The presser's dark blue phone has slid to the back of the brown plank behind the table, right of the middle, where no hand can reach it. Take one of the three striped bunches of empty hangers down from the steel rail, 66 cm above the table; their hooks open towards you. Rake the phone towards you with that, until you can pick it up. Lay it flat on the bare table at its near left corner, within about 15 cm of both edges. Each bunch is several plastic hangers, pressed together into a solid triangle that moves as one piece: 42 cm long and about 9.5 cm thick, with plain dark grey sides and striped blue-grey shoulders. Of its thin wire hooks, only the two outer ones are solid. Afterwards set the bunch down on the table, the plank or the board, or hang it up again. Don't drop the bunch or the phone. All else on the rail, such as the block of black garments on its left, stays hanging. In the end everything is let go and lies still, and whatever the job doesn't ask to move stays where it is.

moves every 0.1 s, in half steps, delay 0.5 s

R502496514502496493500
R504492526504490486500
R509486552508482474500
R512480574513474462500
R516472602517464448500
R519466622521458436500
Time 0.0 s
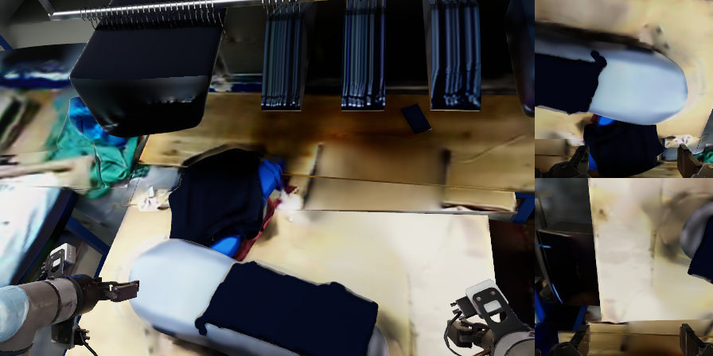C553 R556695299509588546402500518088 L375695331507588547401499516088

R521460642524452427500
R521456653527448422500
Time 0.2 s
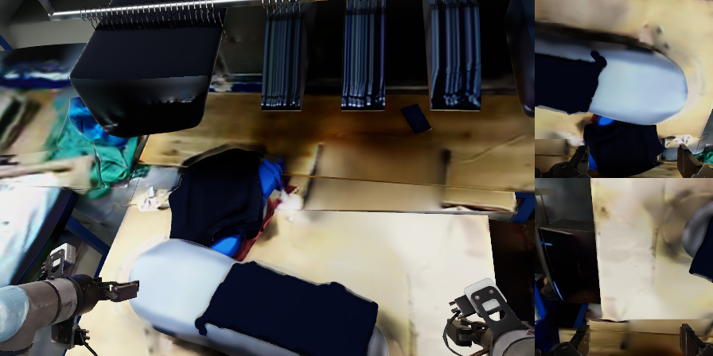C553 R556694300510588547401502517088 L375695331507588547401499516088

R521454661530444417500
R521452666529442415500
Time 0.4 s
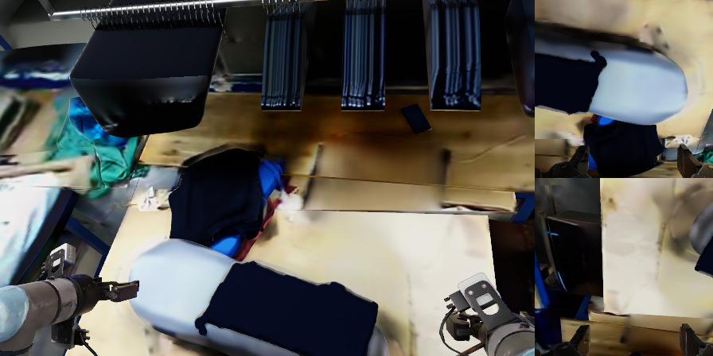C553 R557694303513586549401507514088 L375695331507588547401499516088

R519452666529442415500
R519450666529442415500
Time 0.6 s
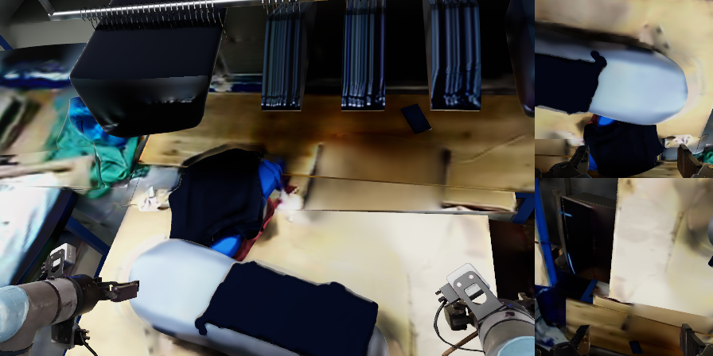C553 R559691311520581555402521504088 L375695331507588547401499516088

R519452666528442413500
R519452666530442412500
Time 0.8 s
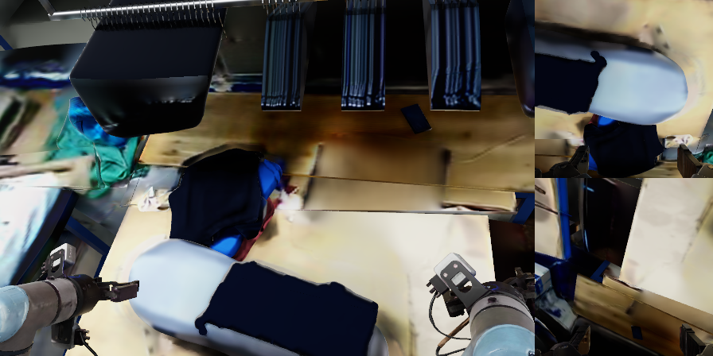C553 R560689320527574561407537496088 L375695331507588547401499516088

R517452663529444415500
R517452661529444415500
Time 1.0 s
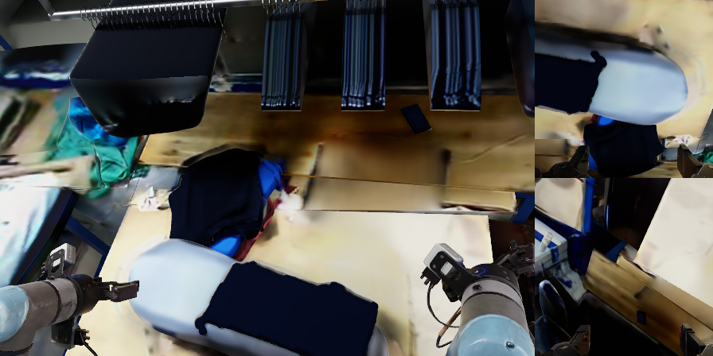C553 R562686330531565569416553488088 L375695331507588547401499516088

R516454644527450422500
R514460632525454429500
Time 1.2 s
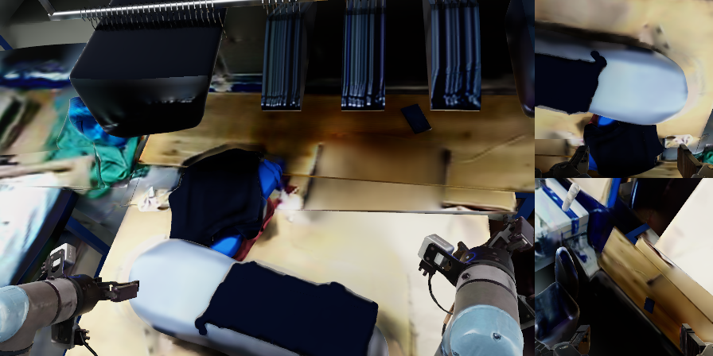C553 R563683341533555577429568482088 L375695331507588547401499516088

R512468608521462443500
R512474587516470453500
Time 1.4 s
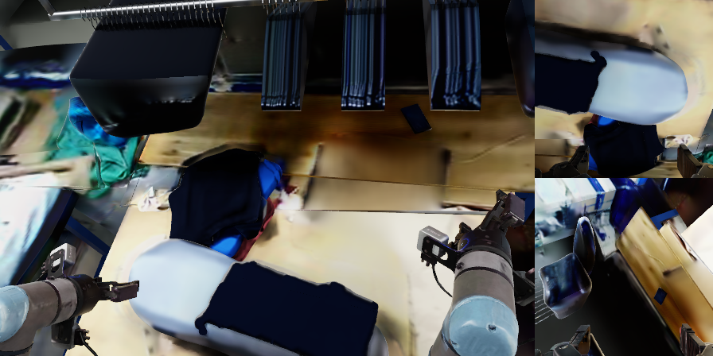C553 R565680351532544584445580478088 L375695331507588547401499516088

R509482558511480469500
R505488536506488481500
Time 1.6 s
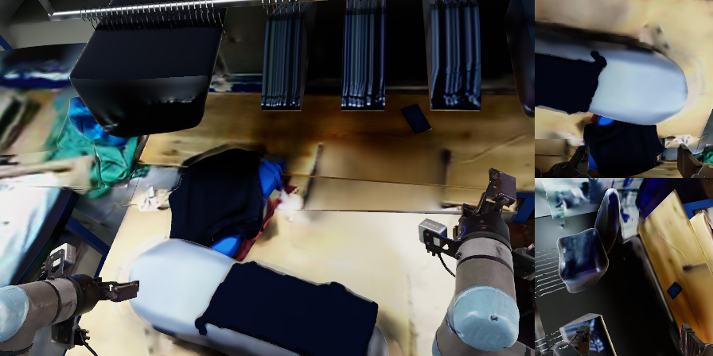C553 R566677361528534590462590478088 L375695331507588547401499516088

R504494520503494489500
R503496510503496495500
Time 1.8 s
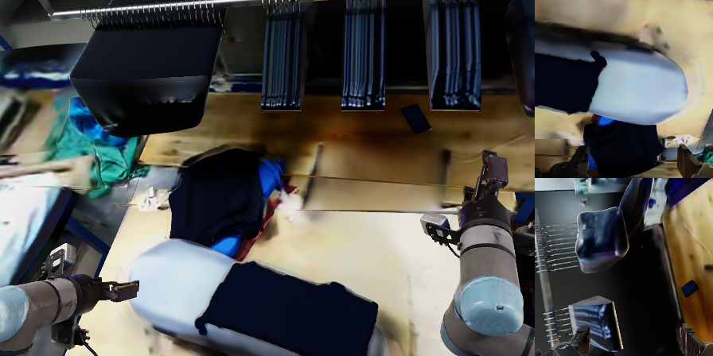C553 R566675369523525594479596480088 L375695331507588547401499516088

R502498506
R503498503
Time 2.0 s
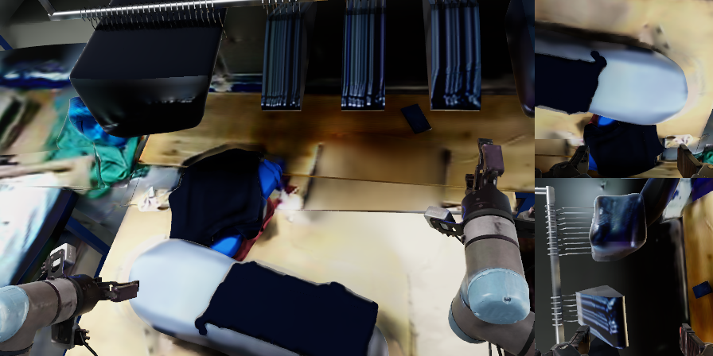C553 R567673374519519596490598483088 L375695331507588547401499516088

hold
hold
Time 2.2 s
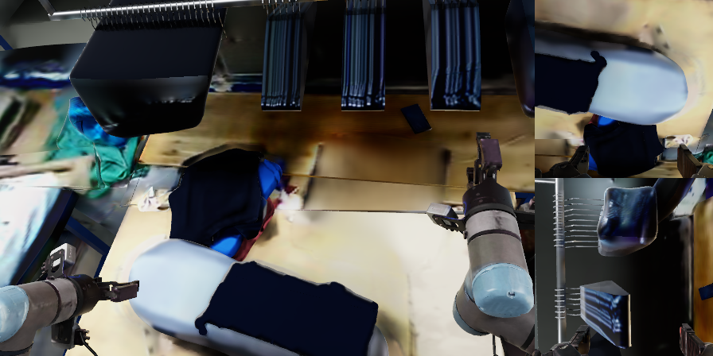C553 R567672377517517597495599484088 L375695331507588547401499516088

hold
hold
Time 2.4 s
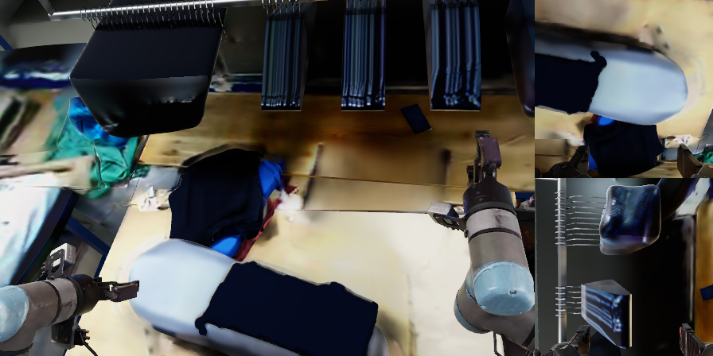C553 R567672378516516597497599484088 L375695331507588547401499516088

hold
hold
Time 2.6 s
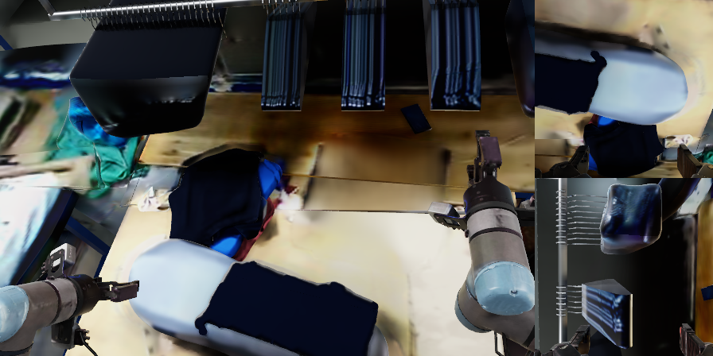C553 R567672378516516597497599485088 L375695331507588547401499516088

R497502518508500498500
R495504537516500497500
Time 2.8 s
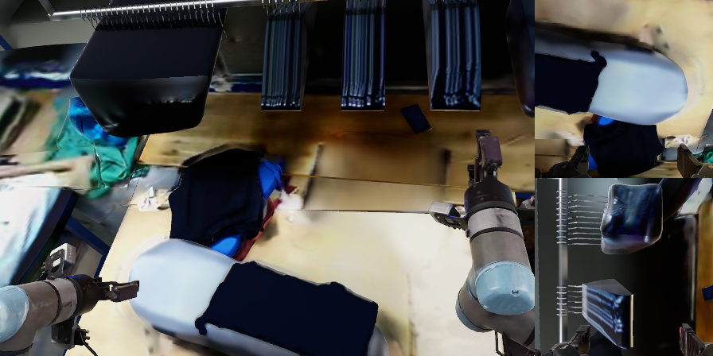C553 R568672378516515598497599485088 L375695331507588547401499516088

R491508570530500494500
R485512595540500493500
R483516615550500492500
R481518628554500491500
R483514630552500491500
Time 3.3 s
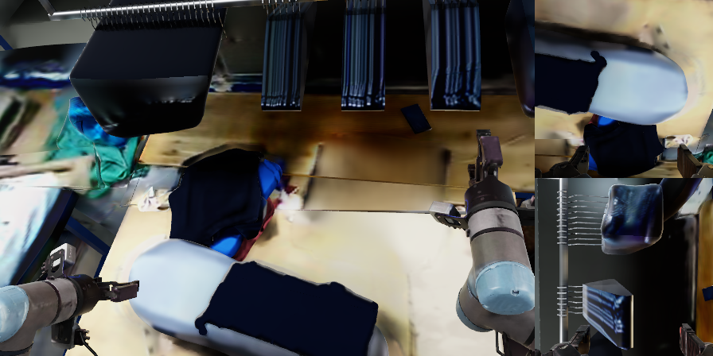C553 R568672379516515598498599486088 L375695331507588547401499516088

R485512627546500493500
R493502620534500495488
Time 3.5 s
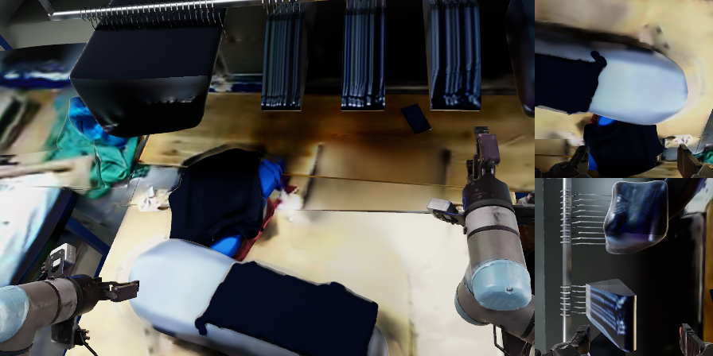C553 R568672382516509598499600491088 L375695331507588547401499516088

R499496612522500497488
R503490600512500498488
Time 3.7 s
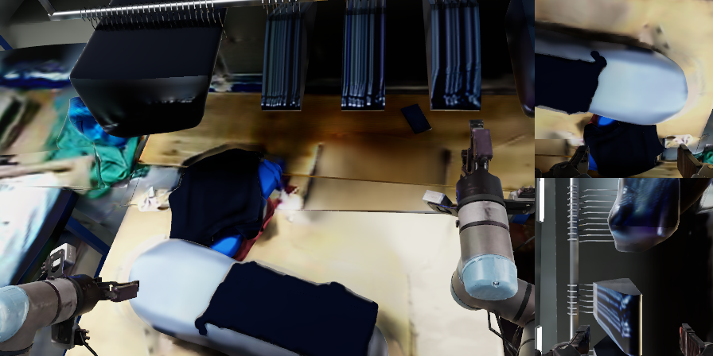C553 R567673389516499599500600500088 L375695331507588547401499516088

R506486589506500500490
R507486580
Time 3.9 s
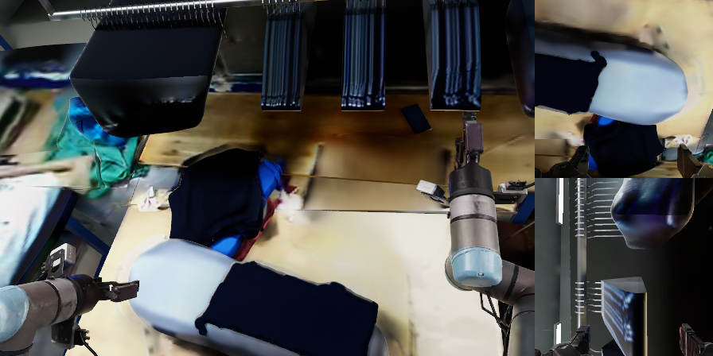C553 R566674397516488598502599512088 L375695331507588547401499516088

R508486575
R505490555500498500460
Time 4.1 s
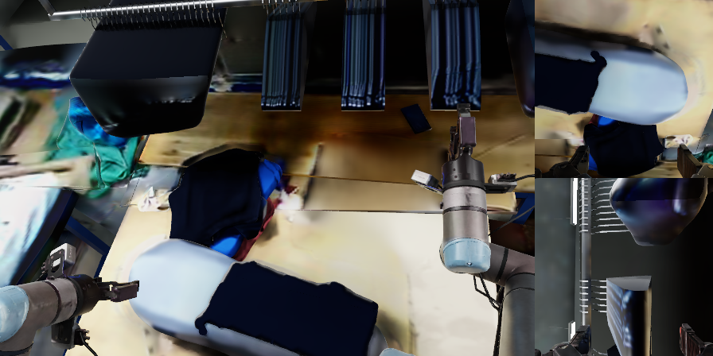C553 R566674404516480597504598520088 L375695331507588547401499516088

R504494539500498500460
R501498523500498500460
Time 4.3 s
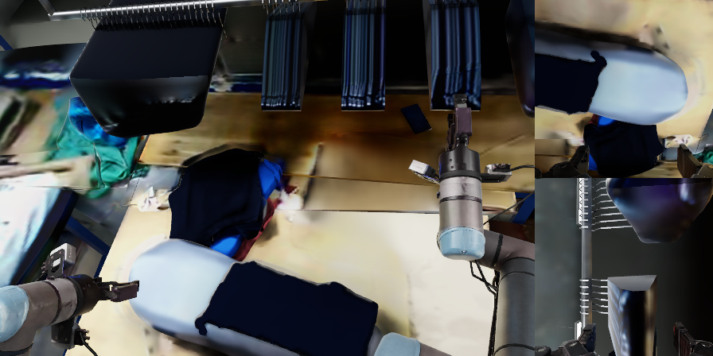C553 R566673410516477596504597523077 L375695331507588547401499516088

R498500513
R498500507500500500460
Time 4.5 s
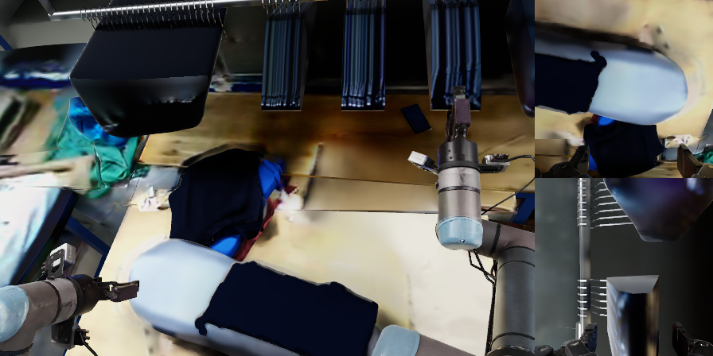C553 R567672415516476596504597524076 L375695331507588547401499516088

R497502503500500500460
R497502503500500500460
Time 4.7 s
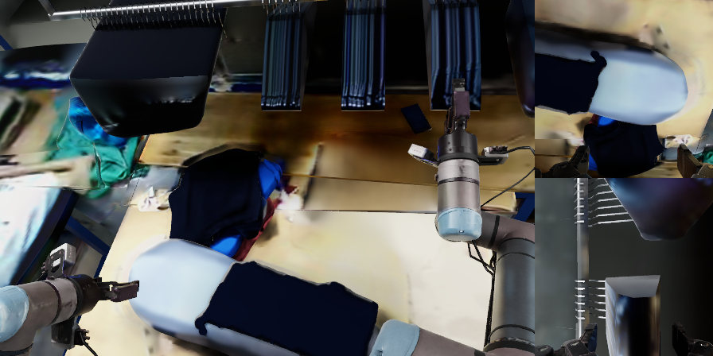C553 R567671419516476596504597524076 L375695331507588547401499516088

R498502501500500500460
hold
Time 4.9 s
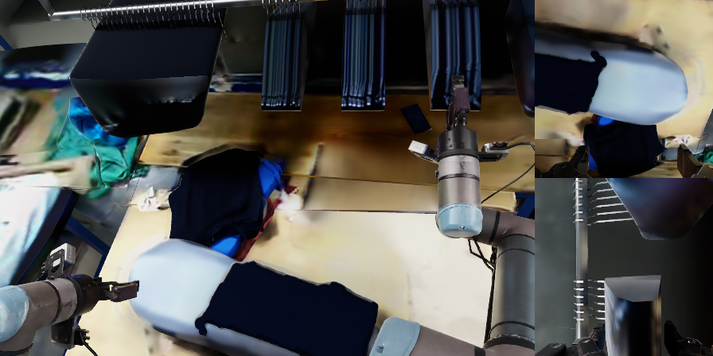C553 R568671421516476596504597524057 L375695331507588547401499516088

hold
hold
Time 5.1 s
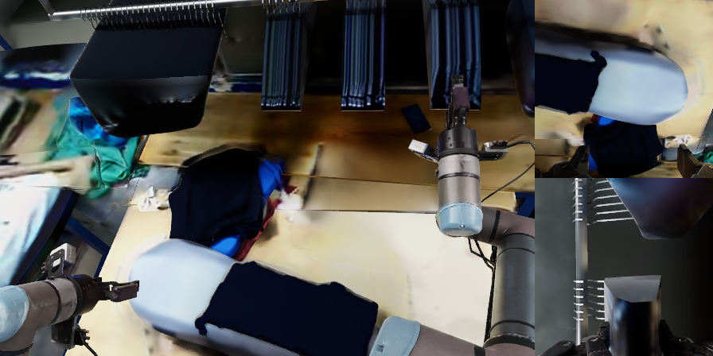C553 R568671421516476596504597524051 L375695331507588547401499516088

hold
hold
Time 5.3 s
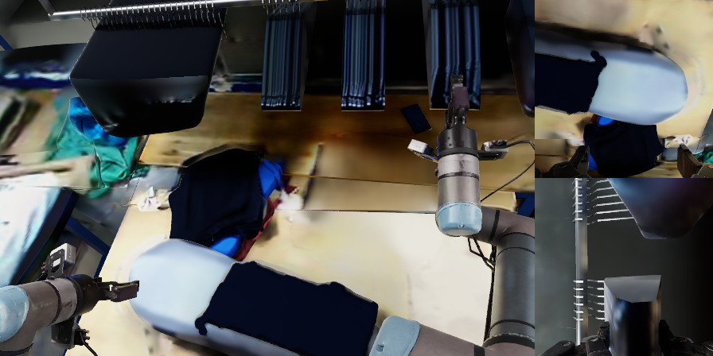C553 R568671421516476596504597524051 L375695331507588547401499516088

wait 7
R499494496
R499490492
R499482490
R499476490
R500470494
R499464498
R501464504
R501460510
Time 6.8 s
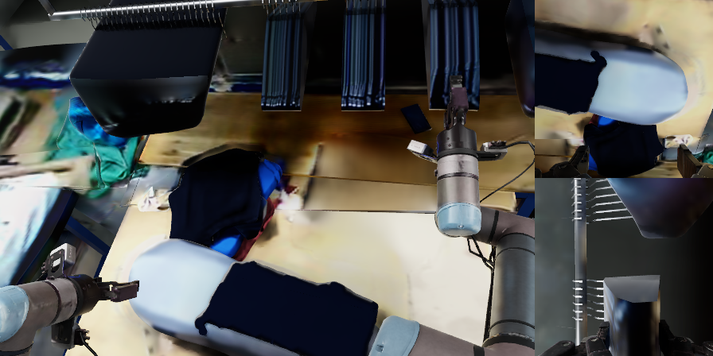C553 R567671421516476596504597524051 L375695331507588547401499516088

R504460518
R504462524
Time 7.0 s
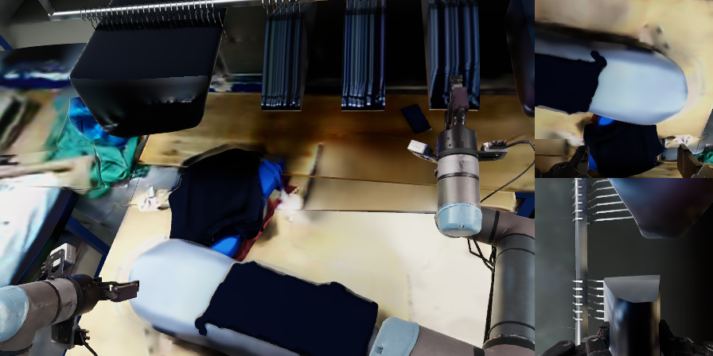C553 R567670421516476596504597524051 L375695331507588547401499516088

R504470537
R507480548
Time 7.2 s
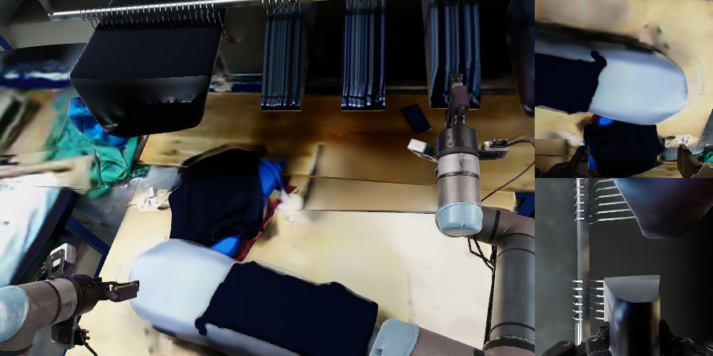C553 R567670420516476596504597523051 L375695331507588547401499516088

R509498558
R509512566
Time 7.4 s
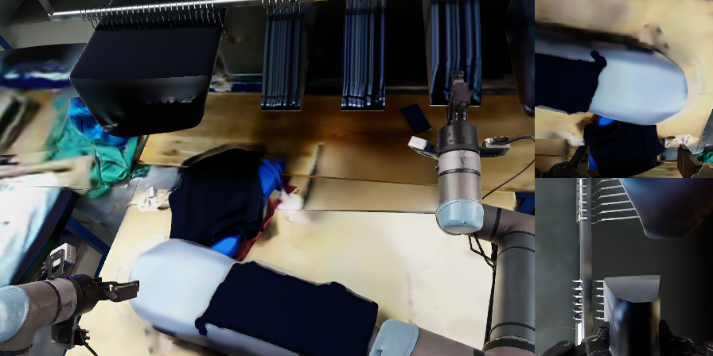C553 R568667421516476596504597523051 L375695331507588547401499516088

R507554559494500500490
R505590549488502502490
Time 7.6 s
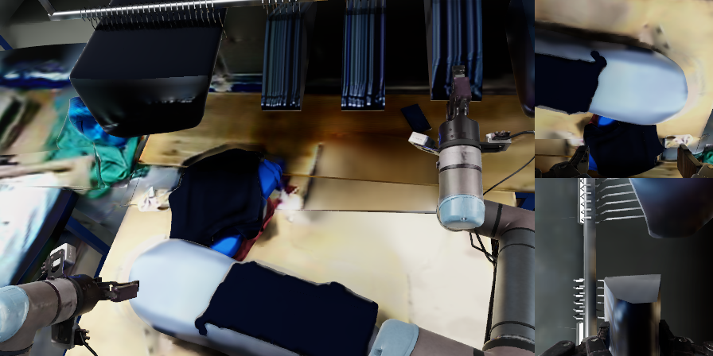C553 R568665422516476596504597524051 L375695331507588547401499516088

R502636537474504504490
R499672528464504505490
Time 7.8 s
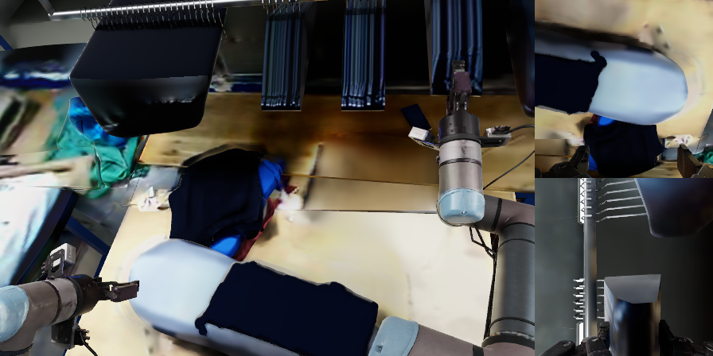C553 R568664424516476596504597524051 L375695331507588547401499516088

R497700530454504509490
R497716535450502508490
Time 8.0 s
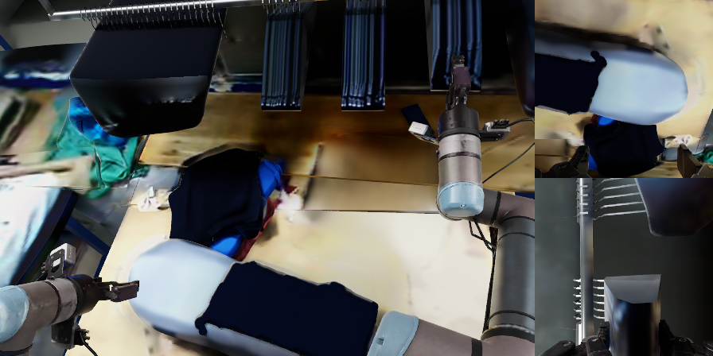C553 R569664429516476596504597524051 L375695331507588547401499516088

R495714556447498507490
R496710577447494507490
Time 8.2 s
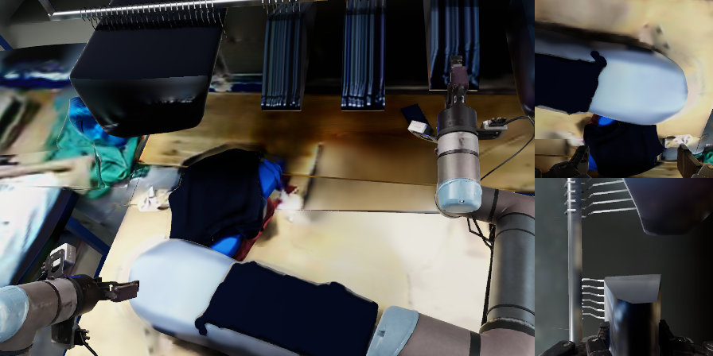C553 R569669432516478596504598521051 L375695331507588547401499516088

R499696606451490504490
R500680628454484502490
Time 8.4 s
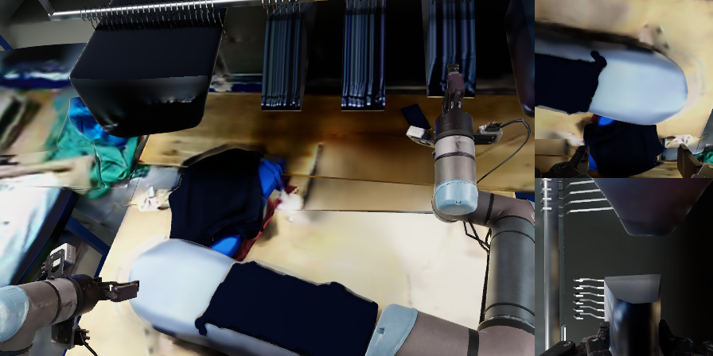C553 R570678434517485597503599515051 L375695331507588547401499516088

R500664643458482501490
R501654651460480500490
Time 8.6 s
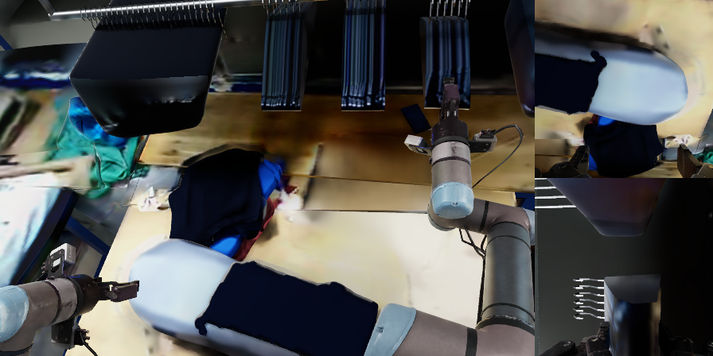C553 R569691436518496598501600504051 L375695331507588547401499516088

R499632637465480501490
R499612620471482501490
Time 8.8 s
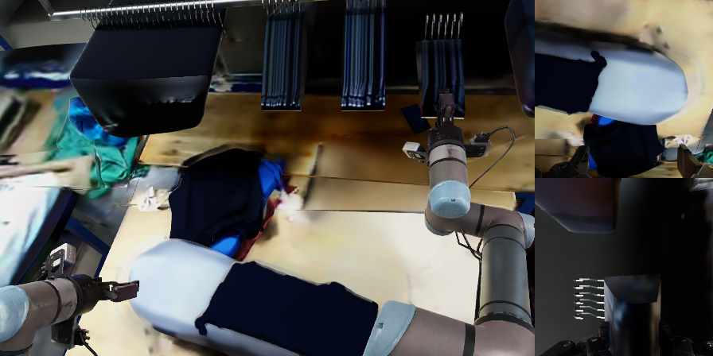C553 R569704440517507598499600493051 L375695331507588547401499516088

R498576585479488501490
R498548553487492500490
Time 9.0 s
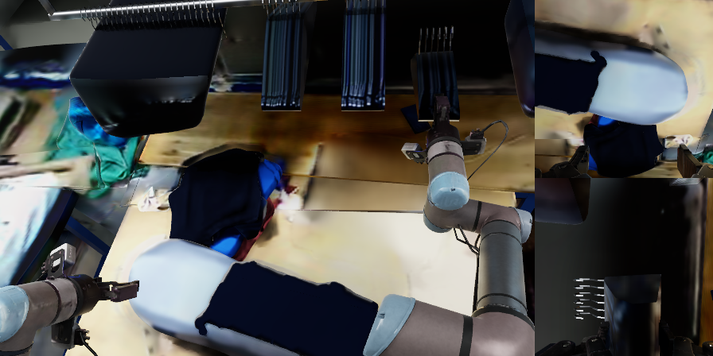C553 R570716448514517597499598483051 L375695331507588547401499516088

R497524530494496500490
R497510516
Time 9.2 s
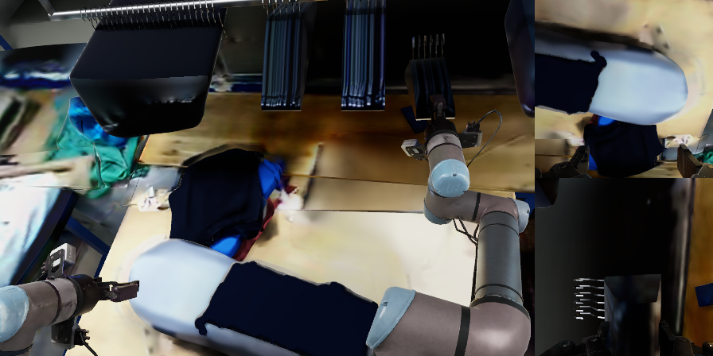C553 R570725457510526596500597474051 L375695331507588547401499516088

R496504508
R497500505
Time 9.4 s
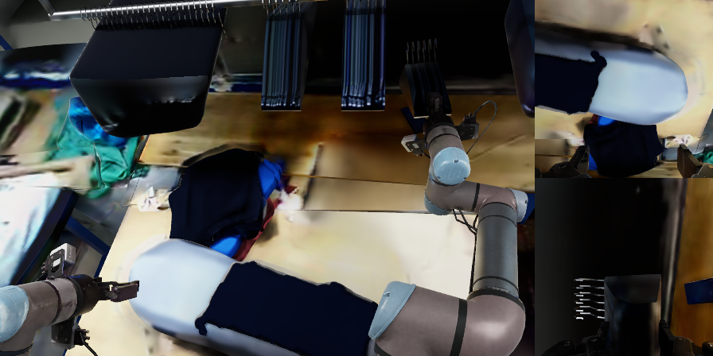C553 R570732464506532594500595468051 L375695331507588547401499516088

hold
hold
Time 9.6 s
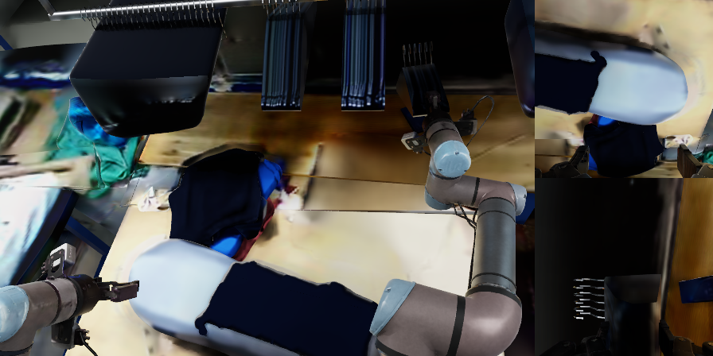C553 R570736468505535593501593464051 L375695331507588547401499516088

hold
hold
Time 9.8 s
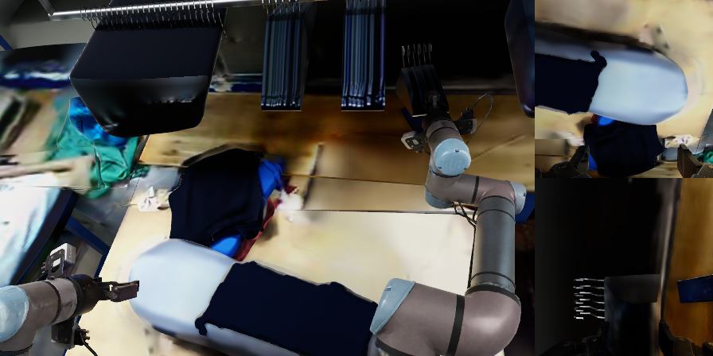C553 R570737469504536593501593464051 L375695331507588547401499516088

hold
R501500497492498501490
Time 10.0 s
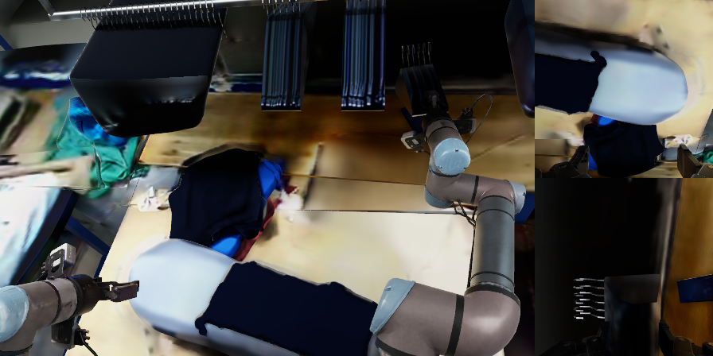C553 R570737469504536593501593464051 L375695331507588547401499516088

R501500496484498501490
R500500494473496502490
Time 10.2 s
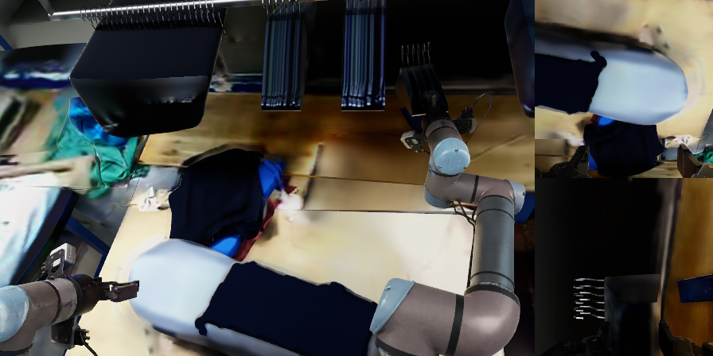C553 R570737470504536593501593464051 L375695331507588547401499516088

R500492494467496502490
R500492494456498502490
R500494494448498502490
R500490487442500502490
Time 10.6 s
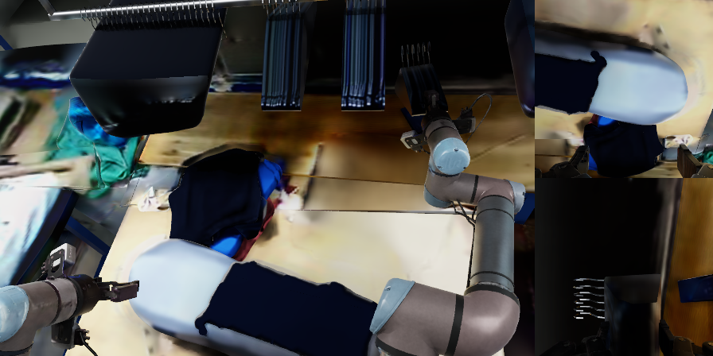C553 R570738470504537593501593463051 L375695331507588547401499516088

R498488482438500503490
R498478461444500502490
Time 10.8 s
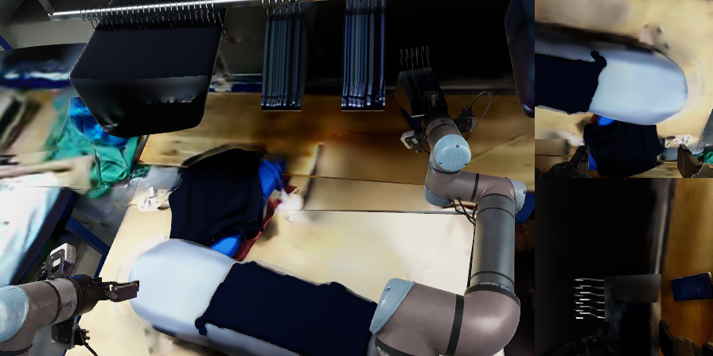C553 R569738470503542591501591458051 L375695331507588547401499516088

R497464440448500502490
R495456415458500501490
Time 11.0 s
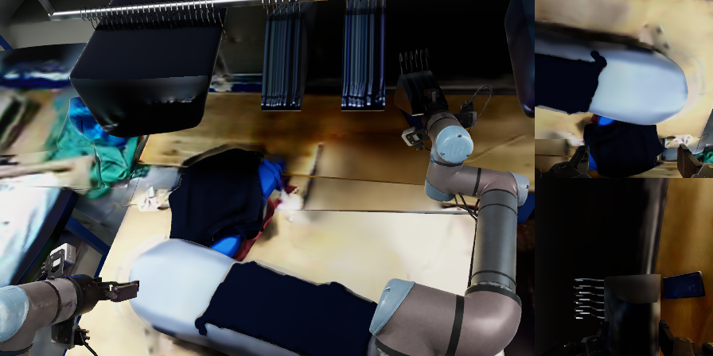C553 R570738469502549587501587451051 L375695331507588547401499516088

R496458398465500501490
R494460384477500501490
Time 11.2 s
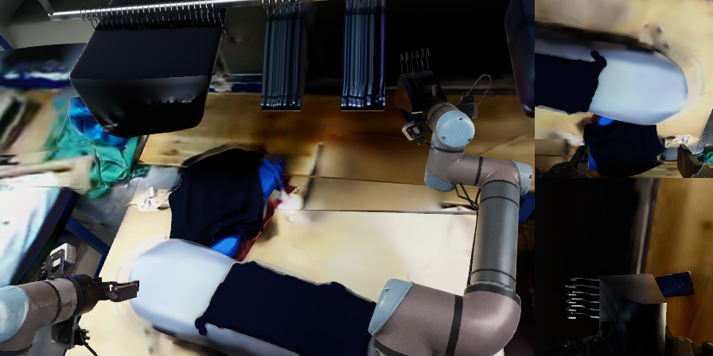C553 R570737469502559581501581441050 L375695331507588547401499516088

R495474375485500501490
R499488370490500501490
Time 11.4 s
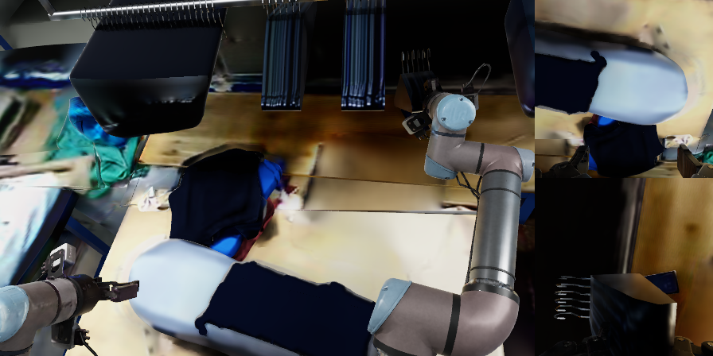C553 R570735468501568573500573432050 L375695331507588547401499516088

R496496367
R496498365
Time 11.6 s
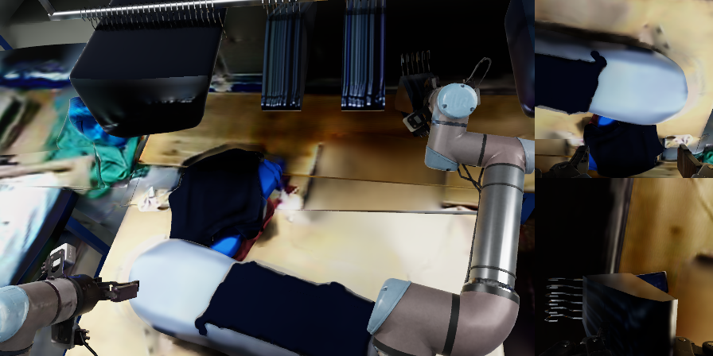C553 R569733464501575567500567425051 L375695331507588547401499516088

R496502365
R495502363
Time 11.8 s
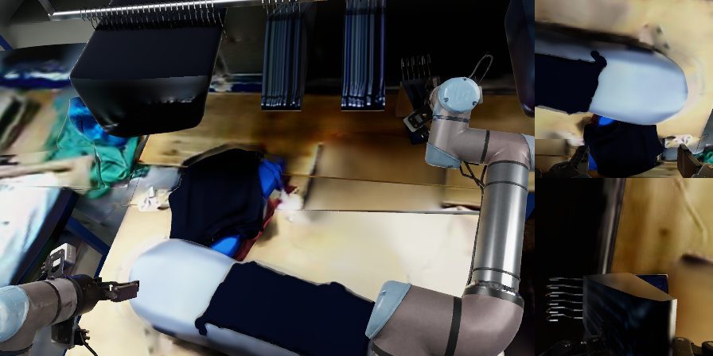C553 R569730457501578563500563422050 L375695331507588547401499516088

R498502364
R497502368
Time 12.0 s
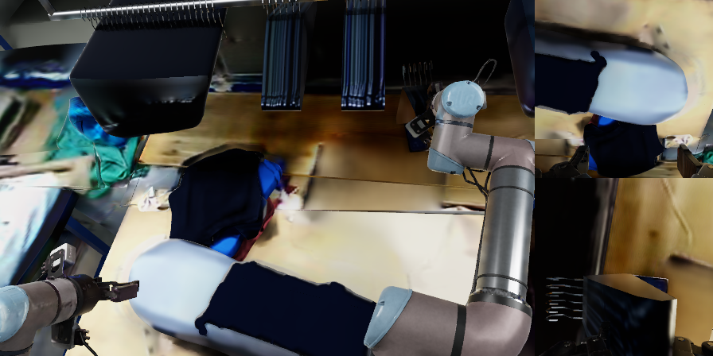C553 R568729450501579561500561421050 L375695331507588547401499516088

R497502375
R498504404
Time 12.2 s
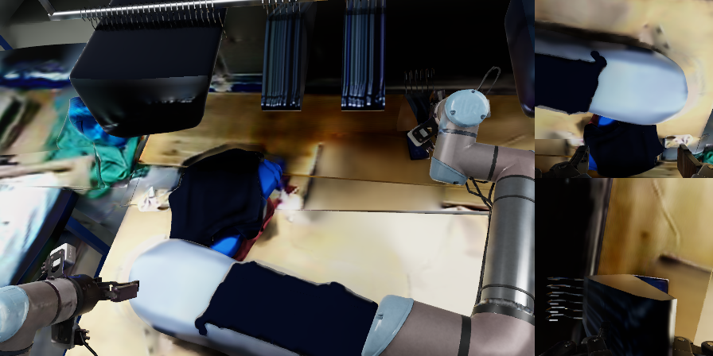C553 R568728442501580561500561420050 L375695331507588547401499516088

R500504435
R500504460
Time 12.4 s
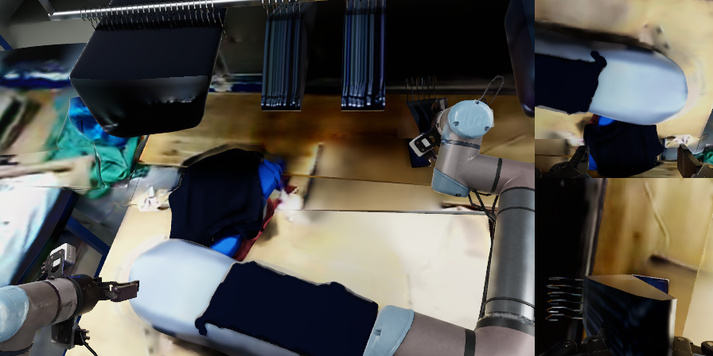C553 R568728434501580560500560420049 L375695331507588547401499516088

R501504479
R502504487
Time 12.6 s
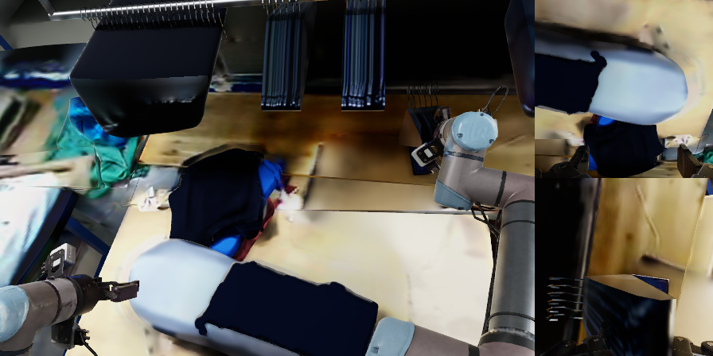C553 R567728427501580560500560420049 L375695331507588547401499516088

R501504491
R502504493
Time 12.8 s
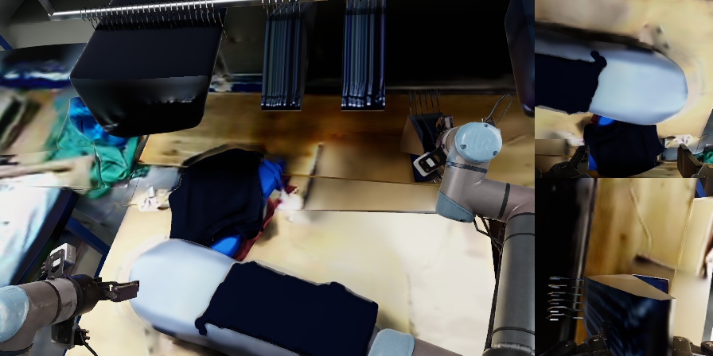C553 R567728421501580560500560420049 L375695331507588547401499516088

R503504495
R501504497
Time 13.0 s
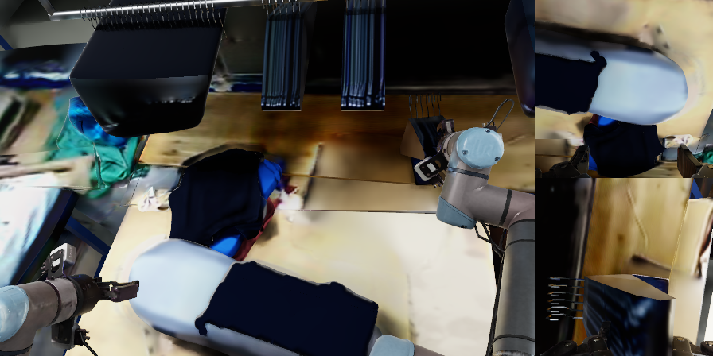C553 R567728418501580560500560420049 L375695331507588547401499516088

R501504497
R501504497
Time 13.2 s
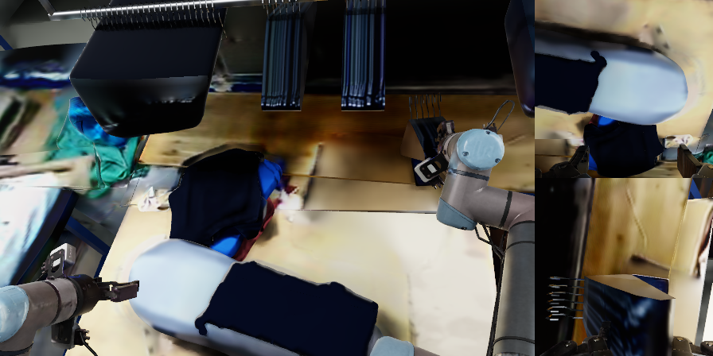C553 R567728417501580560500560420049 L375695331507588547401499516088

R504506499508500499490
R506506500519500500490
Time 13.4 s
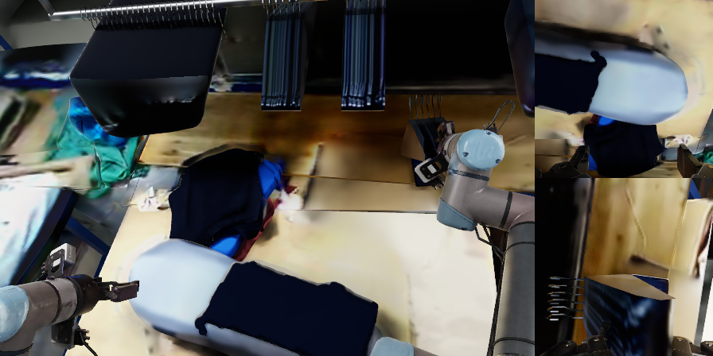C553 R567728417501580560500560420049 L375695331507588547401499516088

R510508505535498499490
R511506509551496500490
R498512526567498499490
R482518542577502498460
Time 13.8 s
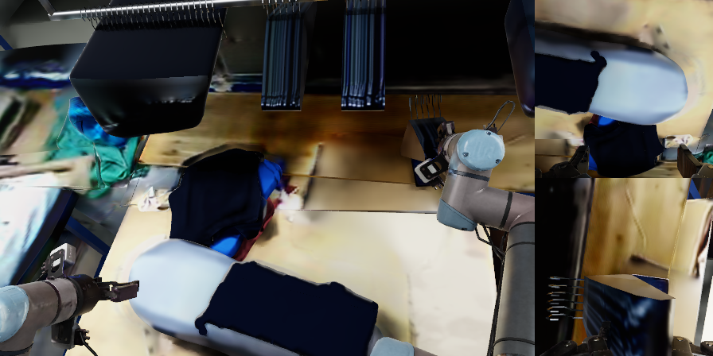C553 R567728417501580560500560420049 L375695331507588547401499516088

R442538574578508495460
R405556601574516495460
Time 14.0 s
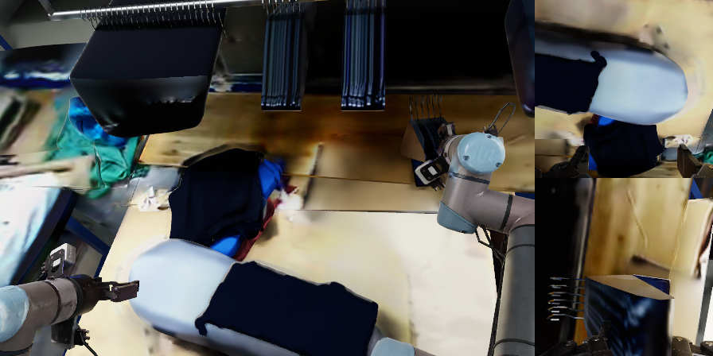C553 R567729417501578563500563422048 L375695331507588547401499516088

R375570625562518497490
R358580639549518496490
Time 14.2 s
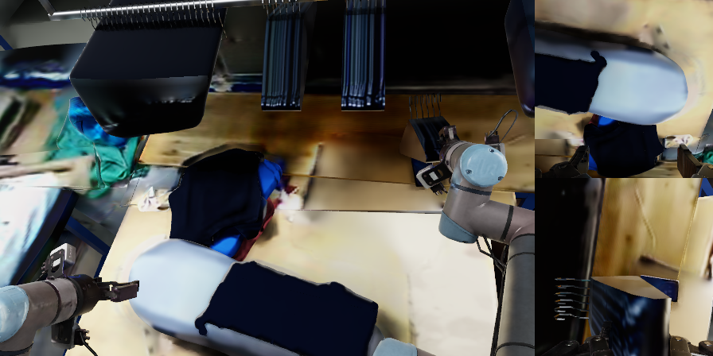C553 R568729418500572570501570428046 L375695331507588547401499516088

R351582650537516498490
R349586657527514500490
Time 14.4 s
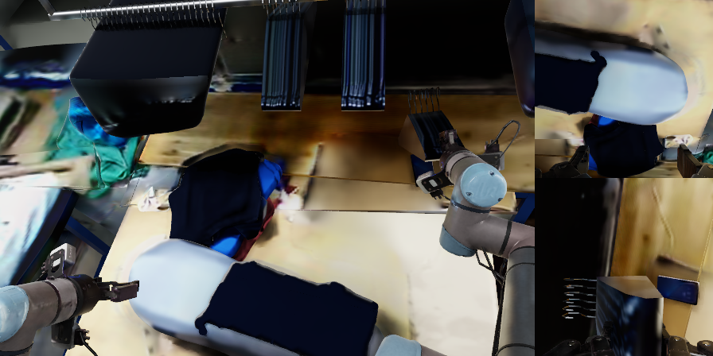C553 R568730420501560580501580440044 L375695331507588547401499516088

R358592645519510500490
R368594631513510500490
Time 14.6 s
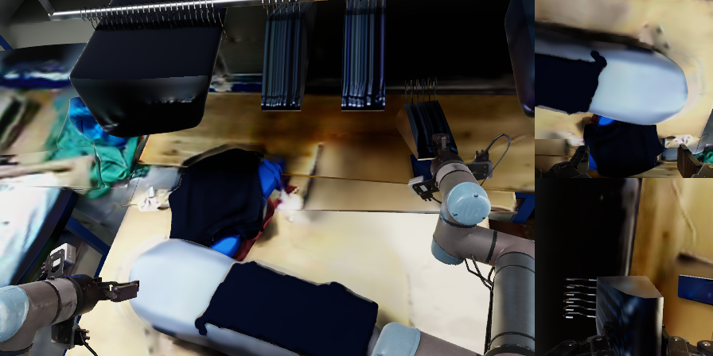C553 R563733426504547588501588453044 L375695331507588547401499516088

R397606584502506499490
R425616541494504500490
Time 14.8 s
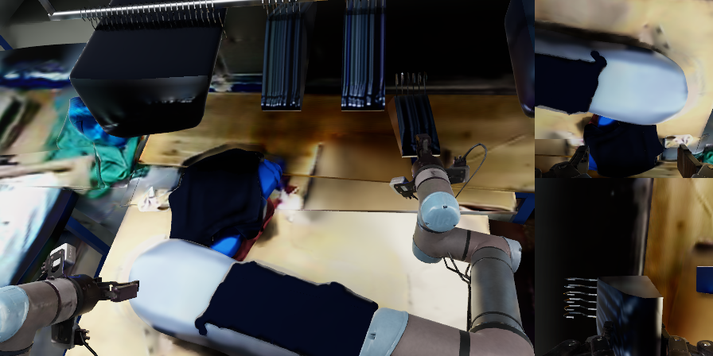C553 R555738434508537593500593463044 L375695331507588547401499516088

R453622509486502502540
R472626490480502504540
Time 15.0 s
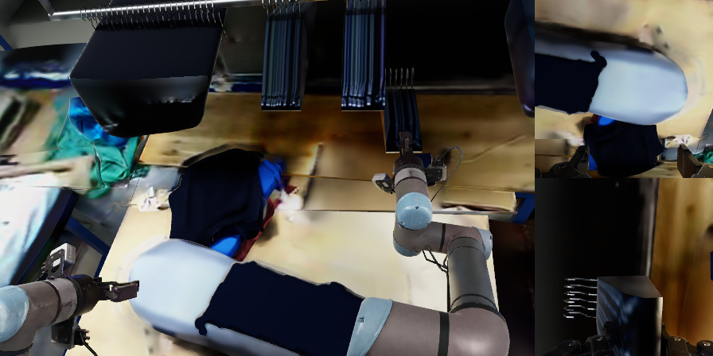C553 R546743444511531595499595469044 L375695331507588547401499516088

R484624484477502506540
R490630482471504507540
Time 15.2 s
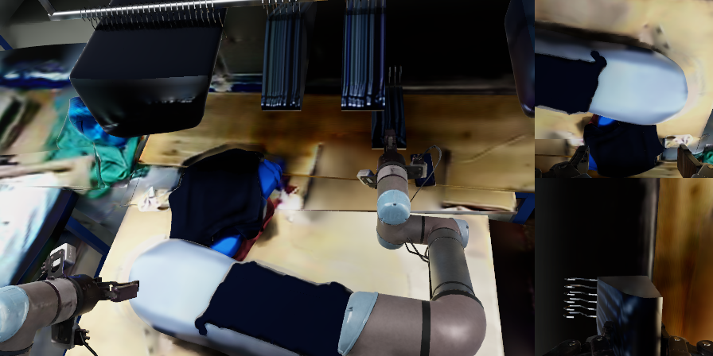C553 R538749452513528595499596472044 L375695331507588547401499516088

R494630483469504508539
R495626485469504508522
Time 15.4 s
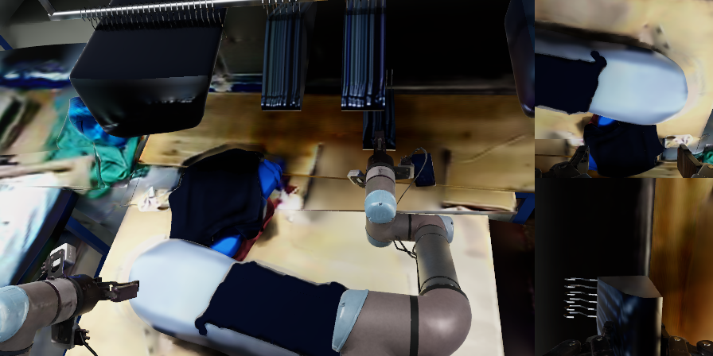C553 R533756455514529595498596471044 L375695331507588547401499516088

R495624485471504507507
R496618487471504507500
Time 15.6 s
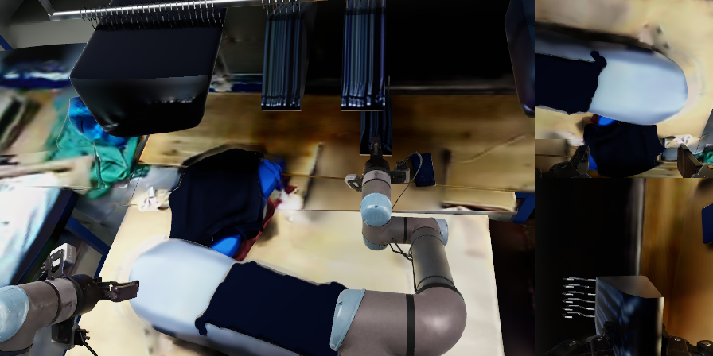C553 R531762455514532594498595468046 L375695331507588547401499516088

R496590489478502505500
R498562492486502502500
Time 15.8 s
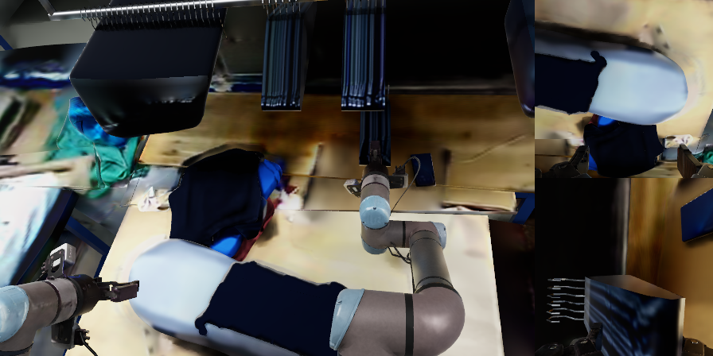C553 R531770454514537592496593463073 L375695331507588547401499516088

R499536496492502502500
R497518499
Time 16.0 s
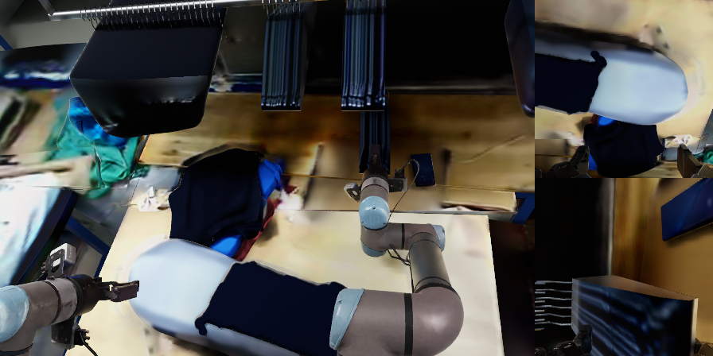C553 R531777453514543589494590457085 L375695331507588547401499516088

R498510501
R499506503
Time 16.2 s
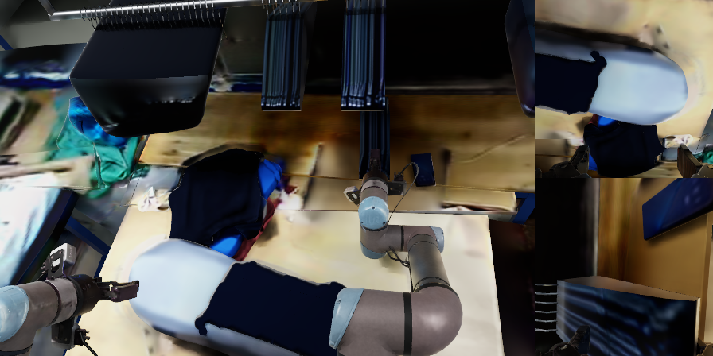C553 R530784452514549586493587452088 L375695331507588547401499516088

hold
hold
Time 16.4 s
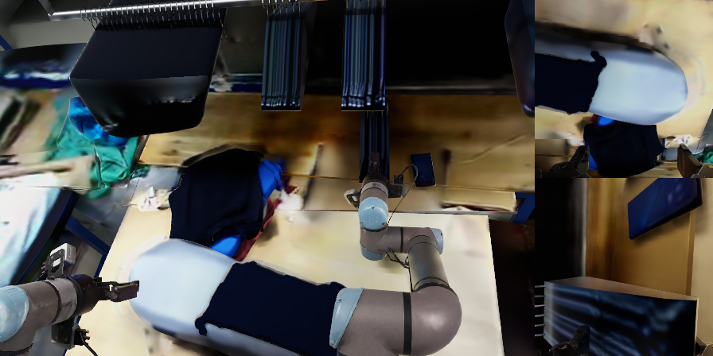C553 R530788451514552584492585449088 L375695331507588547401499516088

hold
hold
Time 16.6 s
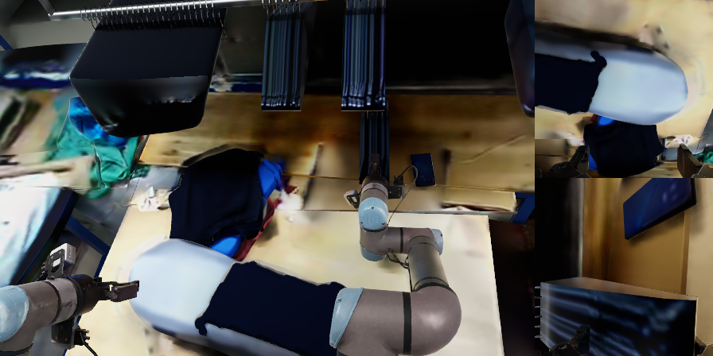C553 R530790451514553584491585448088 L375695331507588547401499516088

R496498476
R493498452
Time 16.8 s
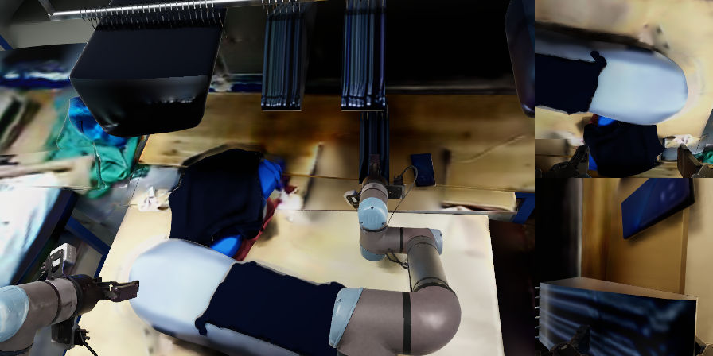C553 R530790451514553584491585448088 L375695331507588547401499516088

R490494423
R489484407501500502500
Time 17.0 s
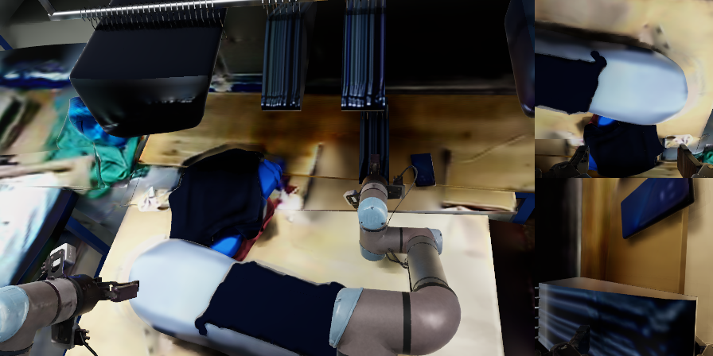C553 R530790451514553584491585448088 L375695331507588547401499516088

R503458413497502516500
R519430424493504532500
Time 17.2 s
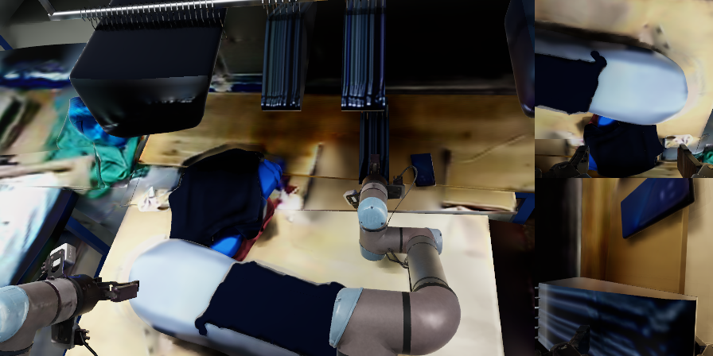C553 R530790452514553584491585448088 L375695331507588547401499516088

R545410443490514552500
R563400456486522566500
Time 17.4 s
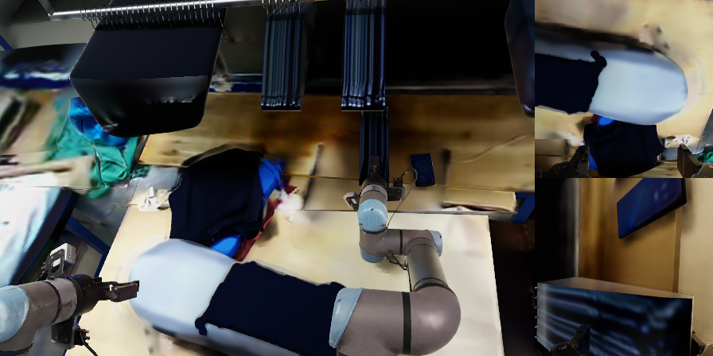C553 R530791449514553583491585447088 L375695331507588547401499516088

R583430477487542576500
R596460492487558582500
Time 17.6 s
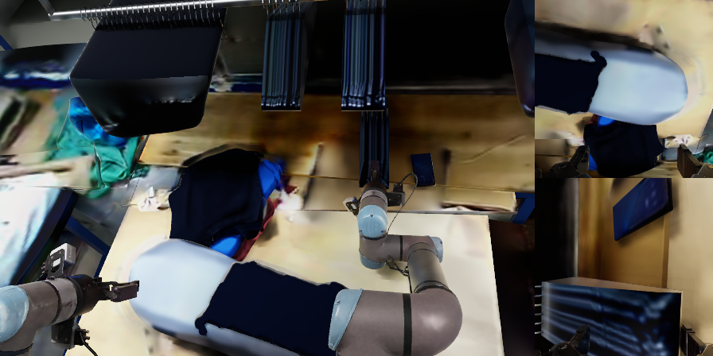C553 R529791444514554583491584447088 L375695331507588547401499516088

R607492505486574585500
R612510514486582585500
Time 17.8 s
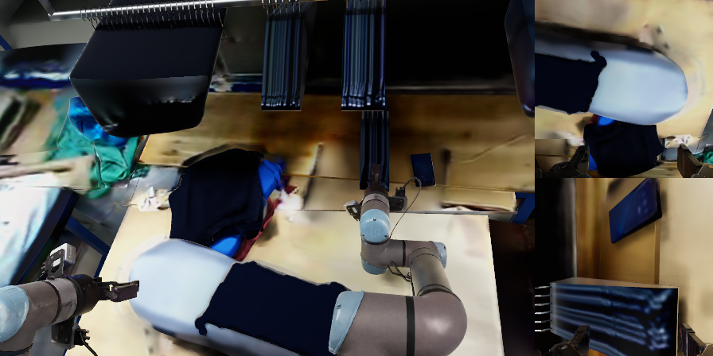C553 R529787439512555583486583447088 L375695331507588547401499516088

R616518519484588585500
R616528521483590583500
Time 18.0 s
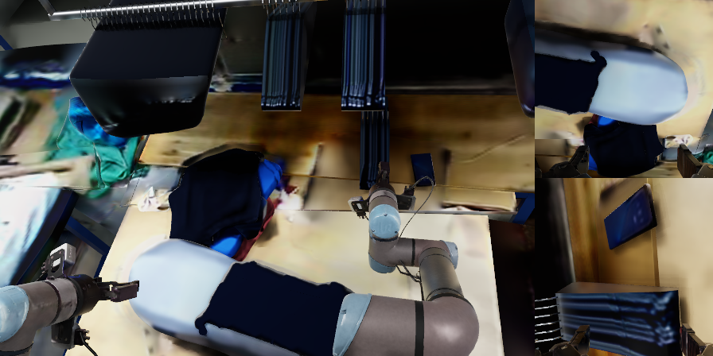C553 R533782437507559581473579445088 L375695331507588547401499516088

R612536520482588581500
R610534521484584579500
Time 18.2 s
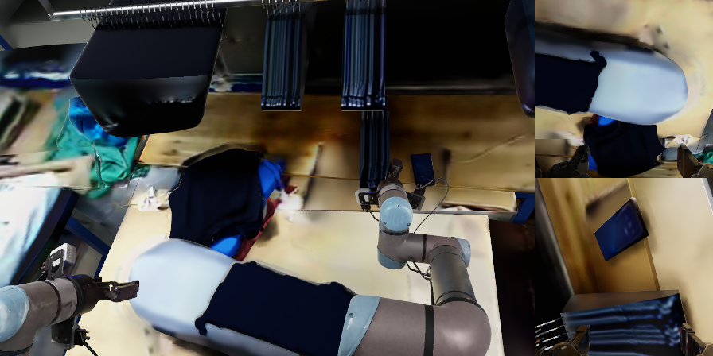C553 R538779436506562578454571447088 L375695331507588547401499516088

R599532518485576570500
R587528516487568563500
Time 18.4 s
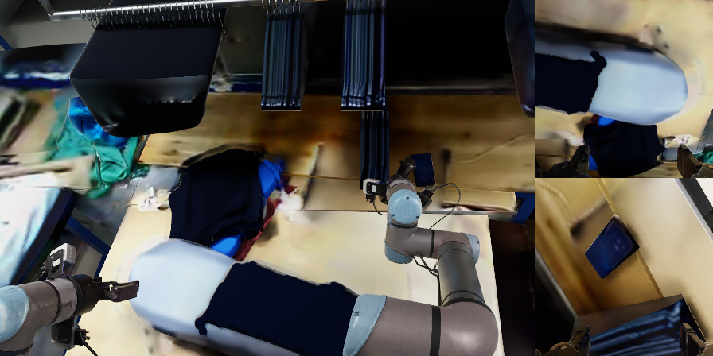C553 R545779437507566575434559454088 L375695331507588547401499516088

R571522512490556552500
R558518509493546542500
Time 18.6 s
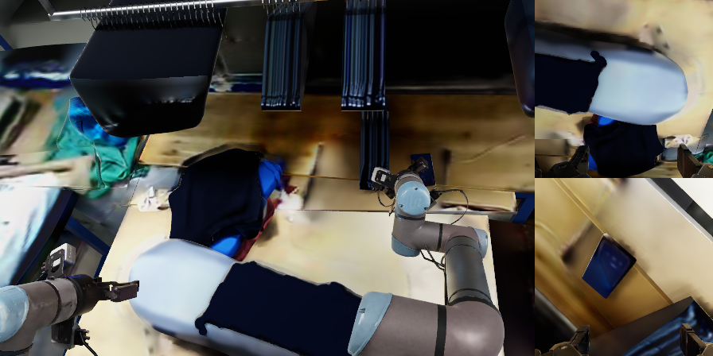C553 R551781438509570571417545466088 L375695331507588547401499516088

R540512506495530529500
R526508502497518518500
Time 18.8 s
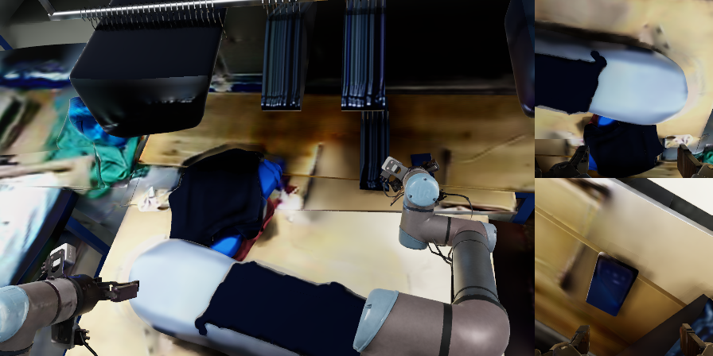C553 R558783440509574567406529480088 L375695331507588547401499516088

R515504501499510509500
R508502499499506504500
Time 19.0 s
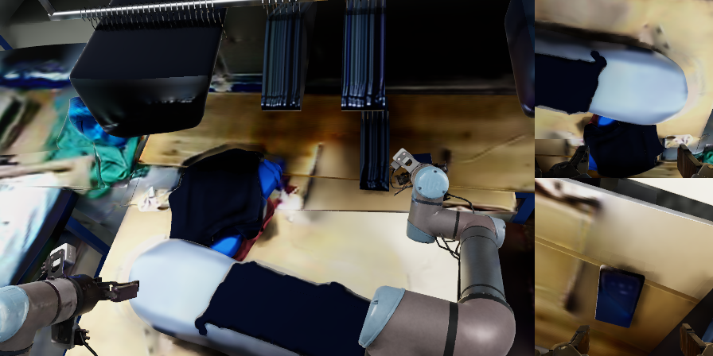C553 R563785441508577563401515494088 L375695331507588547401499516088

R506502500
R504502499
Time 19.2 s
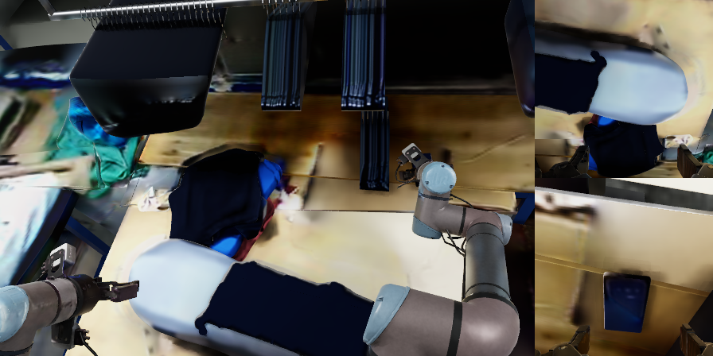C553 R567786442507579561400506504088 L375695331507588547401499516088

R504500499
hold
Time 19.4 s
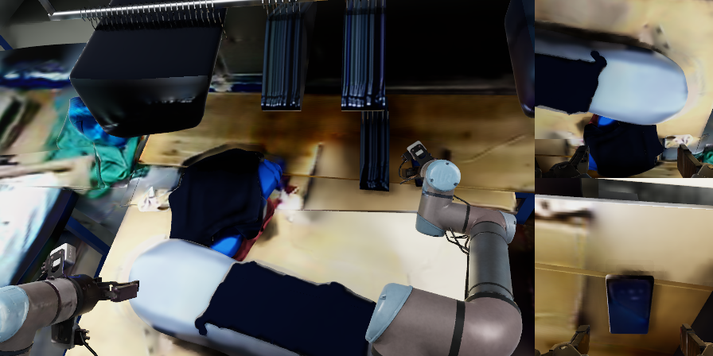C553 R568787442506580560400502509088 L375695331507588547401499516088

hold
hold
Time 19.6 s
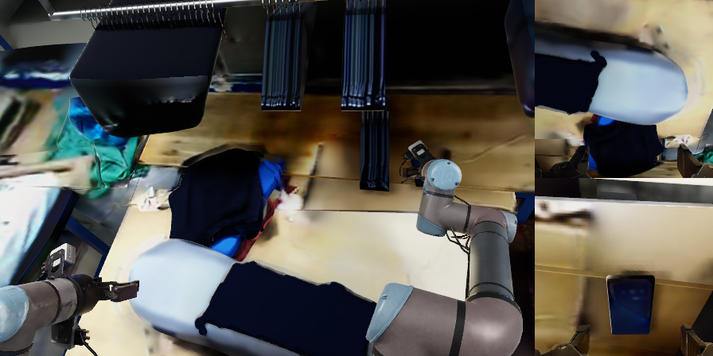C553 R569787442506580560400500510088 L375695331507588547401499516088

hold
hold
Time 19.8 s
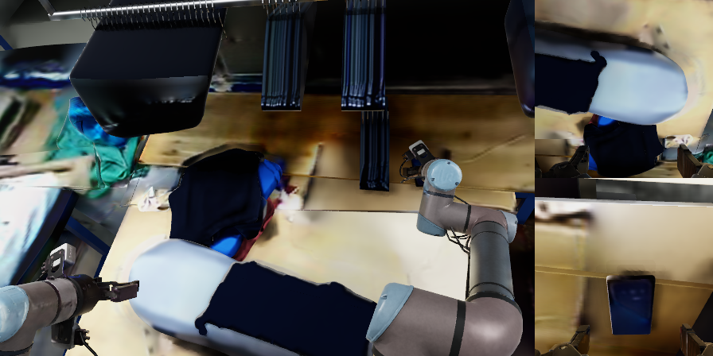C553 R569787442506580560401500511088 L375695331507588547401499516088

R500518513494496500500
R500536527490496501500
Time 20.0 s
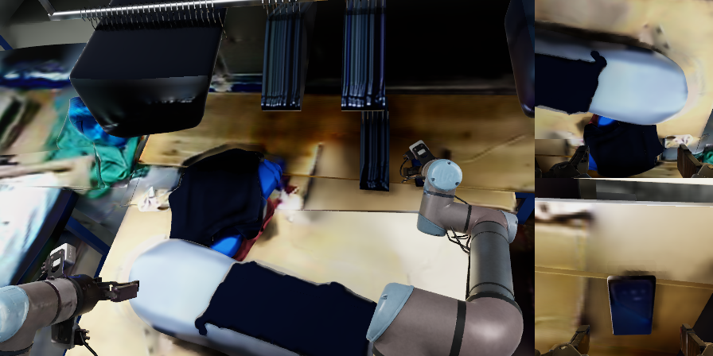C553 R569787442507580560401500511088 L375695331507588547401499516088

R503554541485494501500
R501566548484494501500
R498566547485494501500
R499562540490496501500
R499558534494496500500
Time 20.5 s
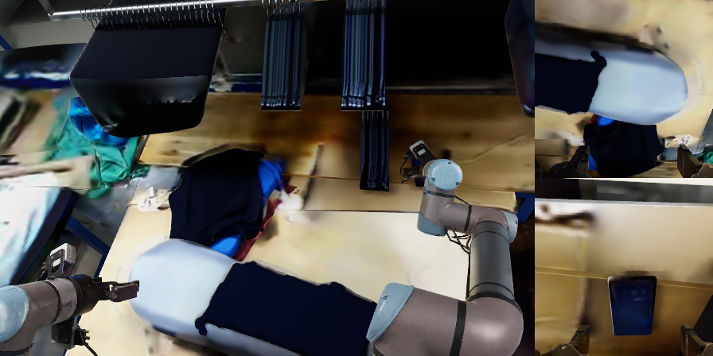C553 R569787442506580559401500511088 L375695331507588547401499516088

R499552528
R499540521
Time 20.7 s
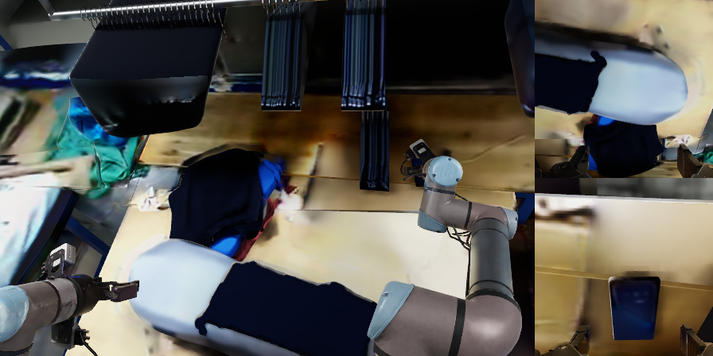C553 R570790444506582557400500510088 L375695331507588547401499516088

R497530516
R497520511500500500460
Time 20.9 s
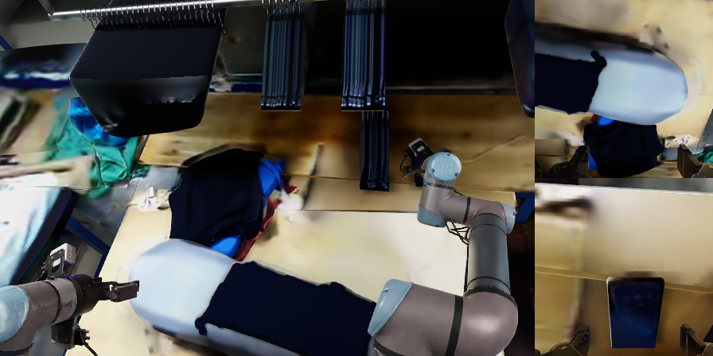C553 R570794447505584555400500508088 L375695331507588547401499516088

R496512508500500500460
R495508504500500500460
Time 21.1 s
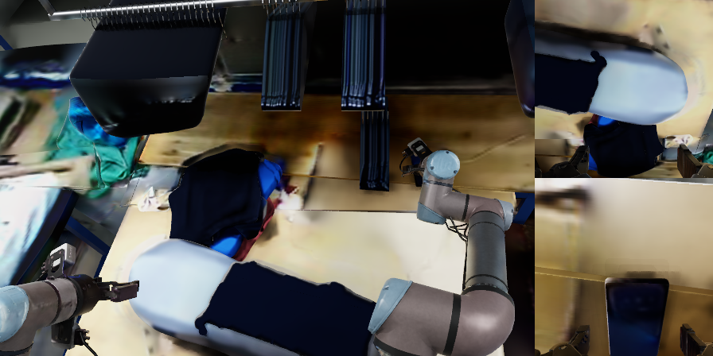C553 R570798449504585553400500508088 L375695331507588547401499516088

R497504503
R496502501500500500460
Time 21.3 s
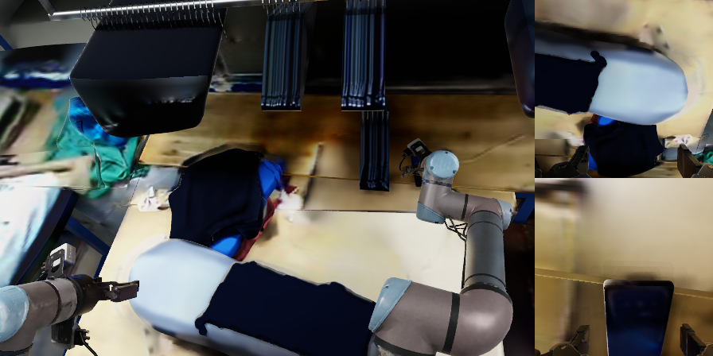C553 R571800451504585553400501507088 L375695331507588547401499516088

R496502501500500500460
R496502501500500500460
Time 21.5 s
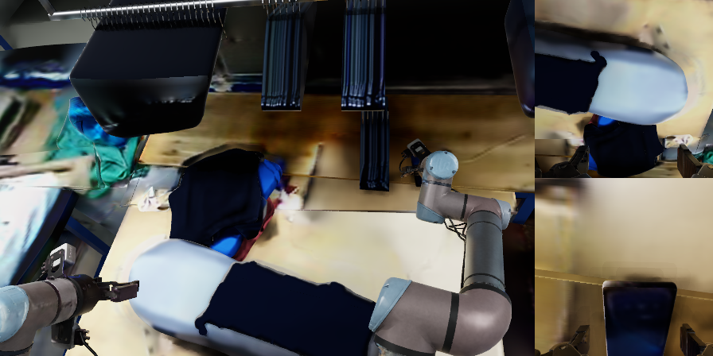C553 R571801451504585553400501507088 L375695331507588547401499516088

R496502501500500500460
hold
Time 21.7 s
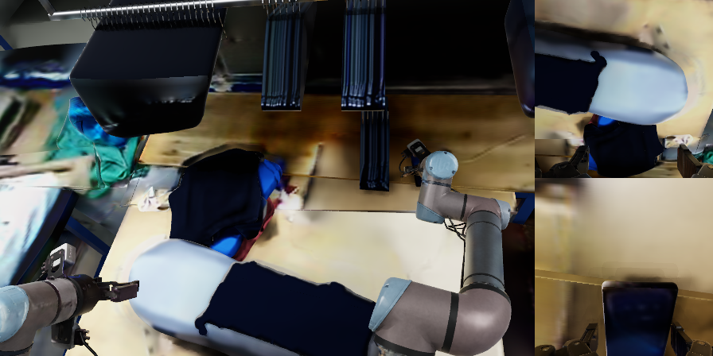C553 R571802452504585553400501507069 L375695331507588547401499516088

hold
hold
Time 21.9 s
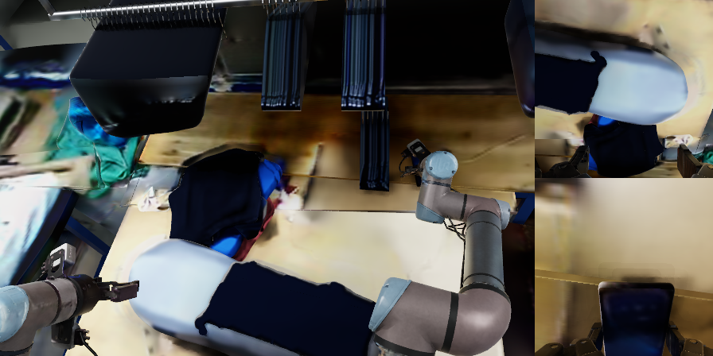C553 R571802452504585553400501507065 L375695331507588547401499516088

R498476494
R499450490
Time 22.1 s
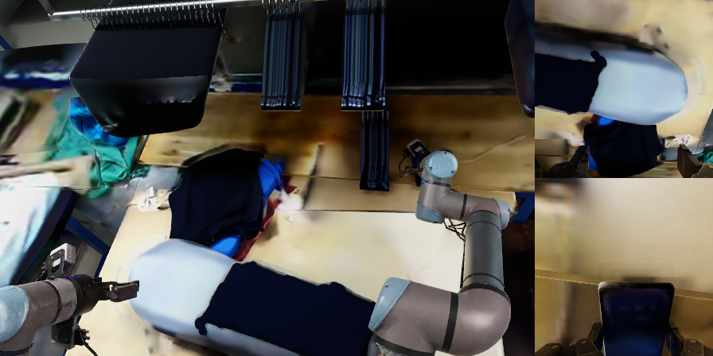C553 R570802452504585553400501507065 L375695331507588547401499516088

R484424471499498503490
R474398454501494502490
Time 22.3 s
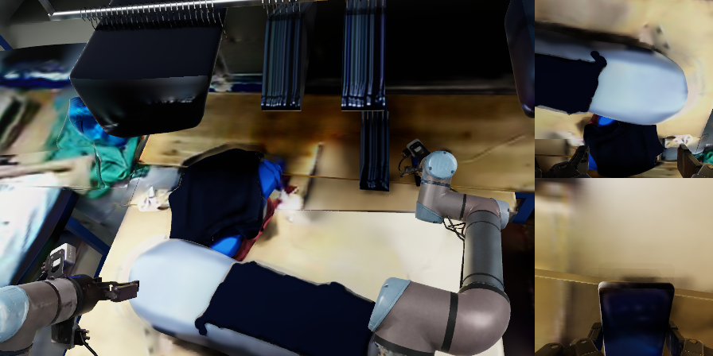C553 R570802452505585553400501507065 L375695331507588547401499516088

R444388417503488501490
R416392384502482499490
R392392356504476499490
R375396337504472499490
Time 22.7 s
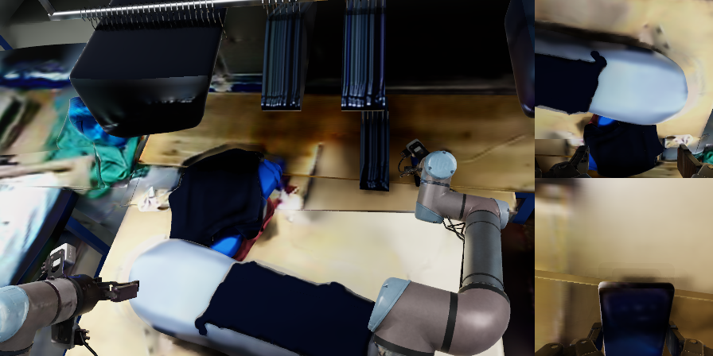C553 R570801451504585553400501507065 L375695331507588547401499516088

R364400328504470501490
R358402323504470501490
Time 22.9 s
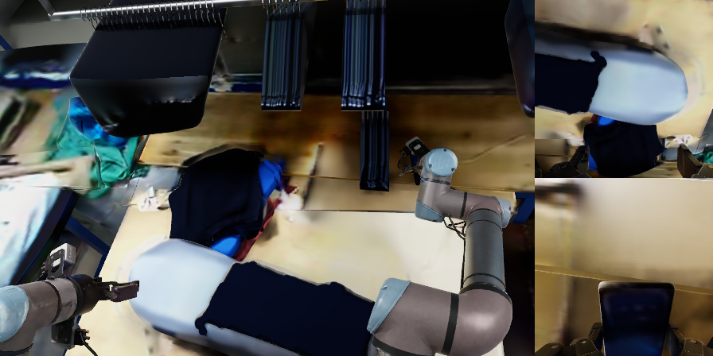C553 R568796449503585552400500506065 L375695331507588547401499516088

R348410325504470501490
R342414326506470500490
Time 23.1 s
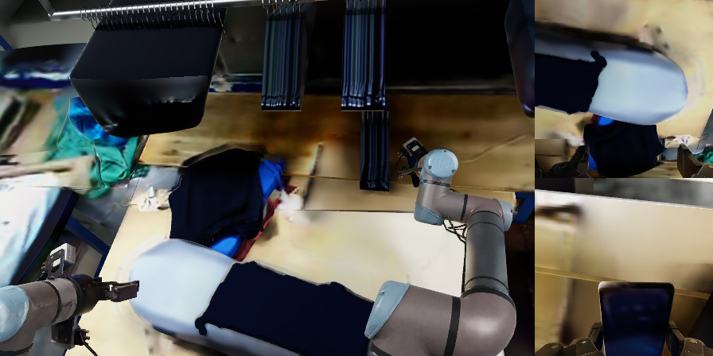C553 R564790443501585553400500503065 L375695331507588547401499516088

R331422332506470500490
R326430336506470500490
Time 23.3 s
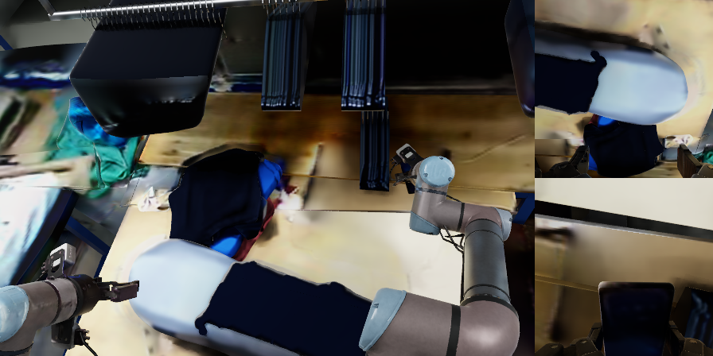C553 R556784434499585553400500497065 L375695331507588547401499516088

R318438343504470501490
R312446349504468501490
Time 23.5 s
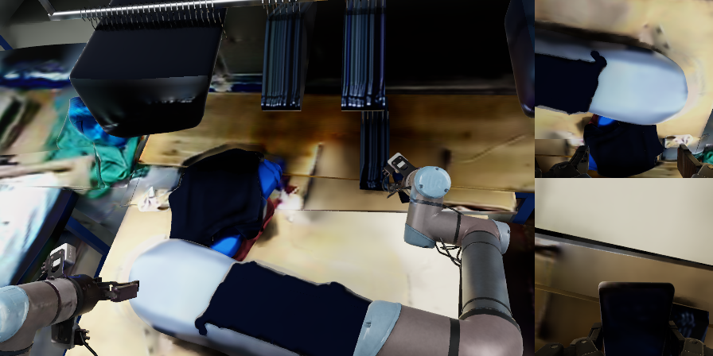C553 R548778423495584553400500491065 L375695331507588547401499516088

R305452355504468501490
R302456358504468501490
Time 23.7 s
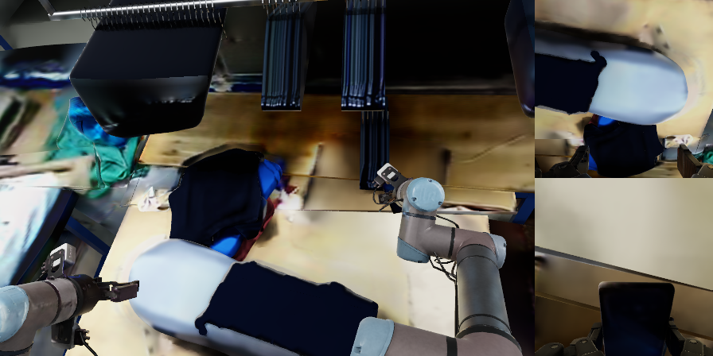C553 R538773413492584554401500485065 L375695331507588547401499516088

R299460362504470501490
R299460362504470501490
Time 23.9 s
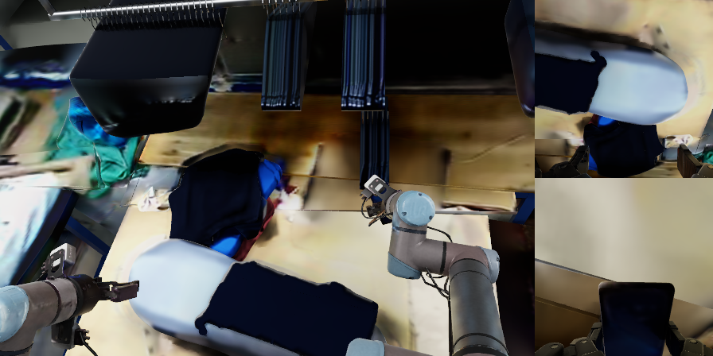C553 R528769403488583554402500479065 L375695331507588547401499516088

R297462362505470503490
R298464364505470503490
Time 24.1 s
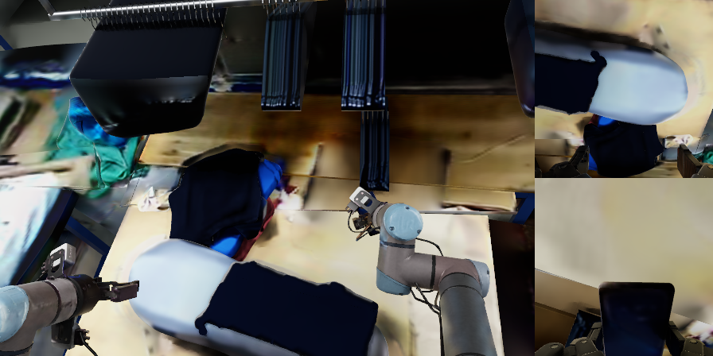C553 R516766394484583554404500472065 L375695331507588547401499516088

R295466367505472503490
R291468370503472501490
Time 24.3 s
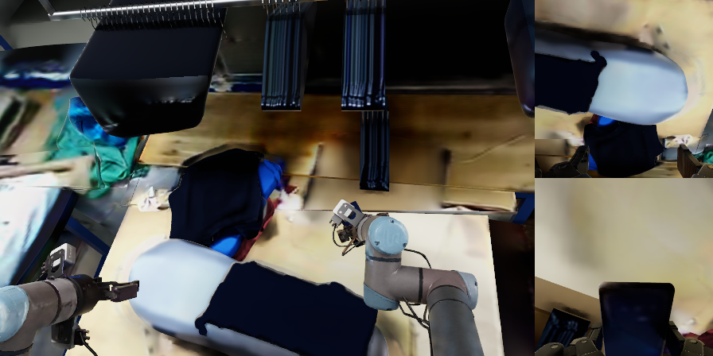C553 R504764386481583553406500466065 L375695331507588547401499516088

R289472377503474501490
R285476383503476501490
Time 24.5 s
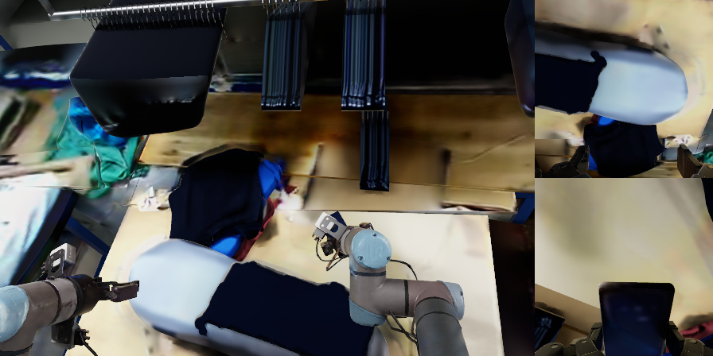C553 R492762378477582552408500460065 L375695331507588547401499516088

R283482390503478501490
R279486396503482501490
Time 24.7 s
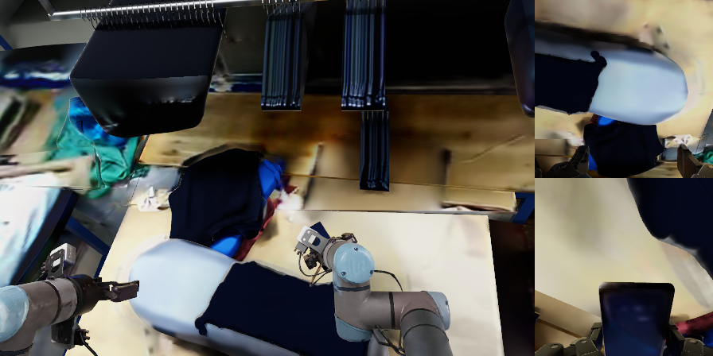C553 R480760370474582551411500454065 L375695331507588547401499516088

R277490403502484499490
R273492410502486499490
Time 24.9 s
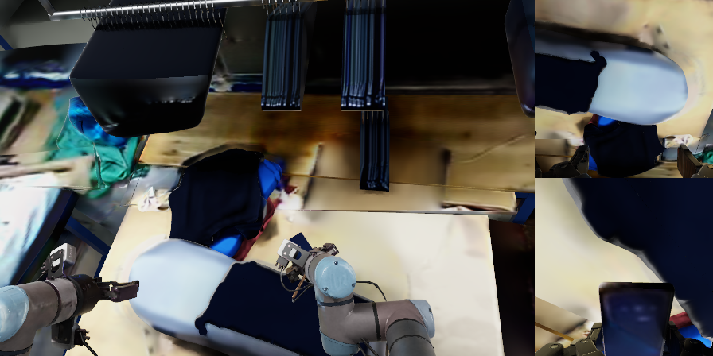C553 R467758362470581550414500449065 L375695331507588547401499516088

R270498420502488499490
R267502425502490499490
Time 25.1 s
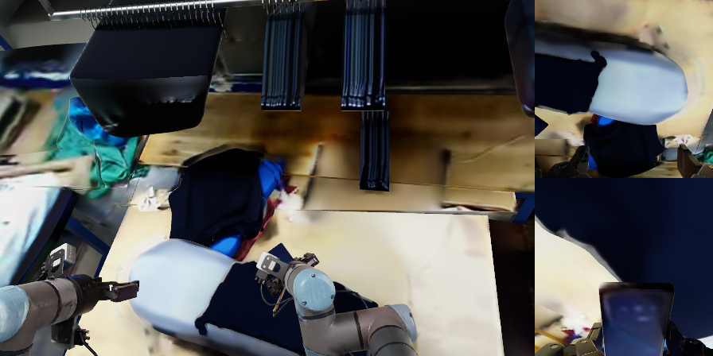C553 R454757355467581549417500445065 L375695331507588547401499516088

R264506434500492500490
R263510439
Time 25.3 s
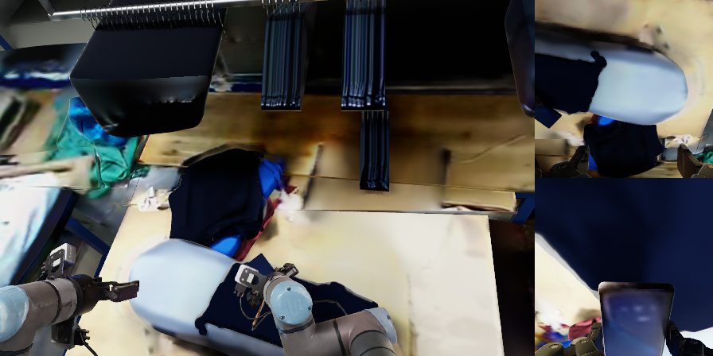C553 R441756348465581547419500441065 L375695331507588547401499516088

R261514446
R260518448
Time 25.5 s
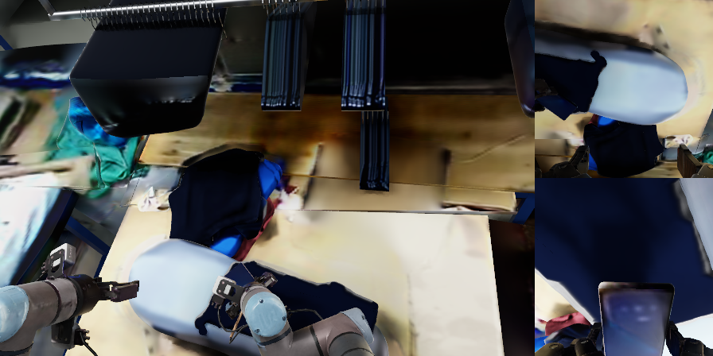C553 R427756343464581546421500439065 L375695331507588547401499516088

R261520452
R259520452499498498490
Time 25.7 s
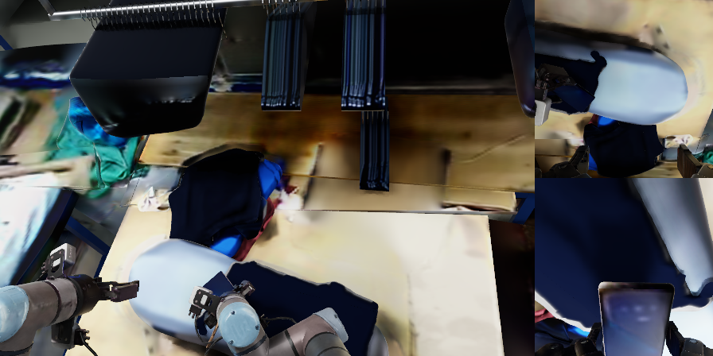C553 R413756339463581546422500437065 L375695331507588547401499516088

R260522454
R260522454
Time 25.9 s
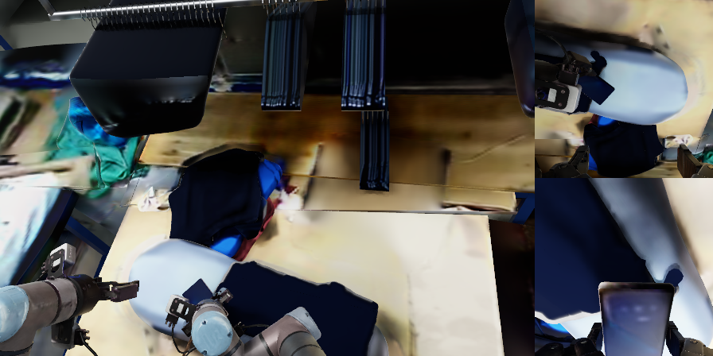C553 R399757335463581545423500436065 L375695331507588547401499516088

R261528456
R264534459497498499490
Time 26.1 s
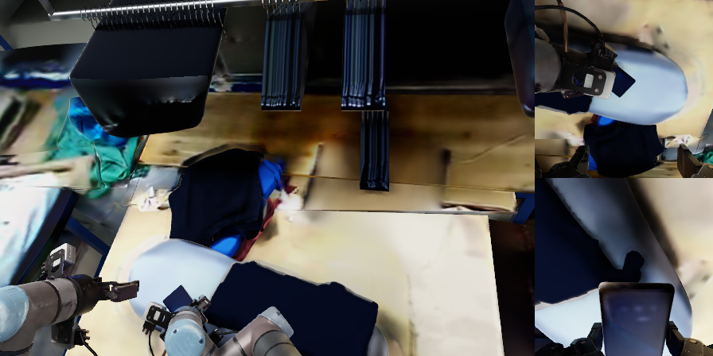C553 R384758332462581545423500436065 L375695331507588547401499516088

R278554472497496499490
R294572481497494497490
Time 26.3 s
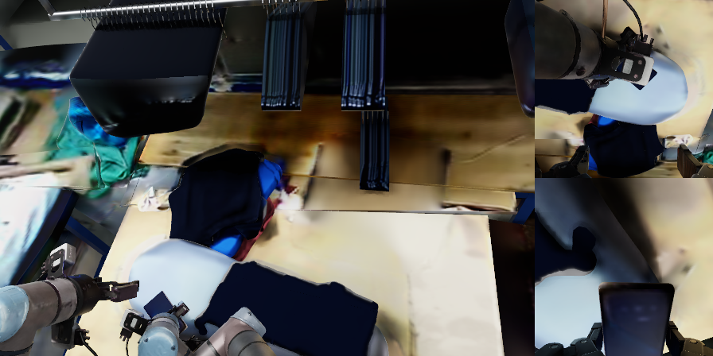C553 R370760329463581544424500435065 L375695331507588547401499516088

R318598496494492496490
R337618509494490494490
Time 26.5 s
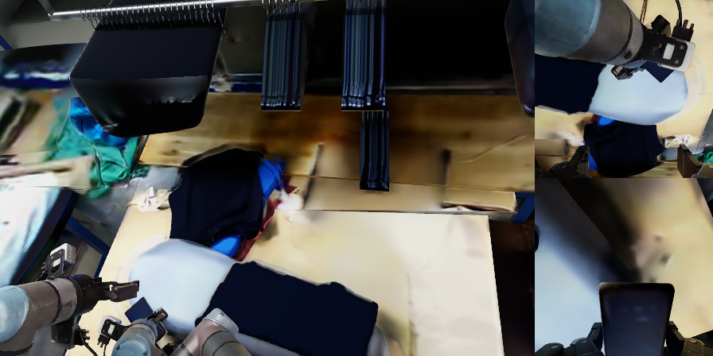C553 R355761327463582544424500435065 L375695331507588547401499516088

R356630518494488494490
R369636524494488494490
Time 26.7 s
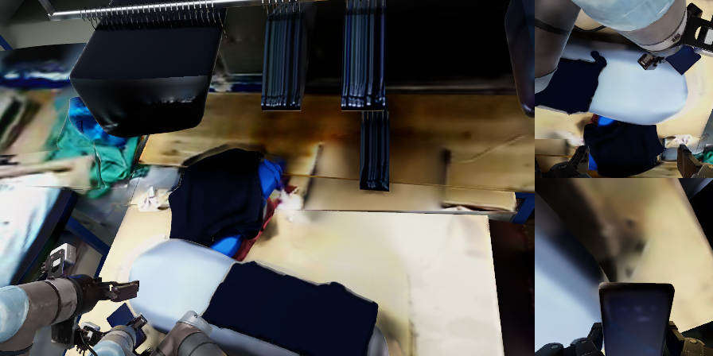C553 R341763324463582544424500435065 L375695331507588547401499516088

R396620522494490496490
R418602520494492496490
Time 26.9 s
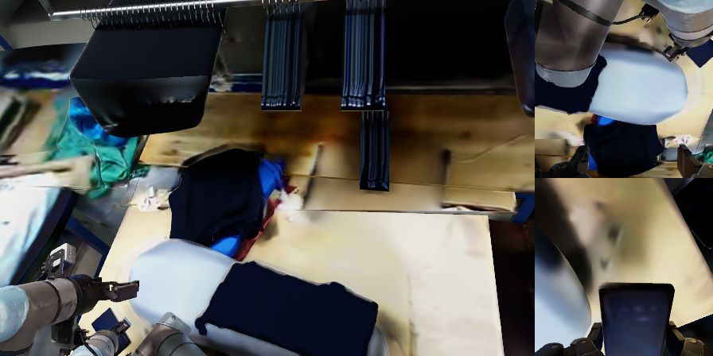C553 R328768323463583542425500434065 L375695331507588547401499516088

R446580514497494497490
R463564510
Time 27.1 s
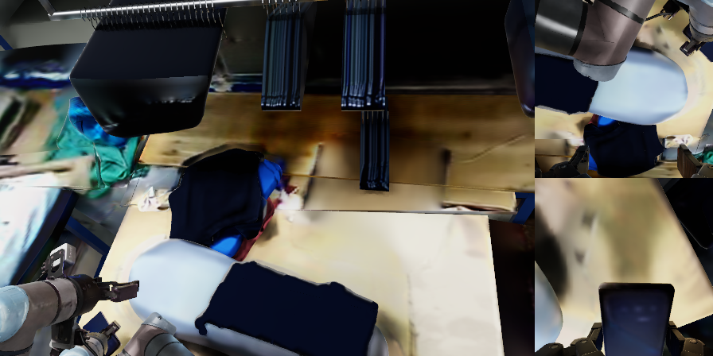C553 R317774323463584541426500433065 L375695331507588547401499516088

R477554507
R485550505
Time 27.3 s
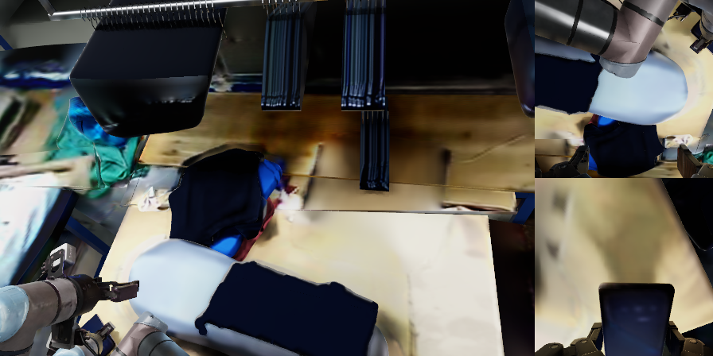C553 R309783325463585539428500431065 L375695331507588547401499516088

R490536503
R495522504
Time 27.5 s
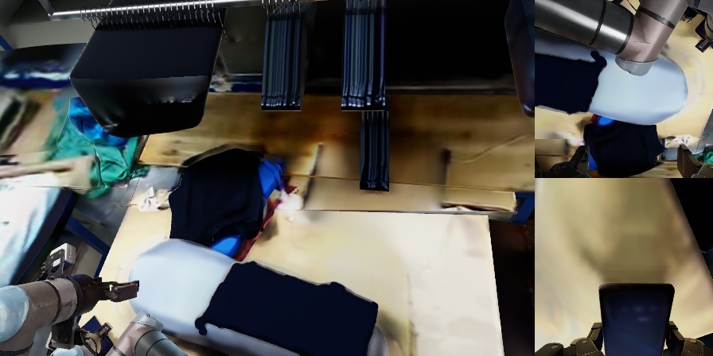C553 R304790326464586537429500429065 L375695331507588547401499516088

R497510503
R501508502
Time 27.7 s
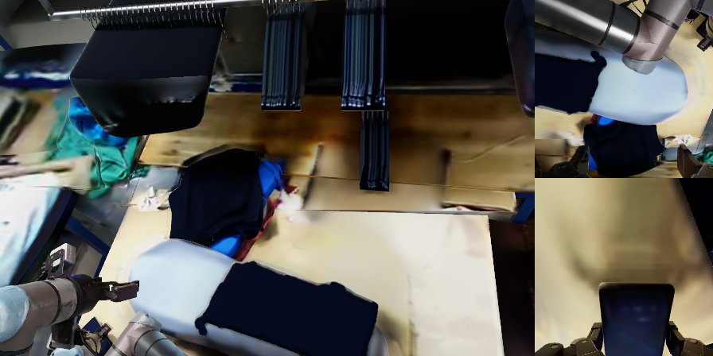C553 R301794326464586536430500429065 L375695331507588547401499516088

R503508501
R500500500
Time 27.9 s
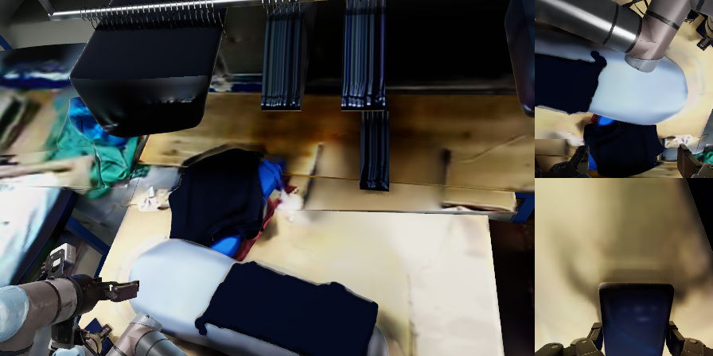C553 R300797327464586536430500429065 L375695331507588547401499516088

hold
R502498499
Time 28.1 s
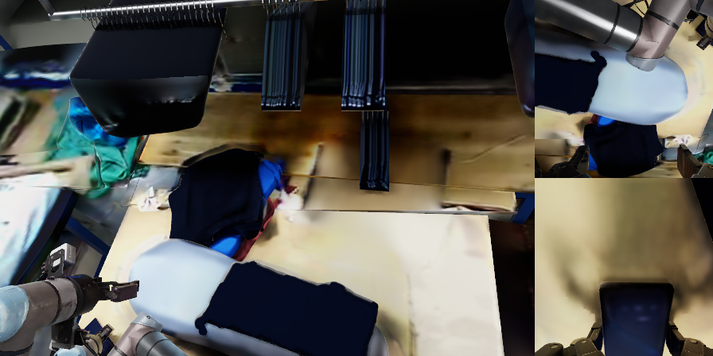C553 R300798327463586536430500428065 L375695331507588547401499516088

R502496499
R504494499
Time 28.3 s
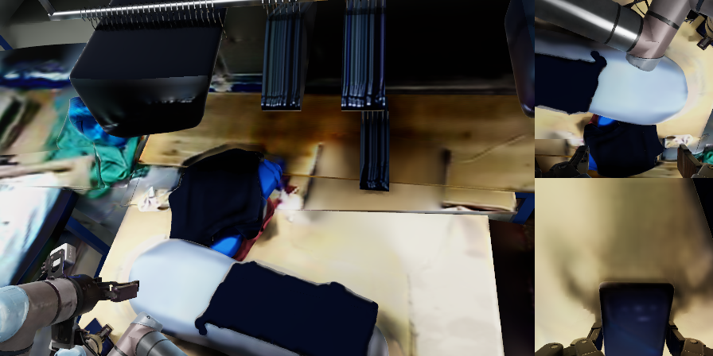C553 R299798327463586536430500428065 L375695331507588547401499516088

R504494499
R504494499500500500523
R503494497500500500523
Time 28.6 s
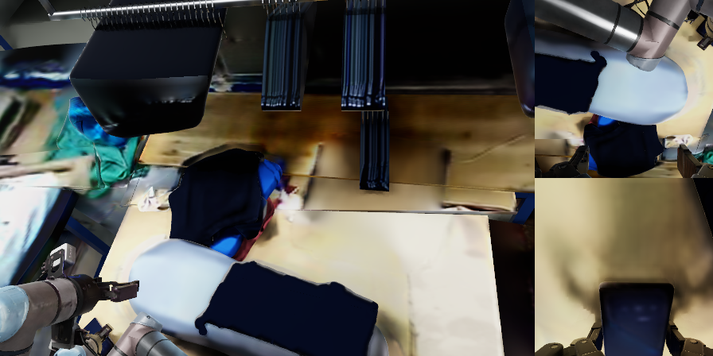C553 R299798327463586536430500428065 L375695331507588547401499516088

R503492497500500500523
R503492497500500500523
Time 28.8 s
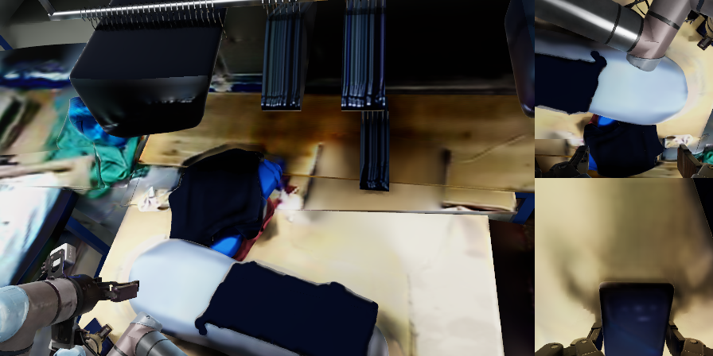C553 R299798327463586536430500428065 L375695331507588547401499516088

R505466496500500500521
R505436496
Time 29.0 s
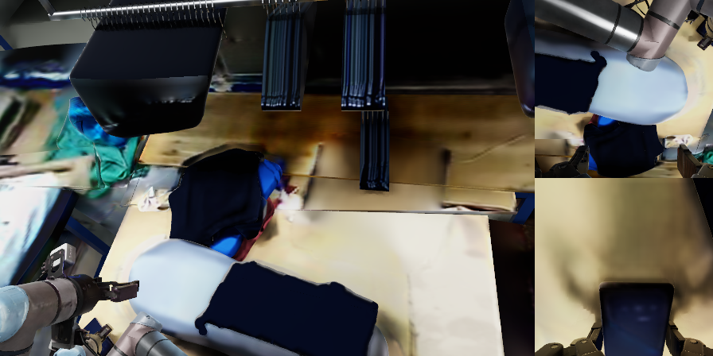C553 R299798327463586536430500428065 L375695331507588547401499516088

R507400496
R510376492
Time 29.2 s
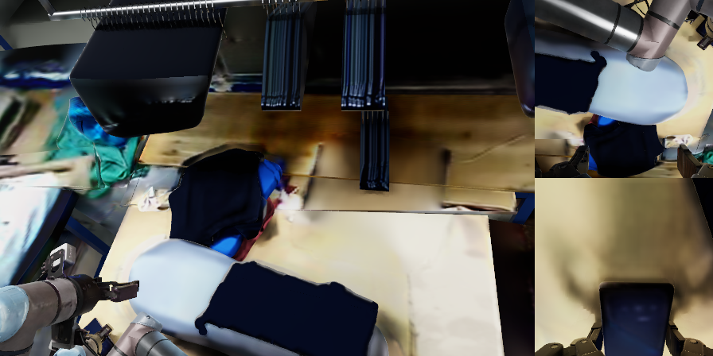C553 R299798327463586536430500428066 L375695331507588547401499516088

R510370492
R512370492
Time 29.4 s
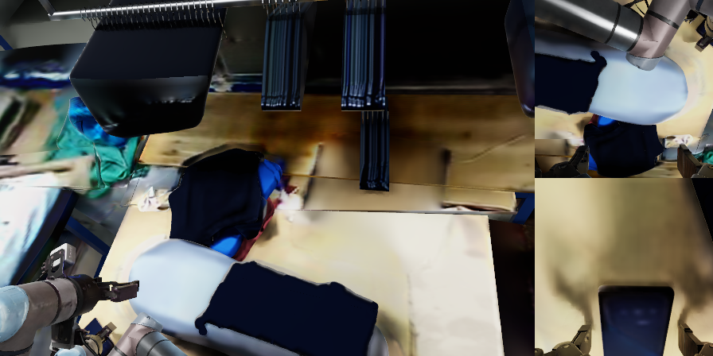C553 R300799326464586536430500428087 L375695331507588547401499516088

R509400495
R507428496
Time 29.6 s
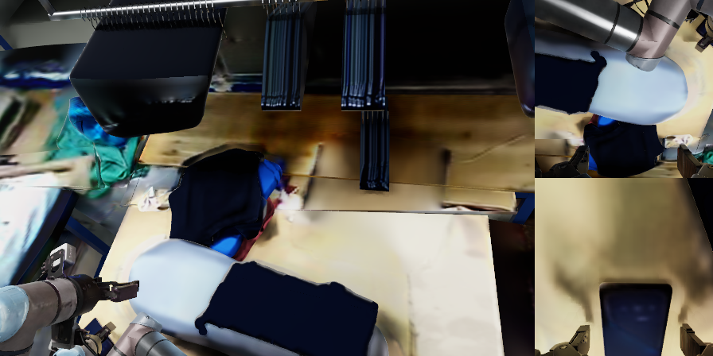C553 R300797326464586536430500428088 L375695331507588547401499516088

R506454498
R504470499
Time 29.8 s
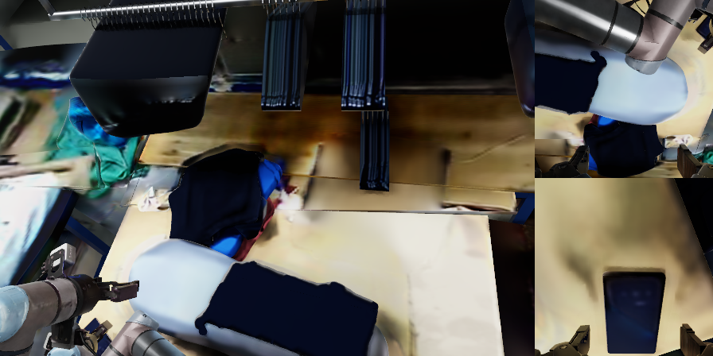C553 R300790326464586536430500428088 L375695331507588547401499516088

R502478499
R503484501
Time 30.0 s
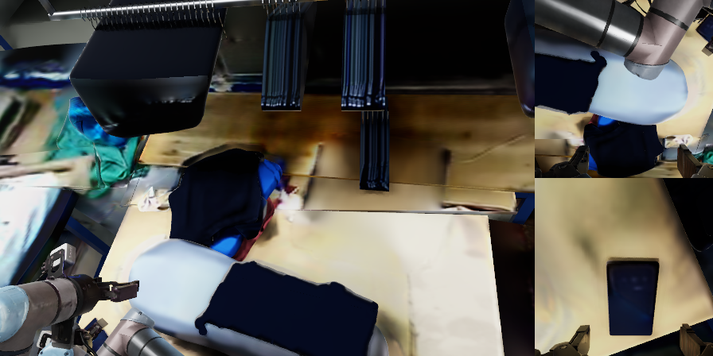C553 R301783325464586536430500428088 L375695331507588547401499516088

R503488501
R501492502
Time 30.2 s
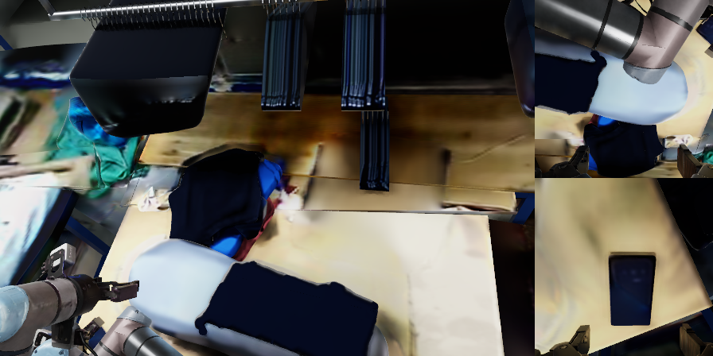C553 R301779325464586536430500428088 L375695331507588547401499516088

R501496502
hold
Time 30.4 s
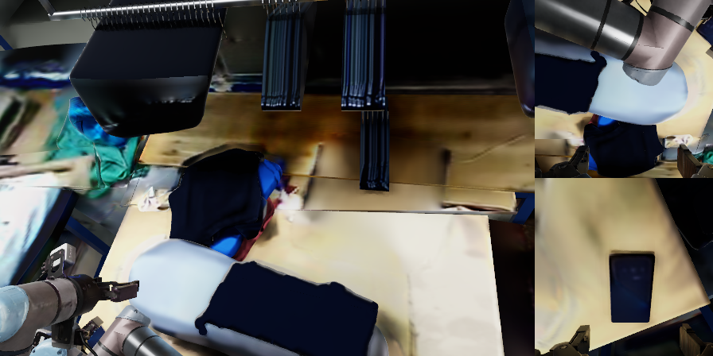C553 R301778325464586536430500428088 L375695331507588547401499516088

hold
hold
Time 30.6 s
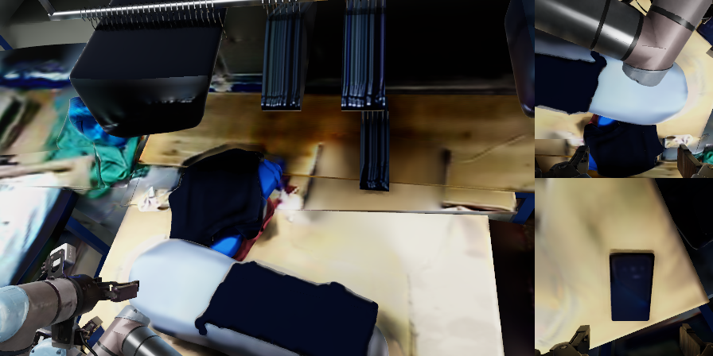C553 R301777325463586536430500428088 L375695331507588547401499516088

hold
hold
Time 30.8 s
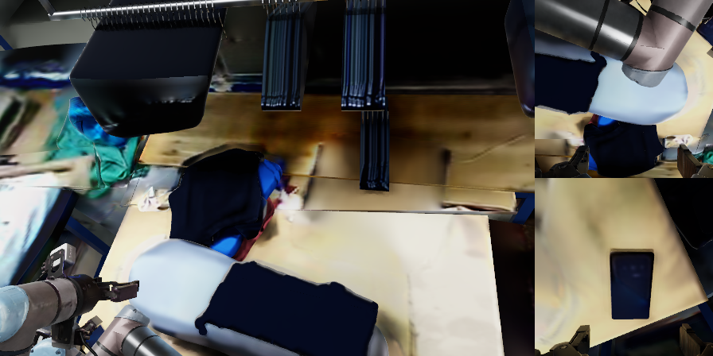C553 R301776325463586536430500428088 L375695331507588547401499516088

hold
hold
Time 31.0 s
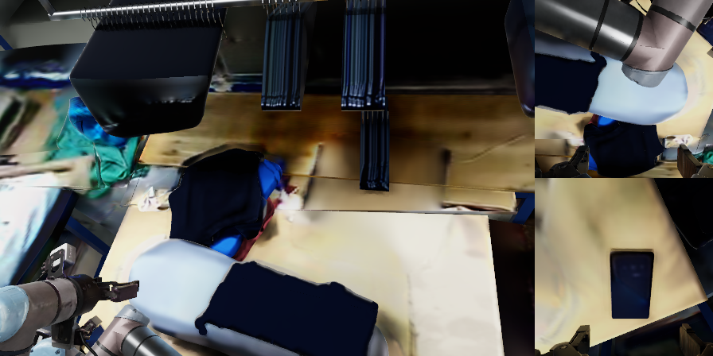C553 R301776325463586536430500428088 L375695331507588547401499516088

hold
hold
R499504498
R499504498
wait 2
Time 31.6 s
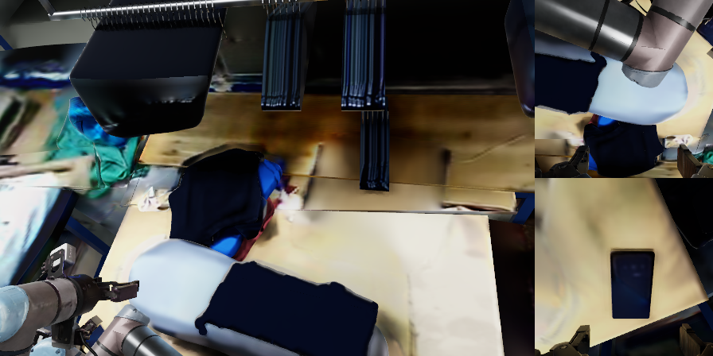C553 R301776325463586536430500428088 L375695331507588547401499516088

done
